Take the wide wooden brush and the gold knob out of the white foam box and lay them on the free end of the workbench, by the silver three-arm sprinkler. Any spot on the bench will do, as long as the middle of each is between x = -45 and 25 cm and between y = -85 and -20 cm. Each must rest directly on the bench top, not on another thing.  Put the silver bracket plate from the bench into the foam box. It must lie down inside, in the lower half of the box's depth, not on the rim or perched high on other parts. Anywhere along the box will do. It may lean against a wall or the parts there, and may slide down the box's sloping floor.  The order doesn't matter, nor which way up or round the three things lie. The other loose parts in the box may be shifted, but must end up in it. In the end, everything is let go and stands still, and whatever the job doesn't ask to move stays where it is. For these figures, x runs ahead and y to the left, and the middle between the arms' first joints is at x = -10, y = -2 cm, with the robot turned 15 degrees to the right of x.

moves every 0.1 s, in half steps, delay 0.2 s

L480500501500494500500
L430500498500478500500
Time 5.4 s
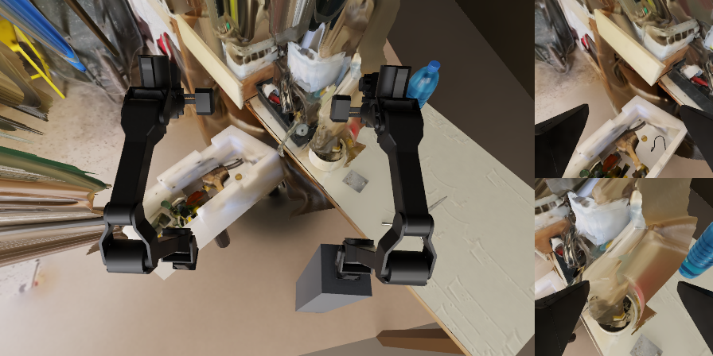C563 R563654378504565576600500495086 L444651381502562579600501496087

L369498489500458500500
L332498474500444500500
L328500456500442500500
L352500449500450500500
L403500460500466500500
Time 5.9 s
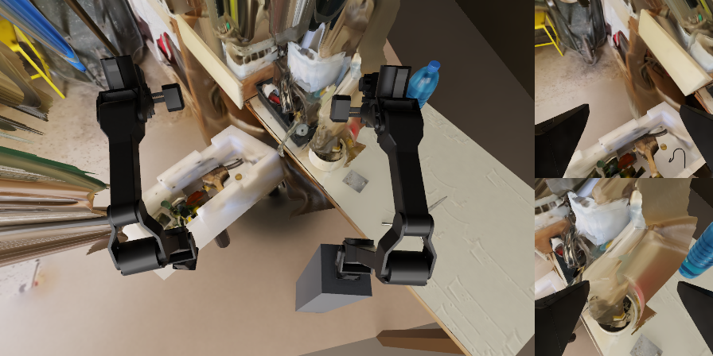C563 R563654378504565576600500495086 L413651376475562575595501531086

L463500482500486500500
L494500496
hold
hold
hold
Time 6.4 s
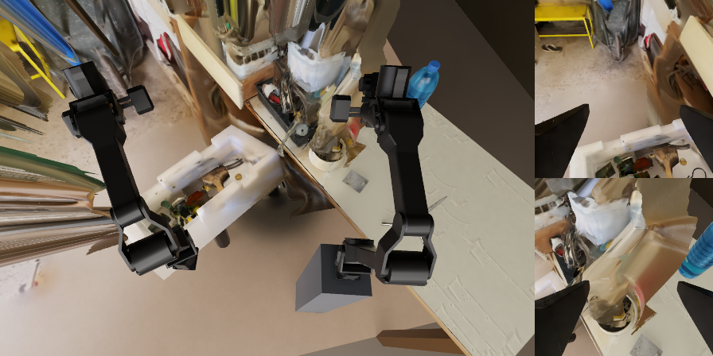C563 R563654378504565576600500495086 L401651371464562570590501544086

R491502504498498501500
R468510515494492501500
R434522529489482501500
R398534537483474501500
R366544540479468501500
R338556533475464499500
R318568518473460495500
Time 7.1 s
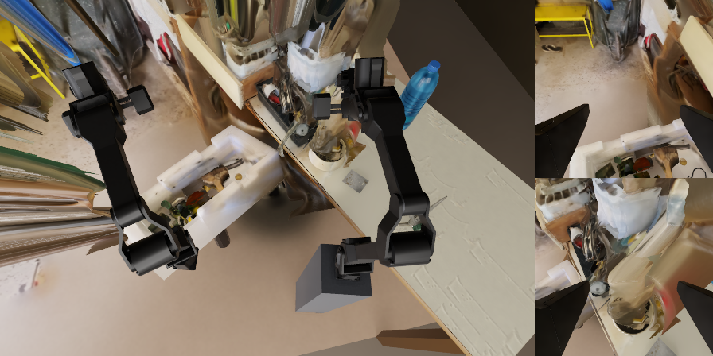C563 R547659384493572569600501509086 L401651371464562570590501544086

R303580496472458491500
R297586475472458489500
R302590452476460487500
R321590435480464485500
R344582424482466486500
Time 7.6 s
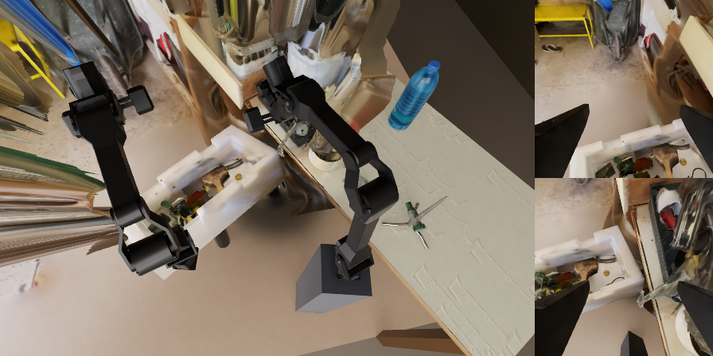C563 R495681381478588541589500546086 L401651371464562570590501544086

R373570425485472487500
R408556437490480489500
R446532461495488494500
R480512485498494496500
hold
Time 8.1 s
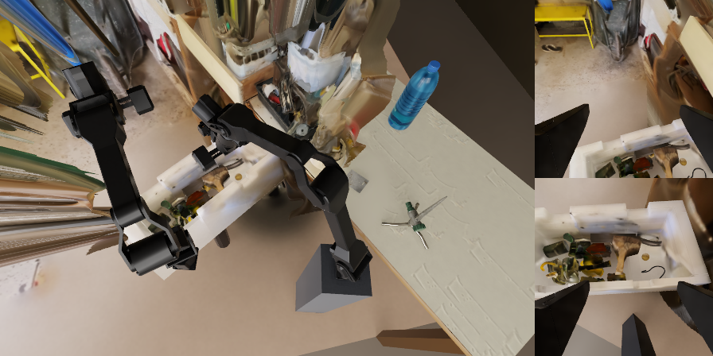C563 R468697365480594527577498564086 L401651371464562570590501544086

hold
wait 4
R497508504
R487532510496500497500
R476564520493500494500
R464594526489500492500
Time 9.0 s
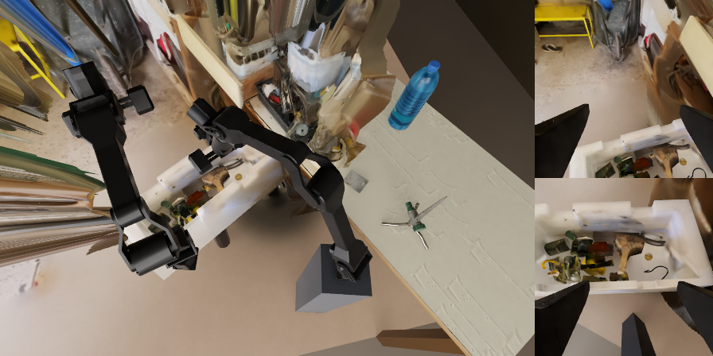C563 R466699365481595526576498565086 L401651371464562570590501544086

R463620529488502488500
R465642528485502487500
R472656520485500487500
R481660511485500487500
R493652503486500489500
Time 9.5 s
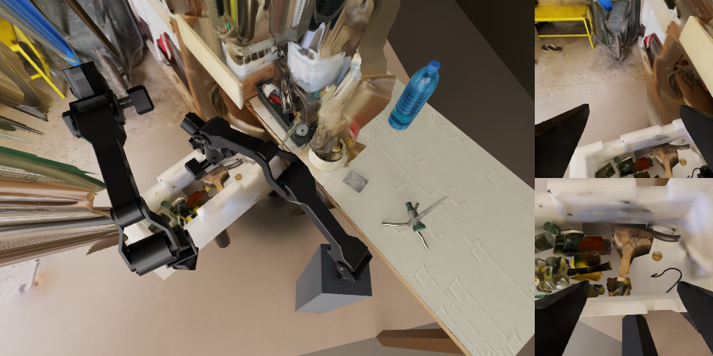C563 R459727370490598517576497565086 L401651371464562570590501544086

R498630501488502493500
R503602496490500494500
R503562496496500495500
R501524497
R500504500
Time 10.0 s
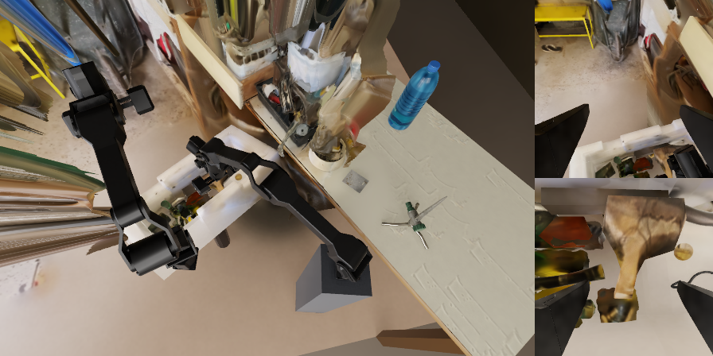C563 R459759370498600507576497565086 L401651371464562570590501544086

hold
hold
hold
hold
hold
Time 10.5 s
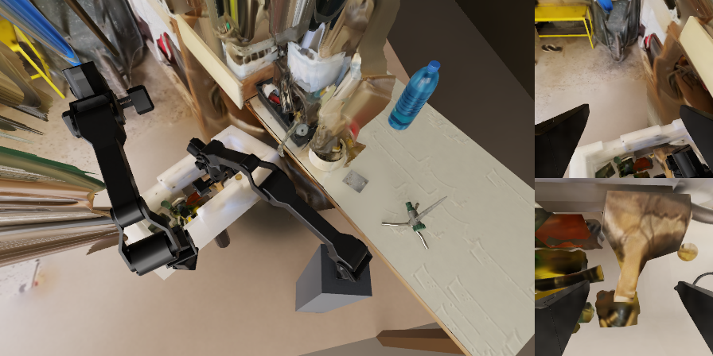C563 R459761370498600507576497565086 L401651371464562570590501544086

R501512497500504500483
R502524495500506500483
R504530494500506500475
R504532494499506498489
R503530496499504498484
R501530497
R500528500
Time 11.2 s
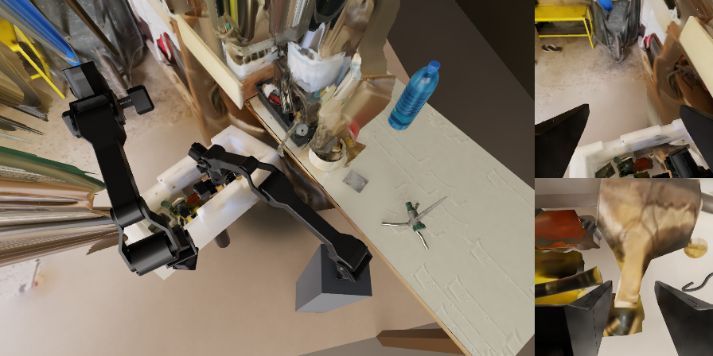C563 R459767369499600506579497561045 L401651371464562570590501544086

R503530501
R499524498501502502500
R499518498
R502514499
R504512498
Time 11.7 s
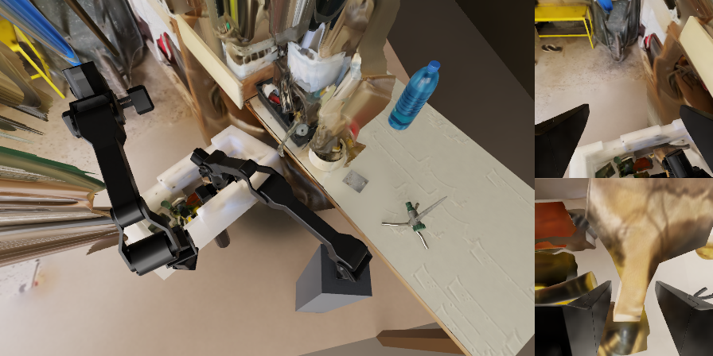C563 R460773368499600507580497561042 L401651371464562570590501544086

R502506499
R500502500499500498460
R502502499499500498460
R500500500500500500471
R503504496498500501480
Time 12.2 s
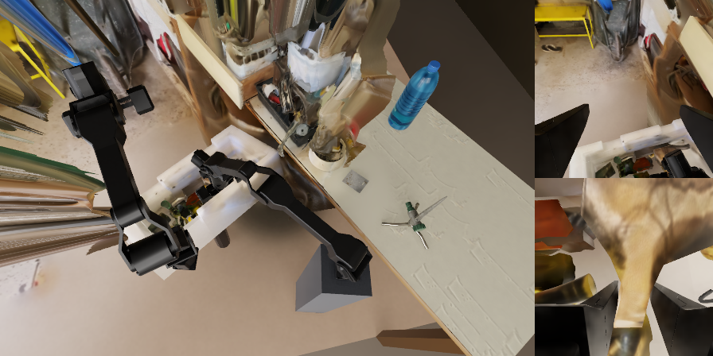C563 R459775368499600507580497560021 L401651371464562570590501544086

R500502500498500501480
R503504501499500498480
R498488501
R500476500
R499470503
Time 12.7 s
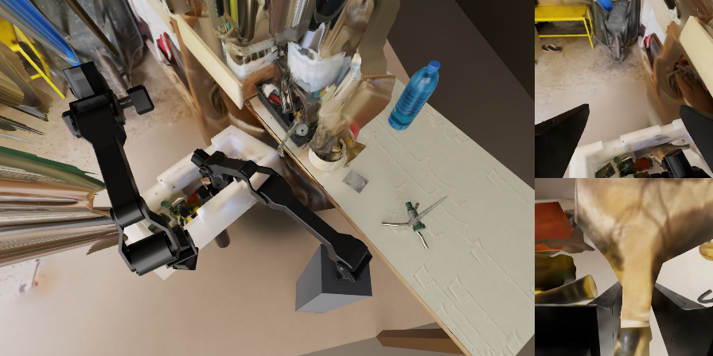C563 R459775368499600507580497560021 L401651371464562570590501544086

R497466504
R494472507
R494474507502498504490
R493470508
R494466510504496503490
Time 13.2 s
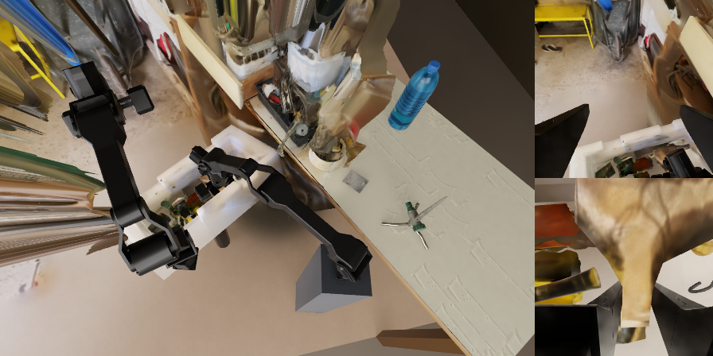C563 R460769368500600506580496560021 L401651371464562570590501544086

R491464509504496503490
R494474505
R496486506
R495494504
R497494504
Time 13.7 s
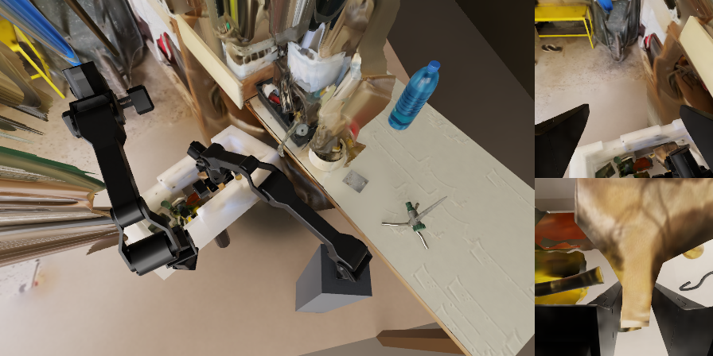C563 R459764369499600507578497562021 L401651371464562570590501544086

R497494504
R499496503
R495494503
R497496504
hold
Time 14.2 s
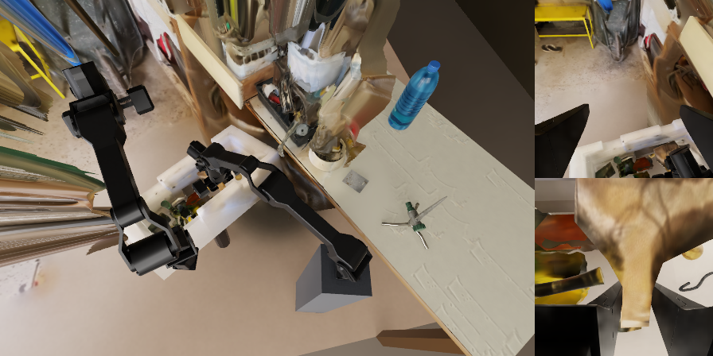C563 R458763370498600507578497562021 L401651371464562570590501544086

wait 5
R502496504
R504484509501502502490
R509464520504504503490
R518444529506504504490
R525426539510506506490
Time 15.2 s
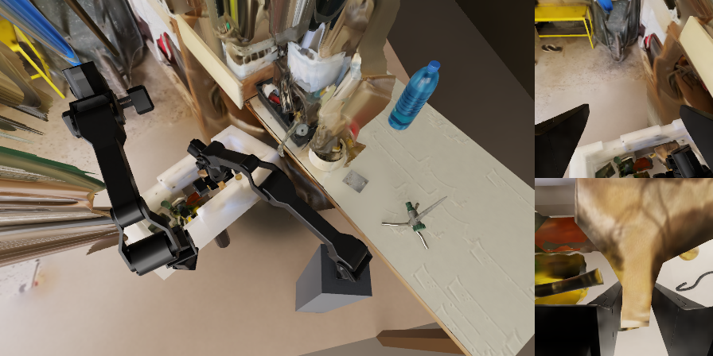C563 R459760372497600508579497561021 L401651371464561570590501544086

R537412545510510506490
R546398549512512507490
R555386551514512507490
R569378547515512508490
R581370544515514508490
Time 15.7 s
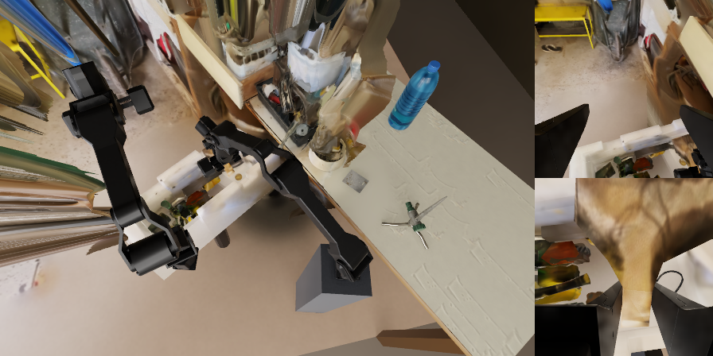C563 R466740382493598516584497555021 L401651371464561570590501544086

R592368536517516507490
R601366527519516507490
R612368516520518506490
R619372503521518508490
R624378490520518506490
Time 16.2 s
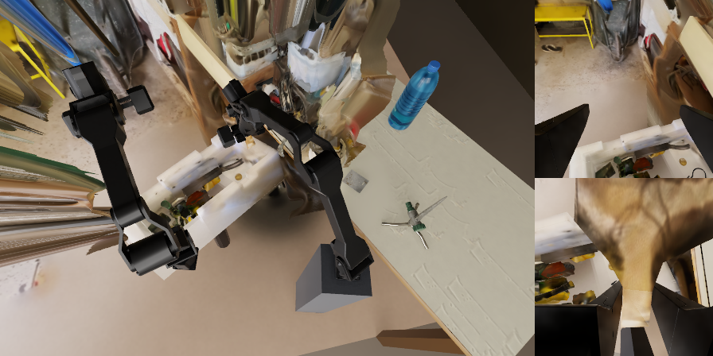C563 R490704392490594533591495542021 L401651371464561570590501544086

R626388476522518505490
R625396465524520504490
R622410453521520503490
R616420447521520501490
R610432439521520501490
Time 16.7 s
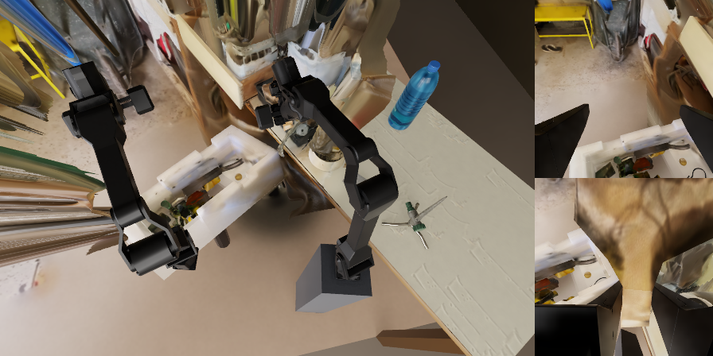C563 R518678388492586551596494526021 L401651371464562570590501544086

R603446433520518499490
R595456430520518499490
R584466431520518499490
R574476432517516499490
R563484437514514498490
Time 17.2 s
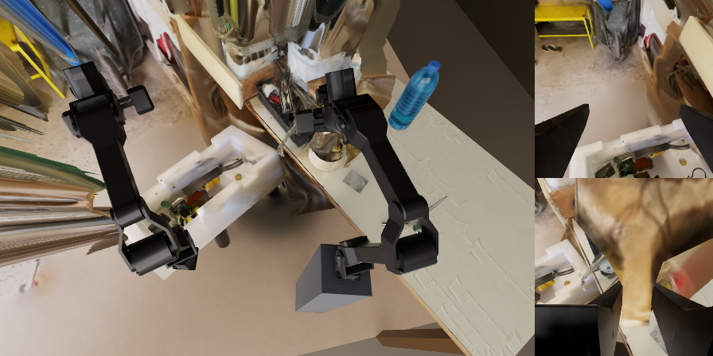C563 R544663372501575566599491509021 L401651371464562570590501544086

R555490443514514498490
R545496450513512498490
R537498458510510498490
R528498467508510498490
R518500478506506499490
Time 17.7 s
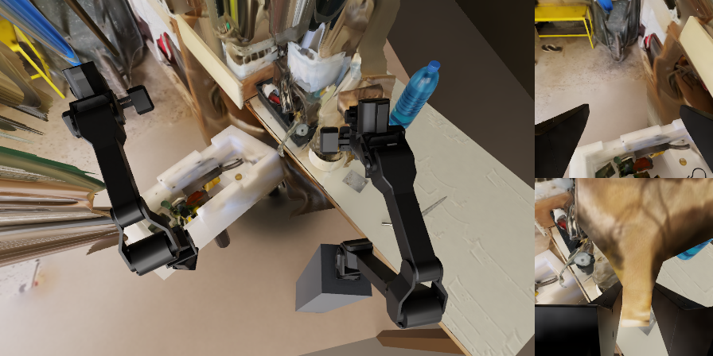C563 R558659358510566574599490496021 L401651371464562570590501544086

R511502486
R505500496
hold
hold
hold
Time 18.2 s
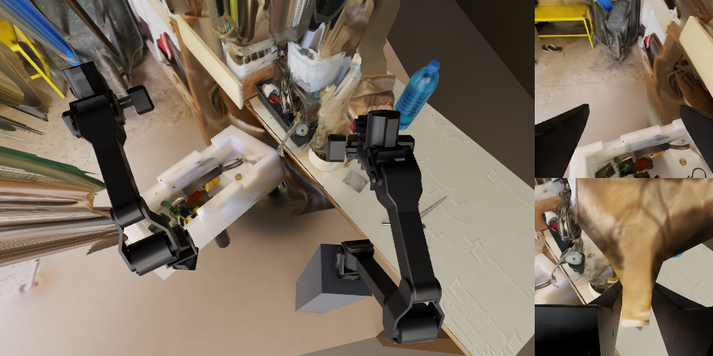C563 R562659354513564576599489492021 L401651371464562570590501544086

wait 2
R506508504497504499490
R523526516489512501490
R546550527479520503490
R571572533470530507490
R592592529464536513490
R606606518460540519490
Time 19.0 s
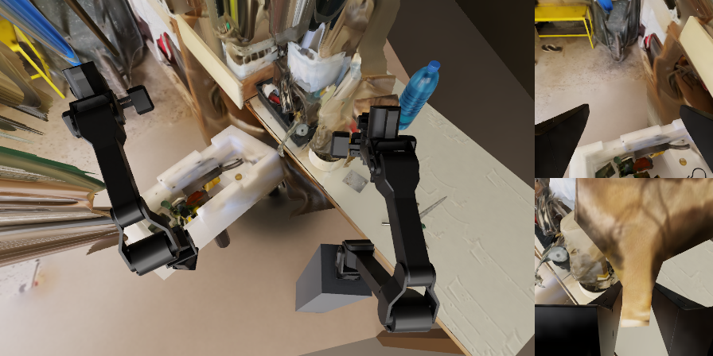C563 R568666357520571568598489483021 L401651371464562570590501544086

R616614502460544523490
R613616486461544525490
R603610471466542527490
R587596463474536524490
R561574466481528520490
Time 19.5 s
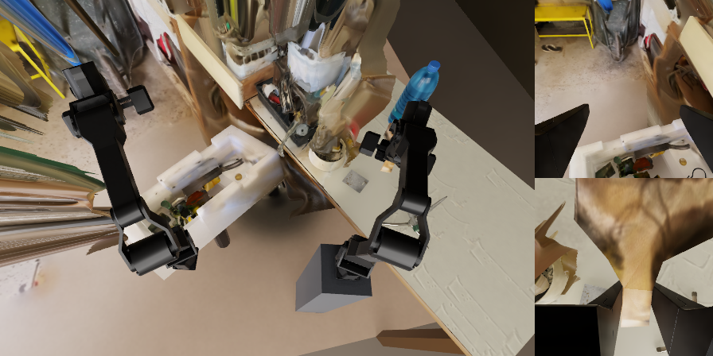C563 R594693357523592530587494451021 L401651371464562570590501544086

R536544478490518511490
R514516491498508505490
hold
hold
hold
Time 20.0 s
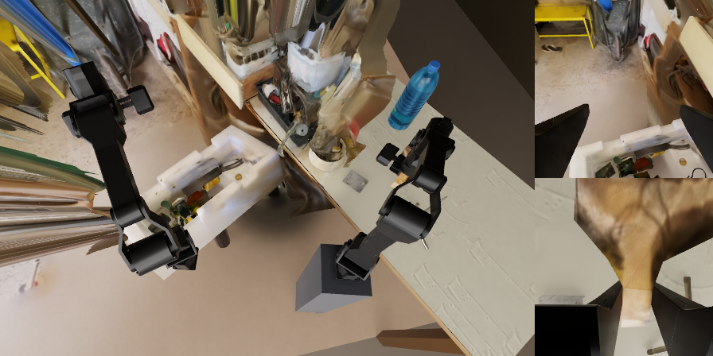C563 R605706351516597516578497437021 L401651371464561570590501544086

hold
R500510504495496503490
R502522510492494506490
R503528512490492507490
R503526512490492507490
R503526512490494507490
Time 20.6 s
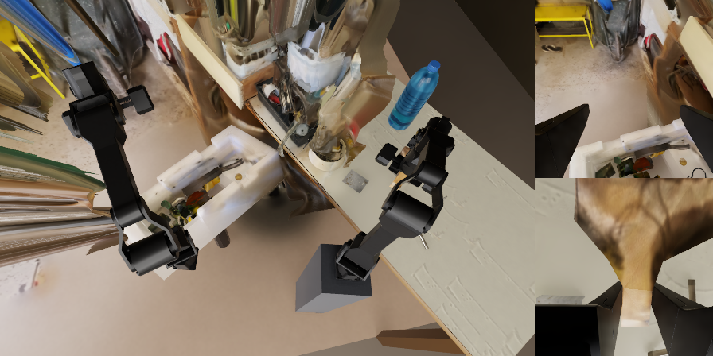C563 R605709352512599512580498440021 L401651371464561570590501544086

R501526511492494506490
R500528509494496505490
R502528508495496504490
R503528507495496504490
R502526508495496503490
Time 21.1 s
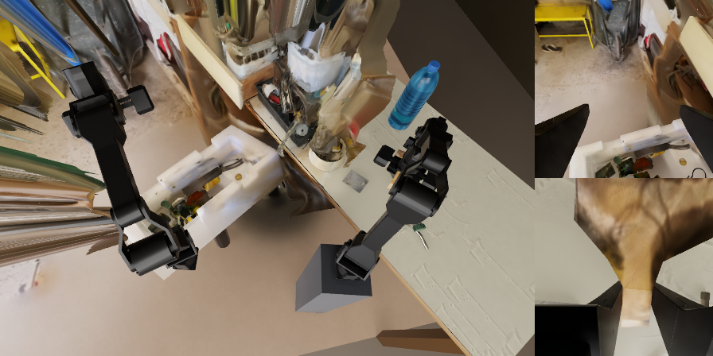C563 R605715354507600506582498443021 L401651371464562570590501544086

R503518505
R500510504498498501490
R502510504496498502490
R504506503498498501519
R503504501500500500519
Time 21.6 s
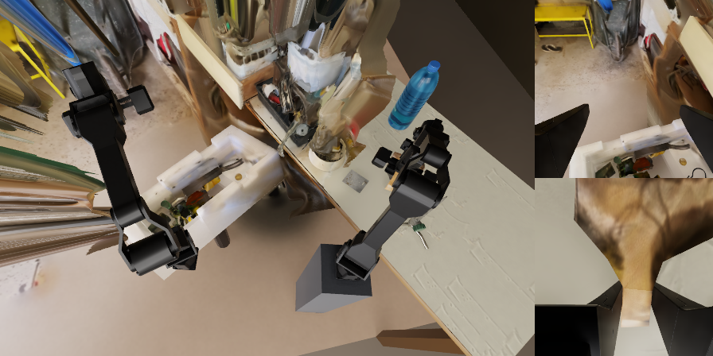C563 R605720355505600503584498445021 L401651371464562570590501544086

R499502498500500500518
hold
hold
hold
hold
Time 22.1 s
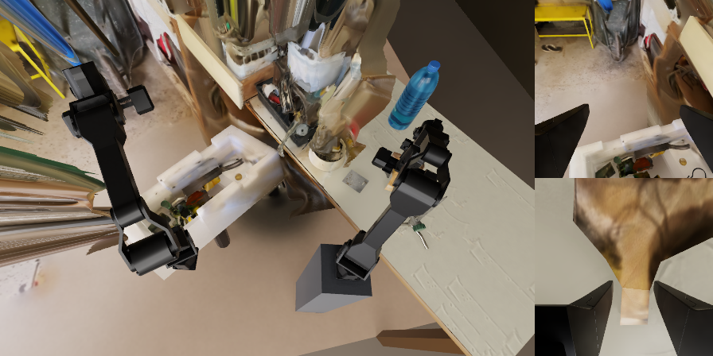C563 R606720355505600503584497446039 L401651371464562570590501544086

hold
R499490498498500501519
R497476499500500500519
R499470498500500500510
R499478498
R499478498500500500518
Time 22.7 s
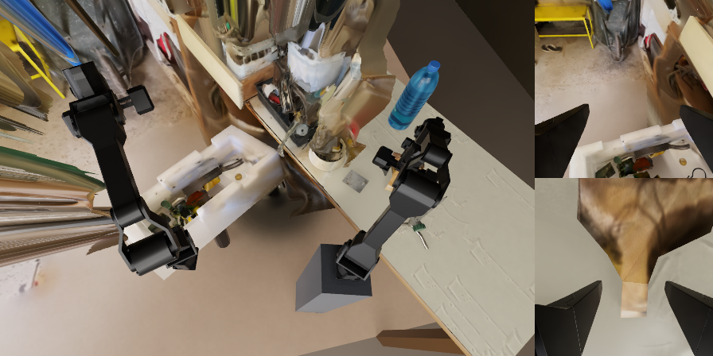C563 R605718355505600502584497446060 L401651371464562570590501544086

R498476496500500500519
R499470498500500500510
R499478498
R498490501
hold
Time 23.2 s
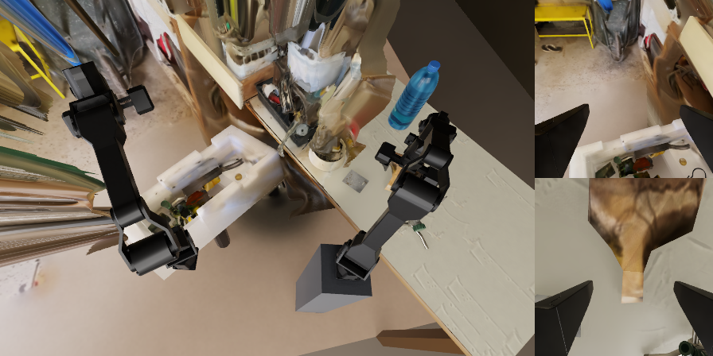C563 R605711355505600502584497446078 L401651371464562570590501544086

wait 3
R498500501501498502500
R494500501503492501500
R487500502504482503500
R480502501503472505500
R474502501504464505500
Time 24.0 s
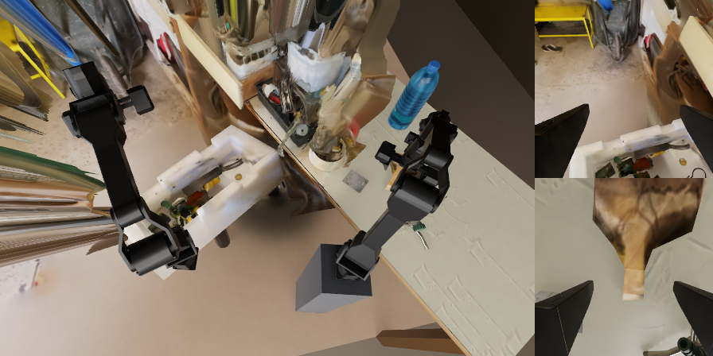C563 R604711355504600504587499450078 L401651371464562570590501544086

R469504499505458506500
R464504499507454506500
R461502501510450506500
R458502500512446506500
R457502498512442507500
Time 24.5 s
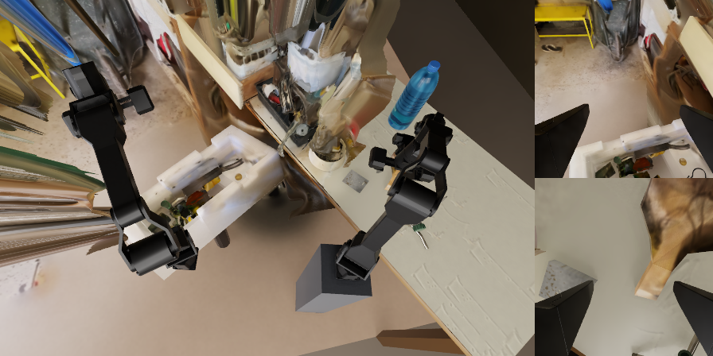C563 R598711355496600509598505480078 L401651371464562570590501544086

R456502496513442505500
R454500497515442504500
R454500497518444505500
R459502497518446505500
R460500495517448503500
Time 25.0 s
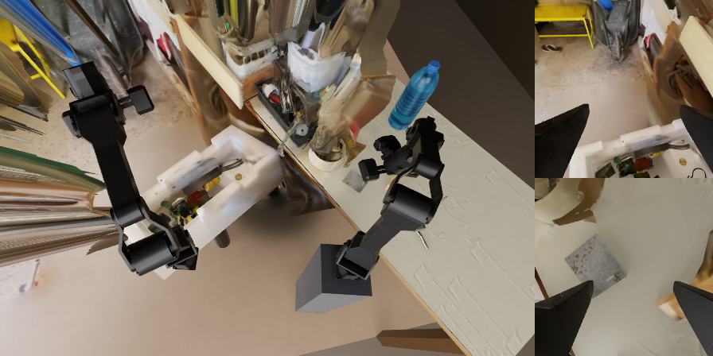C563 R588711356484597517595510530078 L401651371464562570590501544086

R463498496516452501500
R467498496516458501500
R471500496516464501500
R478500495513470500500
R483500497509478500500
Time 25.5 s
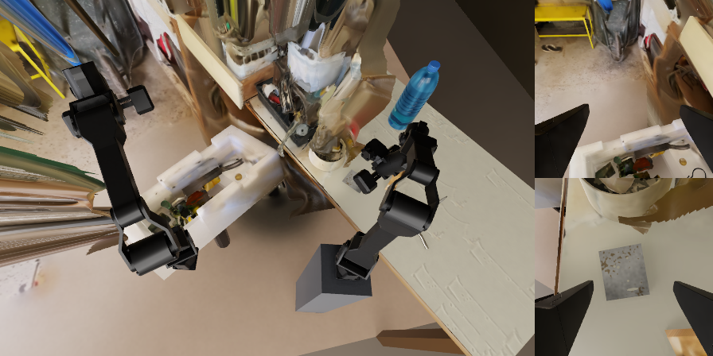C563 R579711356473594523575505566078 L401651371464561570590501544086

R490500498504488500500
R495500498
hold
hold
hold
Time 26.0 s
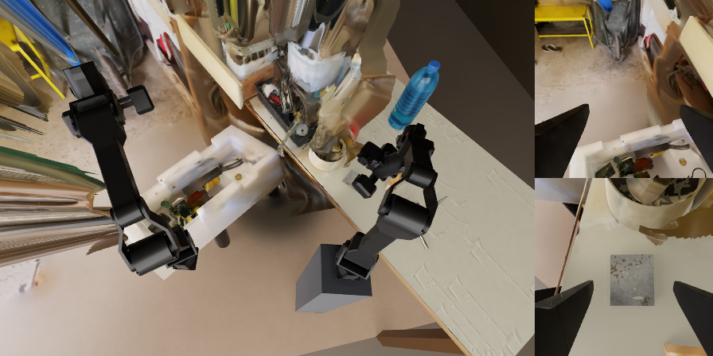C563 R576711356469592525565501576078 L401651371464561570590501544086

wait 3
R498514501
R500524504
R498530505
R497530504
R497532504
R497528504
R497524504
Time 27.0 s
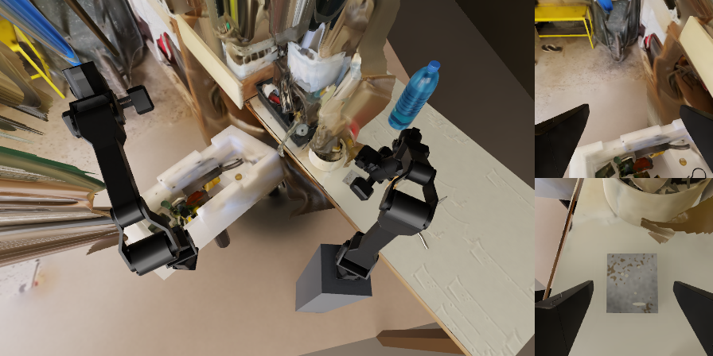C563 R575717357469592525565501576078 L401651371464561570590501544086

R499518503
R499514503
R499508503
R500508500
R500504500500500500460
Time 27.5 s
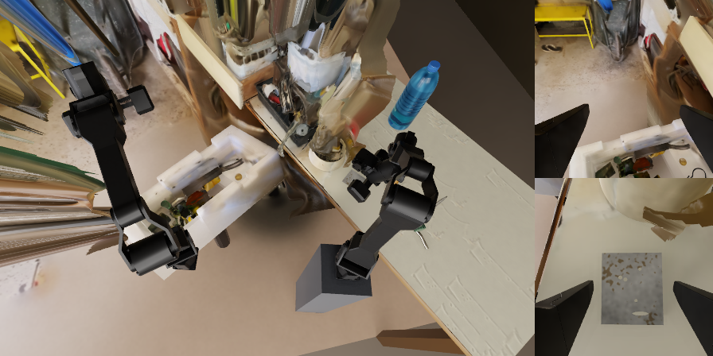C563 R575722357469592525565501576078 L401651371464562570590501544086

R501502502500500500460
R500500500500500500460
R500500500500500500460
R500500500500500500460
R500500500500500500460
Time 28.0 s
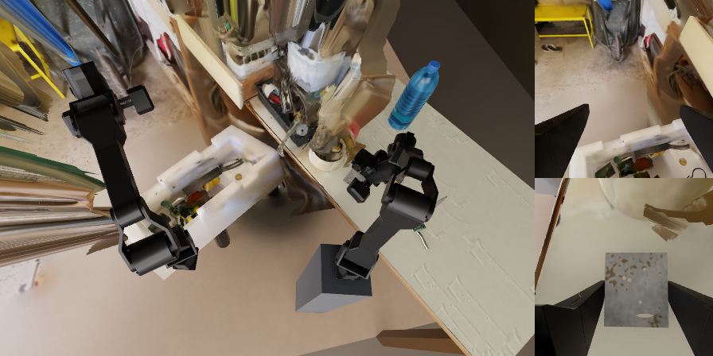C563 R575722357469592525565501576054 L401651371464562570590501544086

R501488497
R503478492
R503470492
R503470492
R504470494
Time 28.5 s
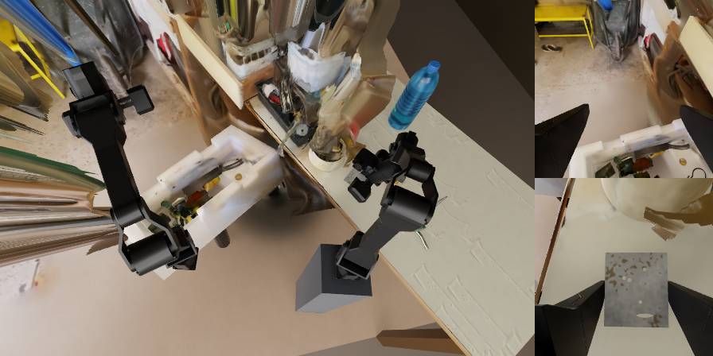C563 R575720356469592525565502576054 L401651371464562570590501544086

R501470493
R502478495
R501490497
hold
hold
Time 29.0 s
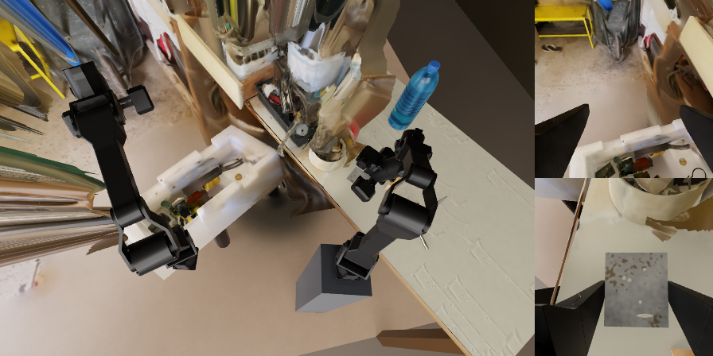C563 R576714355469592525565502576054 L401651371464562570590501544086

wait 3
R496490502498500496490
R486464502496500487490
R472426502499502474490
R460392495503504465490
R453370480510508460490
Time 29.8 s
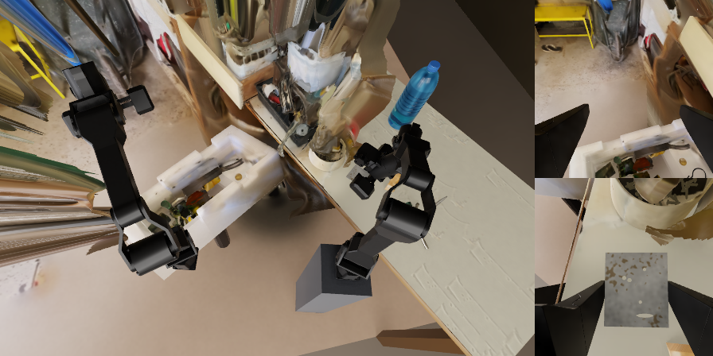C563 R574709355475594524565498576054 L401651371464562570590501544086

R451358463517512461490
R461362446524514466490
R473378438528514475490
R486404442527512483490
R494440461518508491490
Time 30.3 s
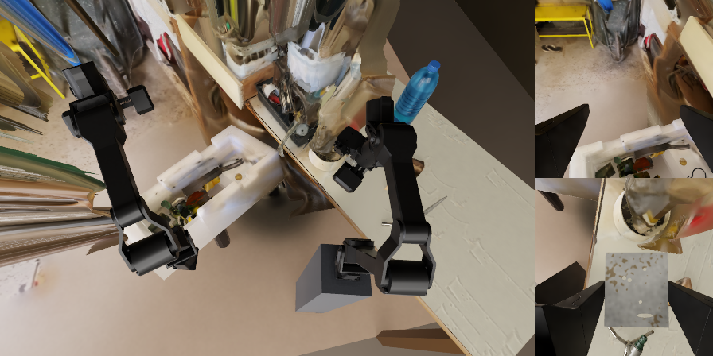C563 R564676347507593536565468569054 L401651371464562570590501544086

R500478482507504497490
R501496497
hold
hold
hold
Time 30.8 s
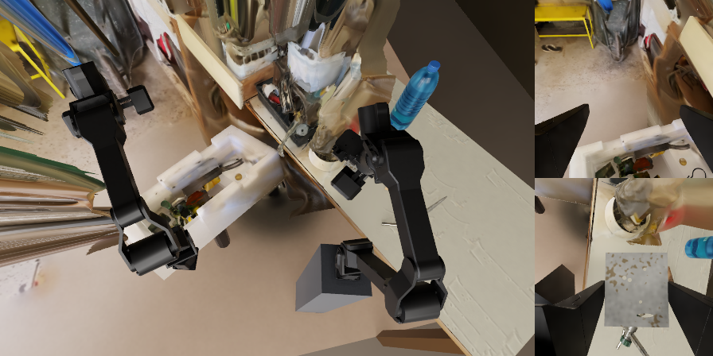C563 R562665341514588545566457562054 L401651371464562570590501544086

R499500503
R493500512
R486498527500500504490
R479498539
R471500551499500507490
R461504563497498508490
R451508574495498509490
R439514580495498509490
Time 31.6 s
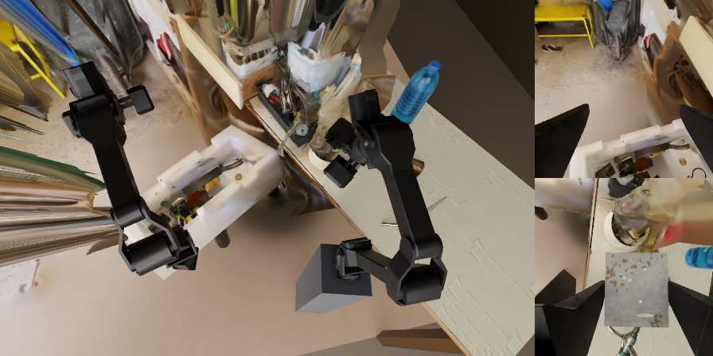C563 R557665350511589545567460563054 L401651371464562570590501544086

R429524587496500511490
R419534590496500511490
R408544590494498510490
R398556588492500511490
R390570586492500511490
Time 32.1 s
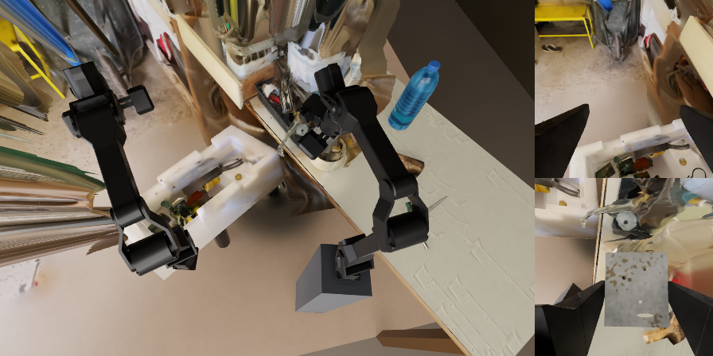C563 R540672371504591541569468565054 L401651371464562570590501544086

R381586576492500511490
R375596568492500511490
R374604556491500509490
R372618543491500509490
R372626530491500509490
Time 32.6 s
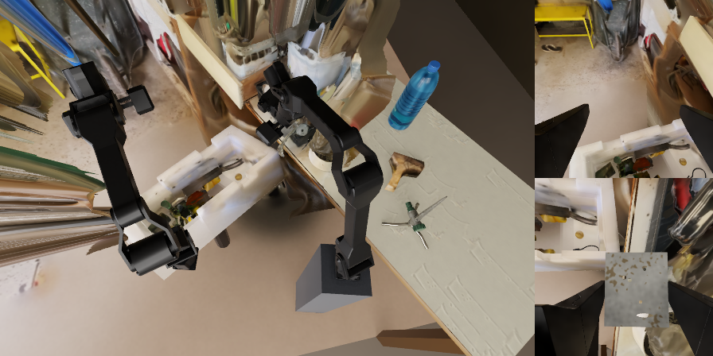C563 R511694389497594534572479566054 L401651371464562570590501544086

R376634515490500507490
R384634502490500507490
R393638489489502505490
R404636479489502505490
R415630470491500504490
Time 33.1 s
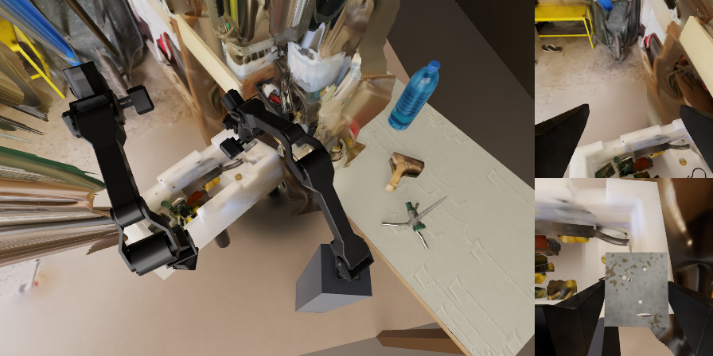C563 R479731392491597525573489568054 L401651371464562570590501544086

R428624466493500503490
R437614461493502503490
R449600462493502503490
R459584466495500503490
R470568470496500500490
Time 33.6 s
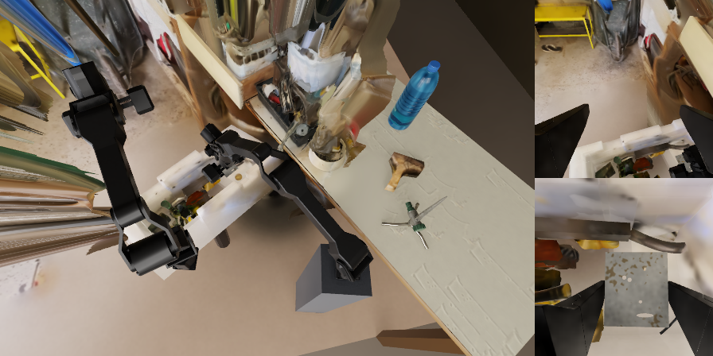C563 R463758384489598519574495567054 L401651371464561570590501544086

R481548478
R489526485
R496510495
hold
hold
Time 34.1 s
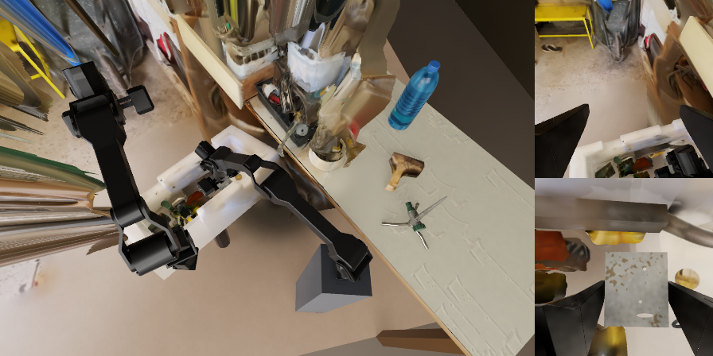C563 R458772378489598516574497567054 L401651371464561570590501544086

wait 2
R498512501
R500526500499500503490
R498530501
R498530501
R497518499
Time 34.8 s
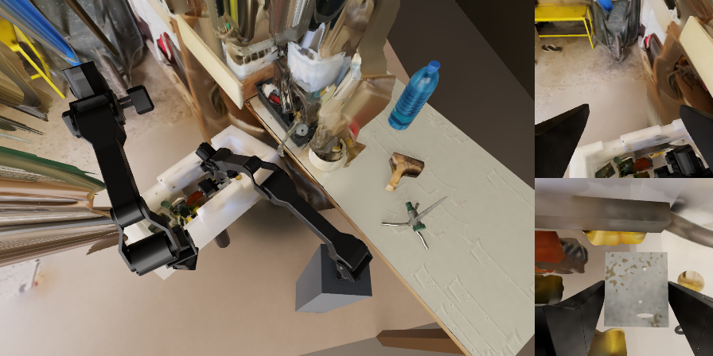C563 R458775378489598517574497567054 L401651371464561570590501544086

R498520501503500501490
R496524502
R497528504
R501522502
R498514501
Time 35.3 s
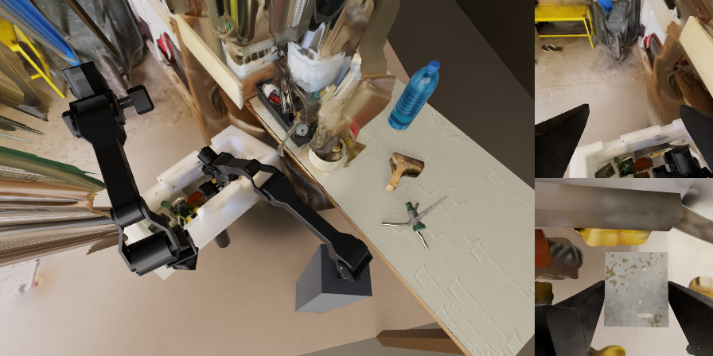C563 R458781378487598517574498567054 L401651371464562570590501544086

R498512501
R500506500500500500514
R501502502500500500514
R500500500500500500514
hold
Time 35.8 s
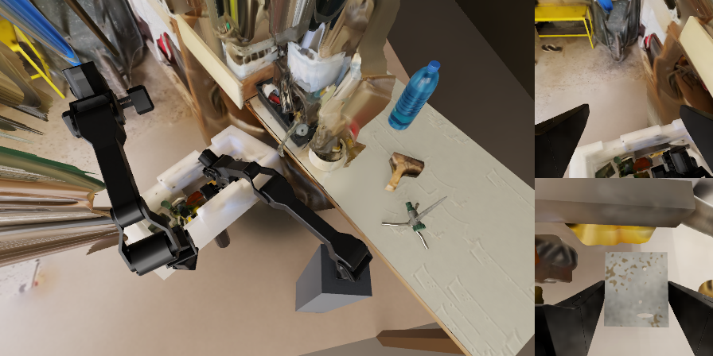C563 R458784378488598517574498567061 L401651371464562570590501544086

hold
hold
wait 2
R507490501501502497494
R512478506504504494494
R513472509506506495500
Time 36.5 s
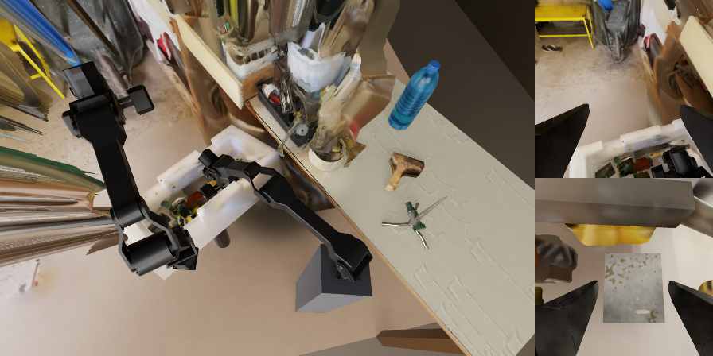C563 R458784378488598517574497567066 L401651371464562570590501544086

R515472508506506495500
R515476504505506496500
R511482504503504496500
R512492507504506494493
R518498514507508492493
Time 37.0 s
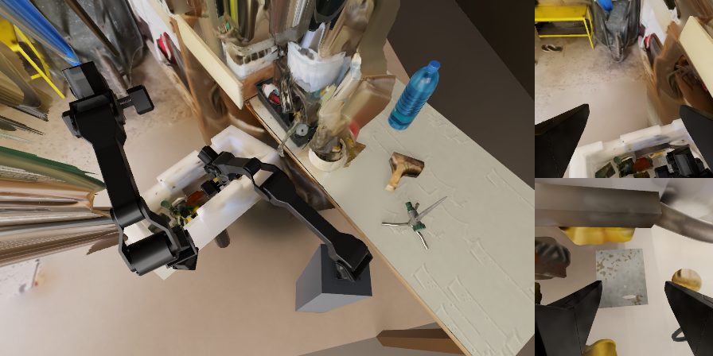C563 R461777380493597522577491563061 L401651371464561570590501544086

R518498514509508491495
R518498514507506492505
R516498510506506493500
R513498509506506495500
R511498508505506496500
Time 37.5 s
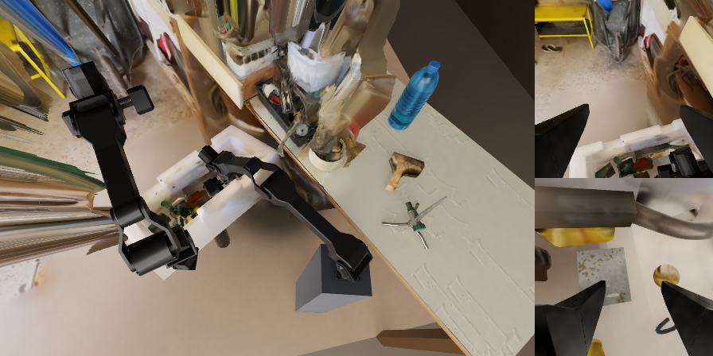C563 R466777383501596528579482558054 L401651371464561570590501544086

R510498506505504496491
R508498507505504496491
R512502506504504494500
R508500507503504496500
R509500505503504496500
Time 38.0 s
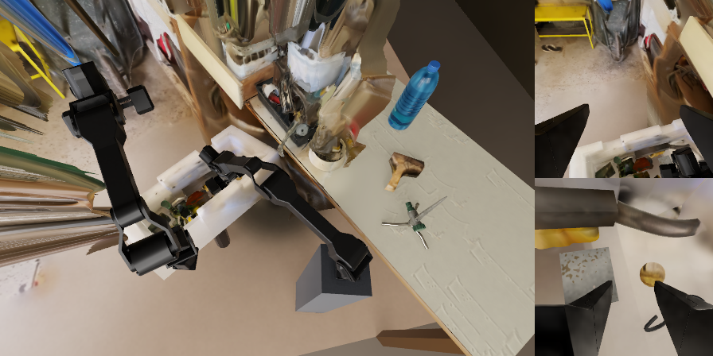C563 R468776385507595532580476554046 L401651371464561570590501544086

R507500506503504496500
R510500506505504496500
R508498507
R507500506503504496500
R508498507503504496500
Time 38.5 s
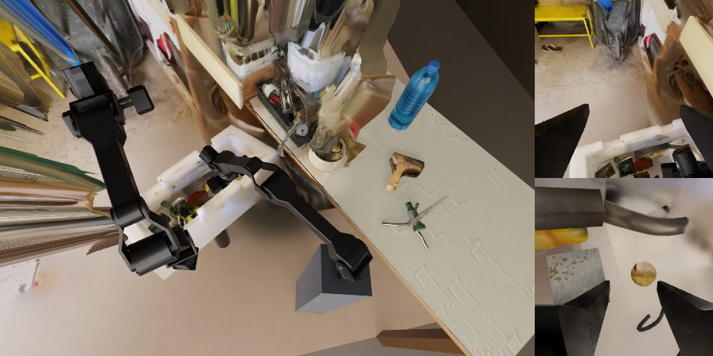C563 R470776386510594534581472552046 L401651371464562570590501544086

R507498506505504496500
R509500505
R507498506504502498500
R504500505
R502498504
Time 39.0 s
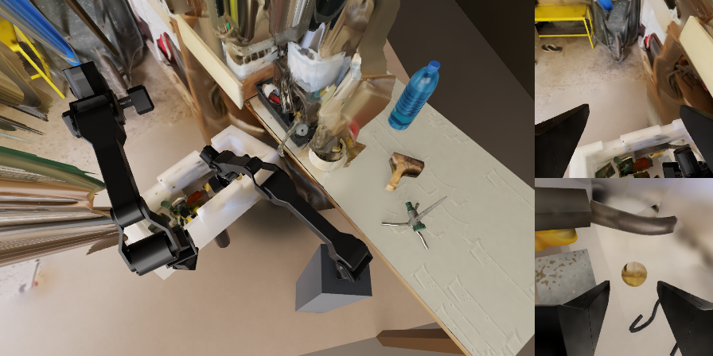C563 R472776387514592536582469549046 L401651371464562570590501544086

hold
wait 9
R503512505
R503526507
R504528509498500501500
R504528509497500504500
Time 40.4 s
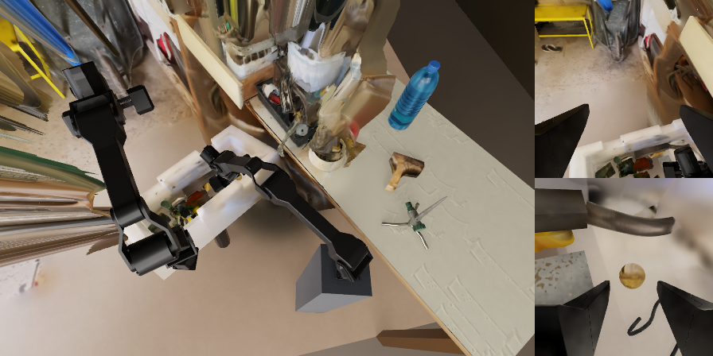C563 R473777388514592537582468548046 L401651371464562570590501544086

R502520508
R501516506
R500512504498500501500
R500508504
R499506503
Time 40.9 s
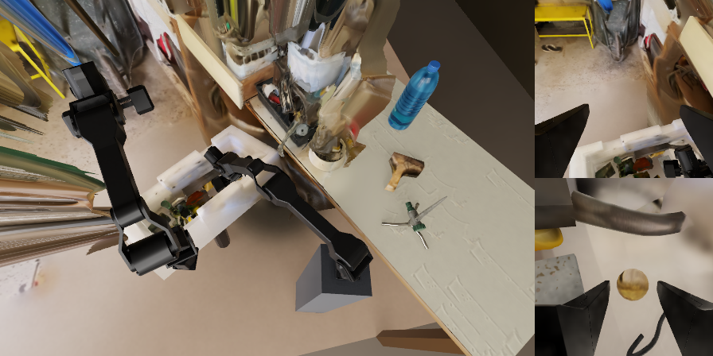C563 R474782390513593536582470548046 L401651371464562570590501544086

R499502503499500503460
R501500502499500503460
R502502499500500500469
R502502499500500500473
R500500500500500500473
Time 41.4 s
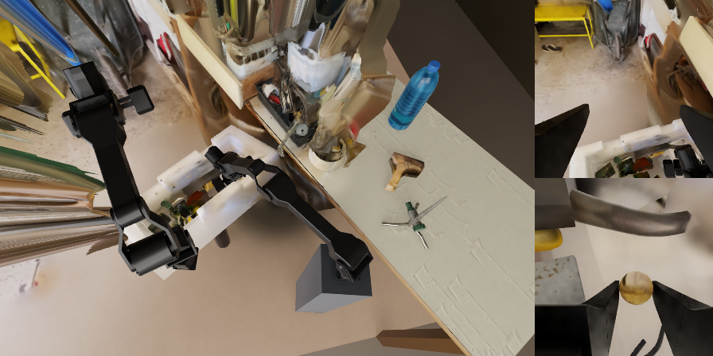C563 R474783390512593535583471548027 L401651371464562570590501544086

R500502500500500500473
R496488497
R496478495
R494472492
R492470493
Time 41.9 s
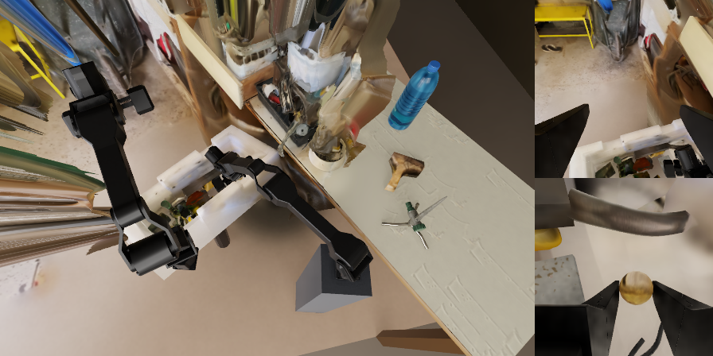C563 R474782390512593535582471549027 L401651371464562570590501544086

R492470493
R493472494
R494476496
R493478494
R493474494
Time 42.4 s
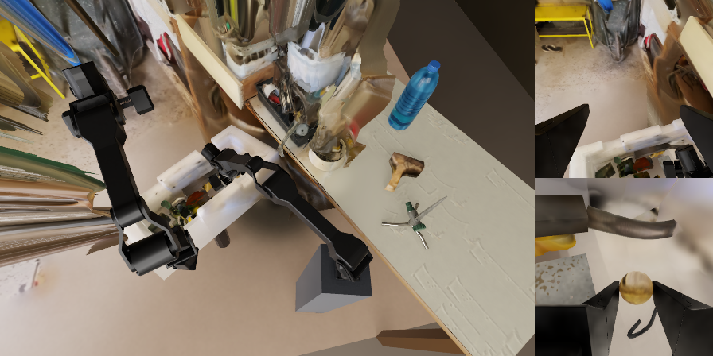C563 R472775389512593535582471549027 L401651371464562570590501544086

R493470494
R492470493
R492470493
R494472492
R496476495
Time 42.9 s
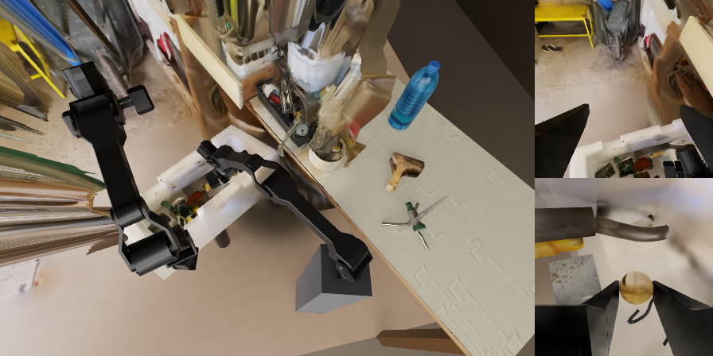C563 R470769387512593535582471549027 L401651371464562570590501544086

R496488497
hold
hold
hold
hold
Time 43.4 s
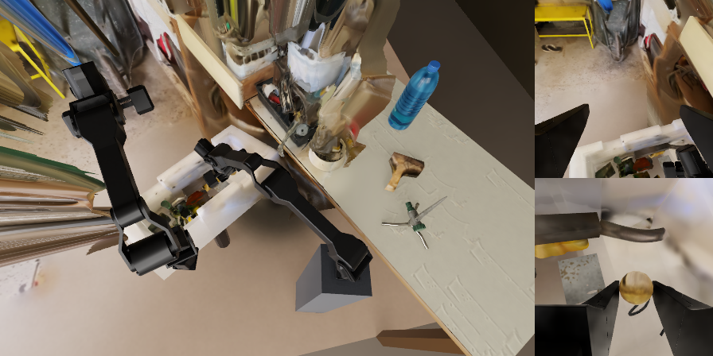C563 R469765386512593535582471549027 L401651371464562570590501544086

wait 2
R502494504
R505480506
R512456512501502502490
R519430517500502504490
R527412520500502504490
R536394520501502506490
R544380517501502506490
R555368514502502508490
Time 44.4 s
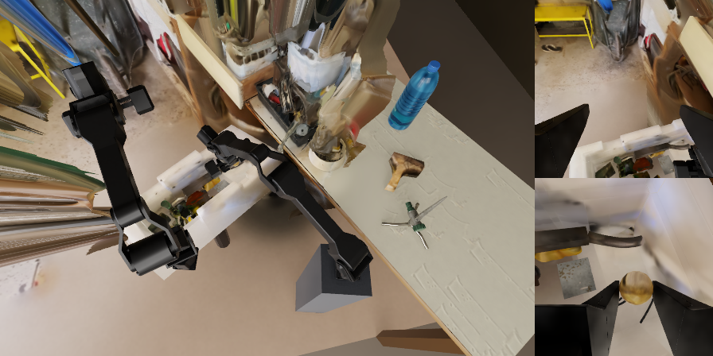C563 R473750390510593535584473547027 L401651371464562570590501544086

R567362506502502508490
R577362494503502507490
R584360482503502507490
R593366471503504507490
R596372461504502509490
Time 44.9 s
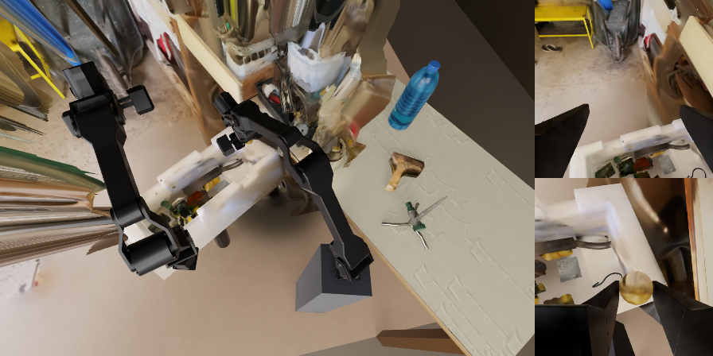C563 R488716393505593537587478545027 L401651371464562570590501544086

R598384451504502509490
R598394440506502508490
R596408432505502506490
R591424426504502505490
R581438424505502506490
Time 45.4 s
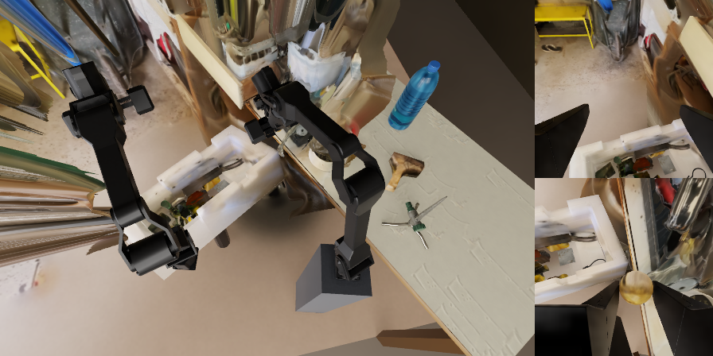C563 R514683380499591541589483541027 L401651371464562570590501544086

R573448425505502506490
R564460430504502505490
R556474436505500502490
R544482444505500502490
R535488452
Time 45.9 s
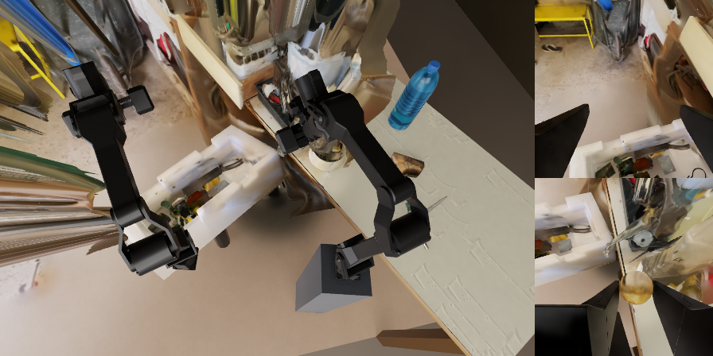C563 R531670364495589545591485539027 L401651371464562570590501544086

R524492466502502504490
R513496481
R506500493
hold
hold
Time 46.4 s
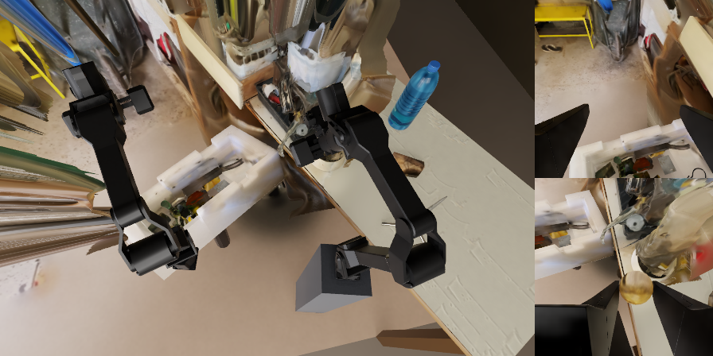C563 R537667355494588548591486538027 L401651371464561570590501544086

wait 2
R506512504497502499490
R529542515493512499490
R559582525487526502490
R588616527482538504490
R605636512478546506490
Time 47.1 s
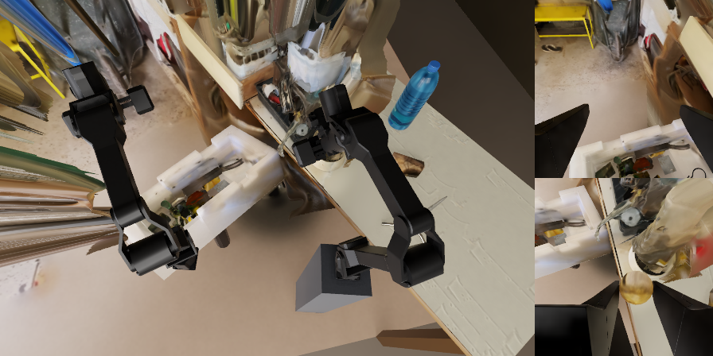C563 R543675358498590544594487530027 L401651371464561570590501544086

R616644491477550507490
R612640469478548510490
R594624455481544511490
R569594454486534509490
R538556469492522506490
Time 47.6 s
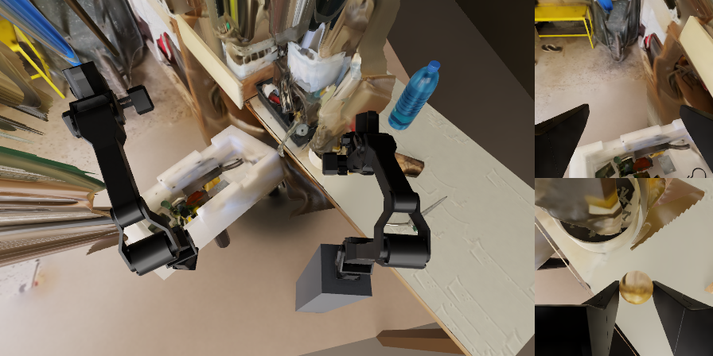C563 R567706354506596527600495495027 L401651371464562570590501544086

R515522486497510504490
R502504499
hold
hold
hold
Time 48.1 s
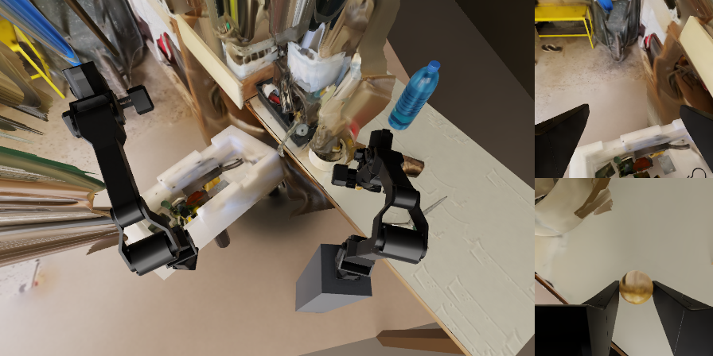C563 R574716348505598522598498483027 L401651371464562570590501544086

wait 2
R501512502
R502524504
R501520502
R501512502
R502512499
R500508500500500500518
R500504500500500500518
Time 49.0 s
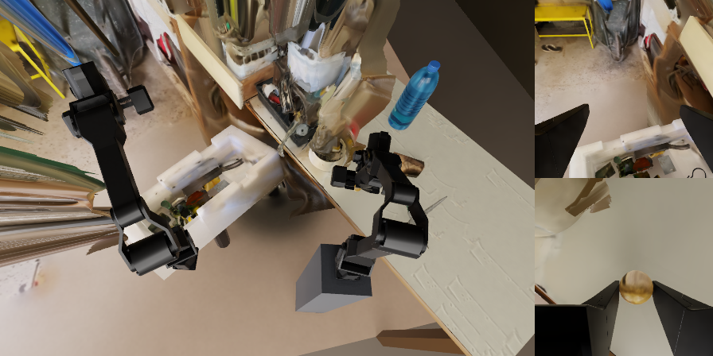C563 R574720349506597522598498482027 L401651371464562570590501544086

R501500502500500500517
hold
hold
hold
hold
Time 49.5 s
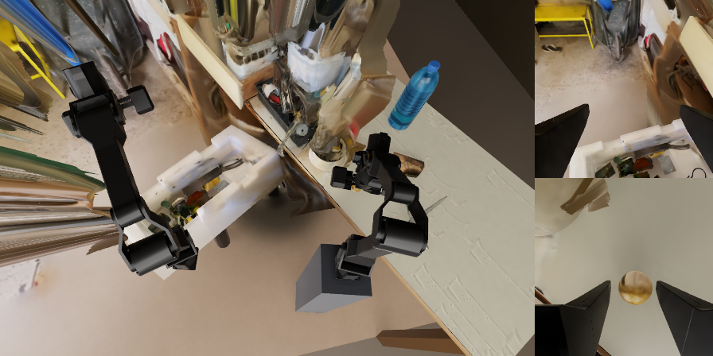C563 R574720349506597522598498482044 L401651371464561570590501544086

hold
R498488496500498500513
R499476494500500500513
R499470494500500500507
R500470496
R499470494
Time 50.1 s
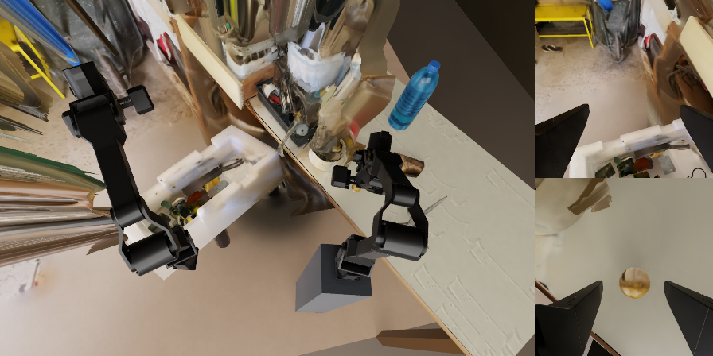C563 R574717348505598522598498483059 L401651371464561570590501544086

R499470494500500500512
R497470495500500500512
R499472494500500500507
R499470494
R497470495
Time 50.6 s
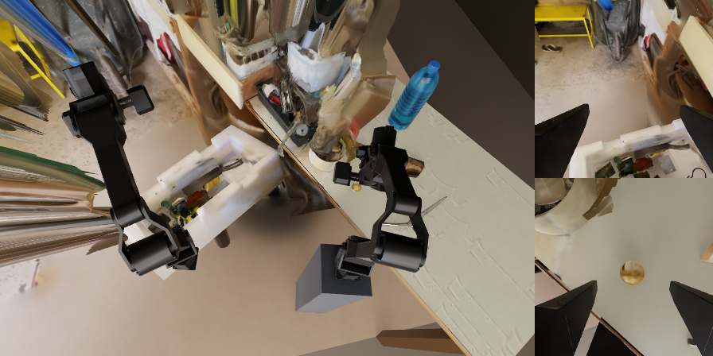C563 R574710347505598521598498482070 L401651371464562570590501544086

R498482496
R500494500
hold
hold
hold
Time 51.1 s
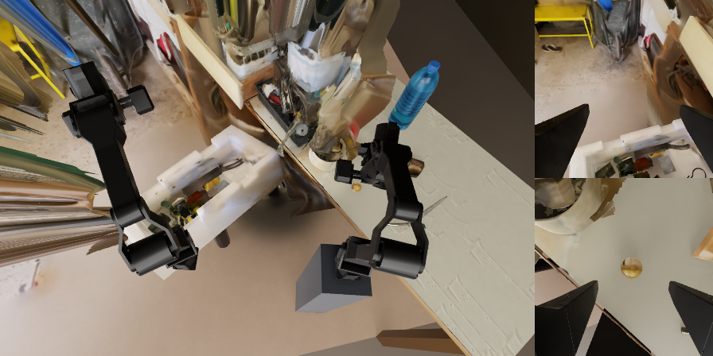C563 R574705346506598521598498482069 L401651371464562570590501544086

hold
hold
hold
hold
hold
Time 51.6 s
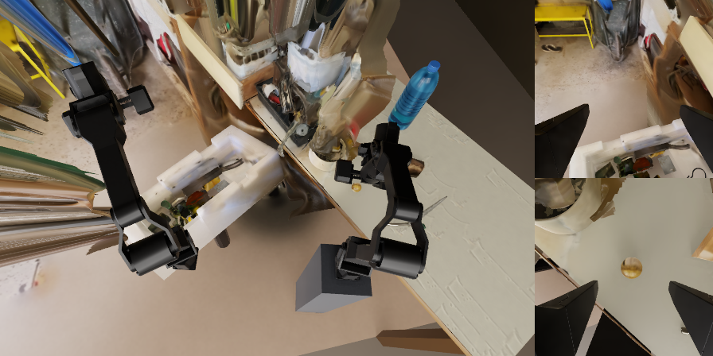C563 R573706346506598521598498482069 L401651371464562570590501544086

hold
hold
hold
hold
hold
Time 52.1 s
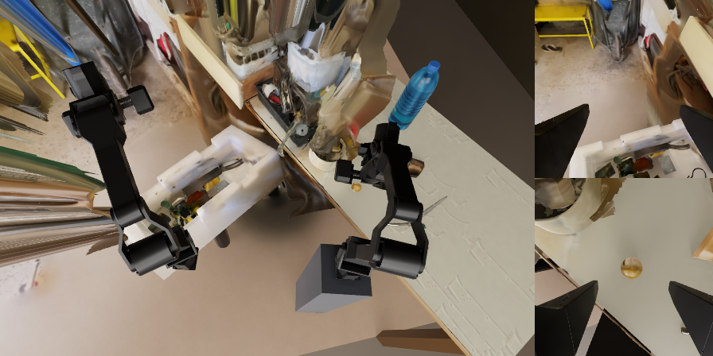C563 R573706346506598521598498482069 L401651371464562570590501544086

done
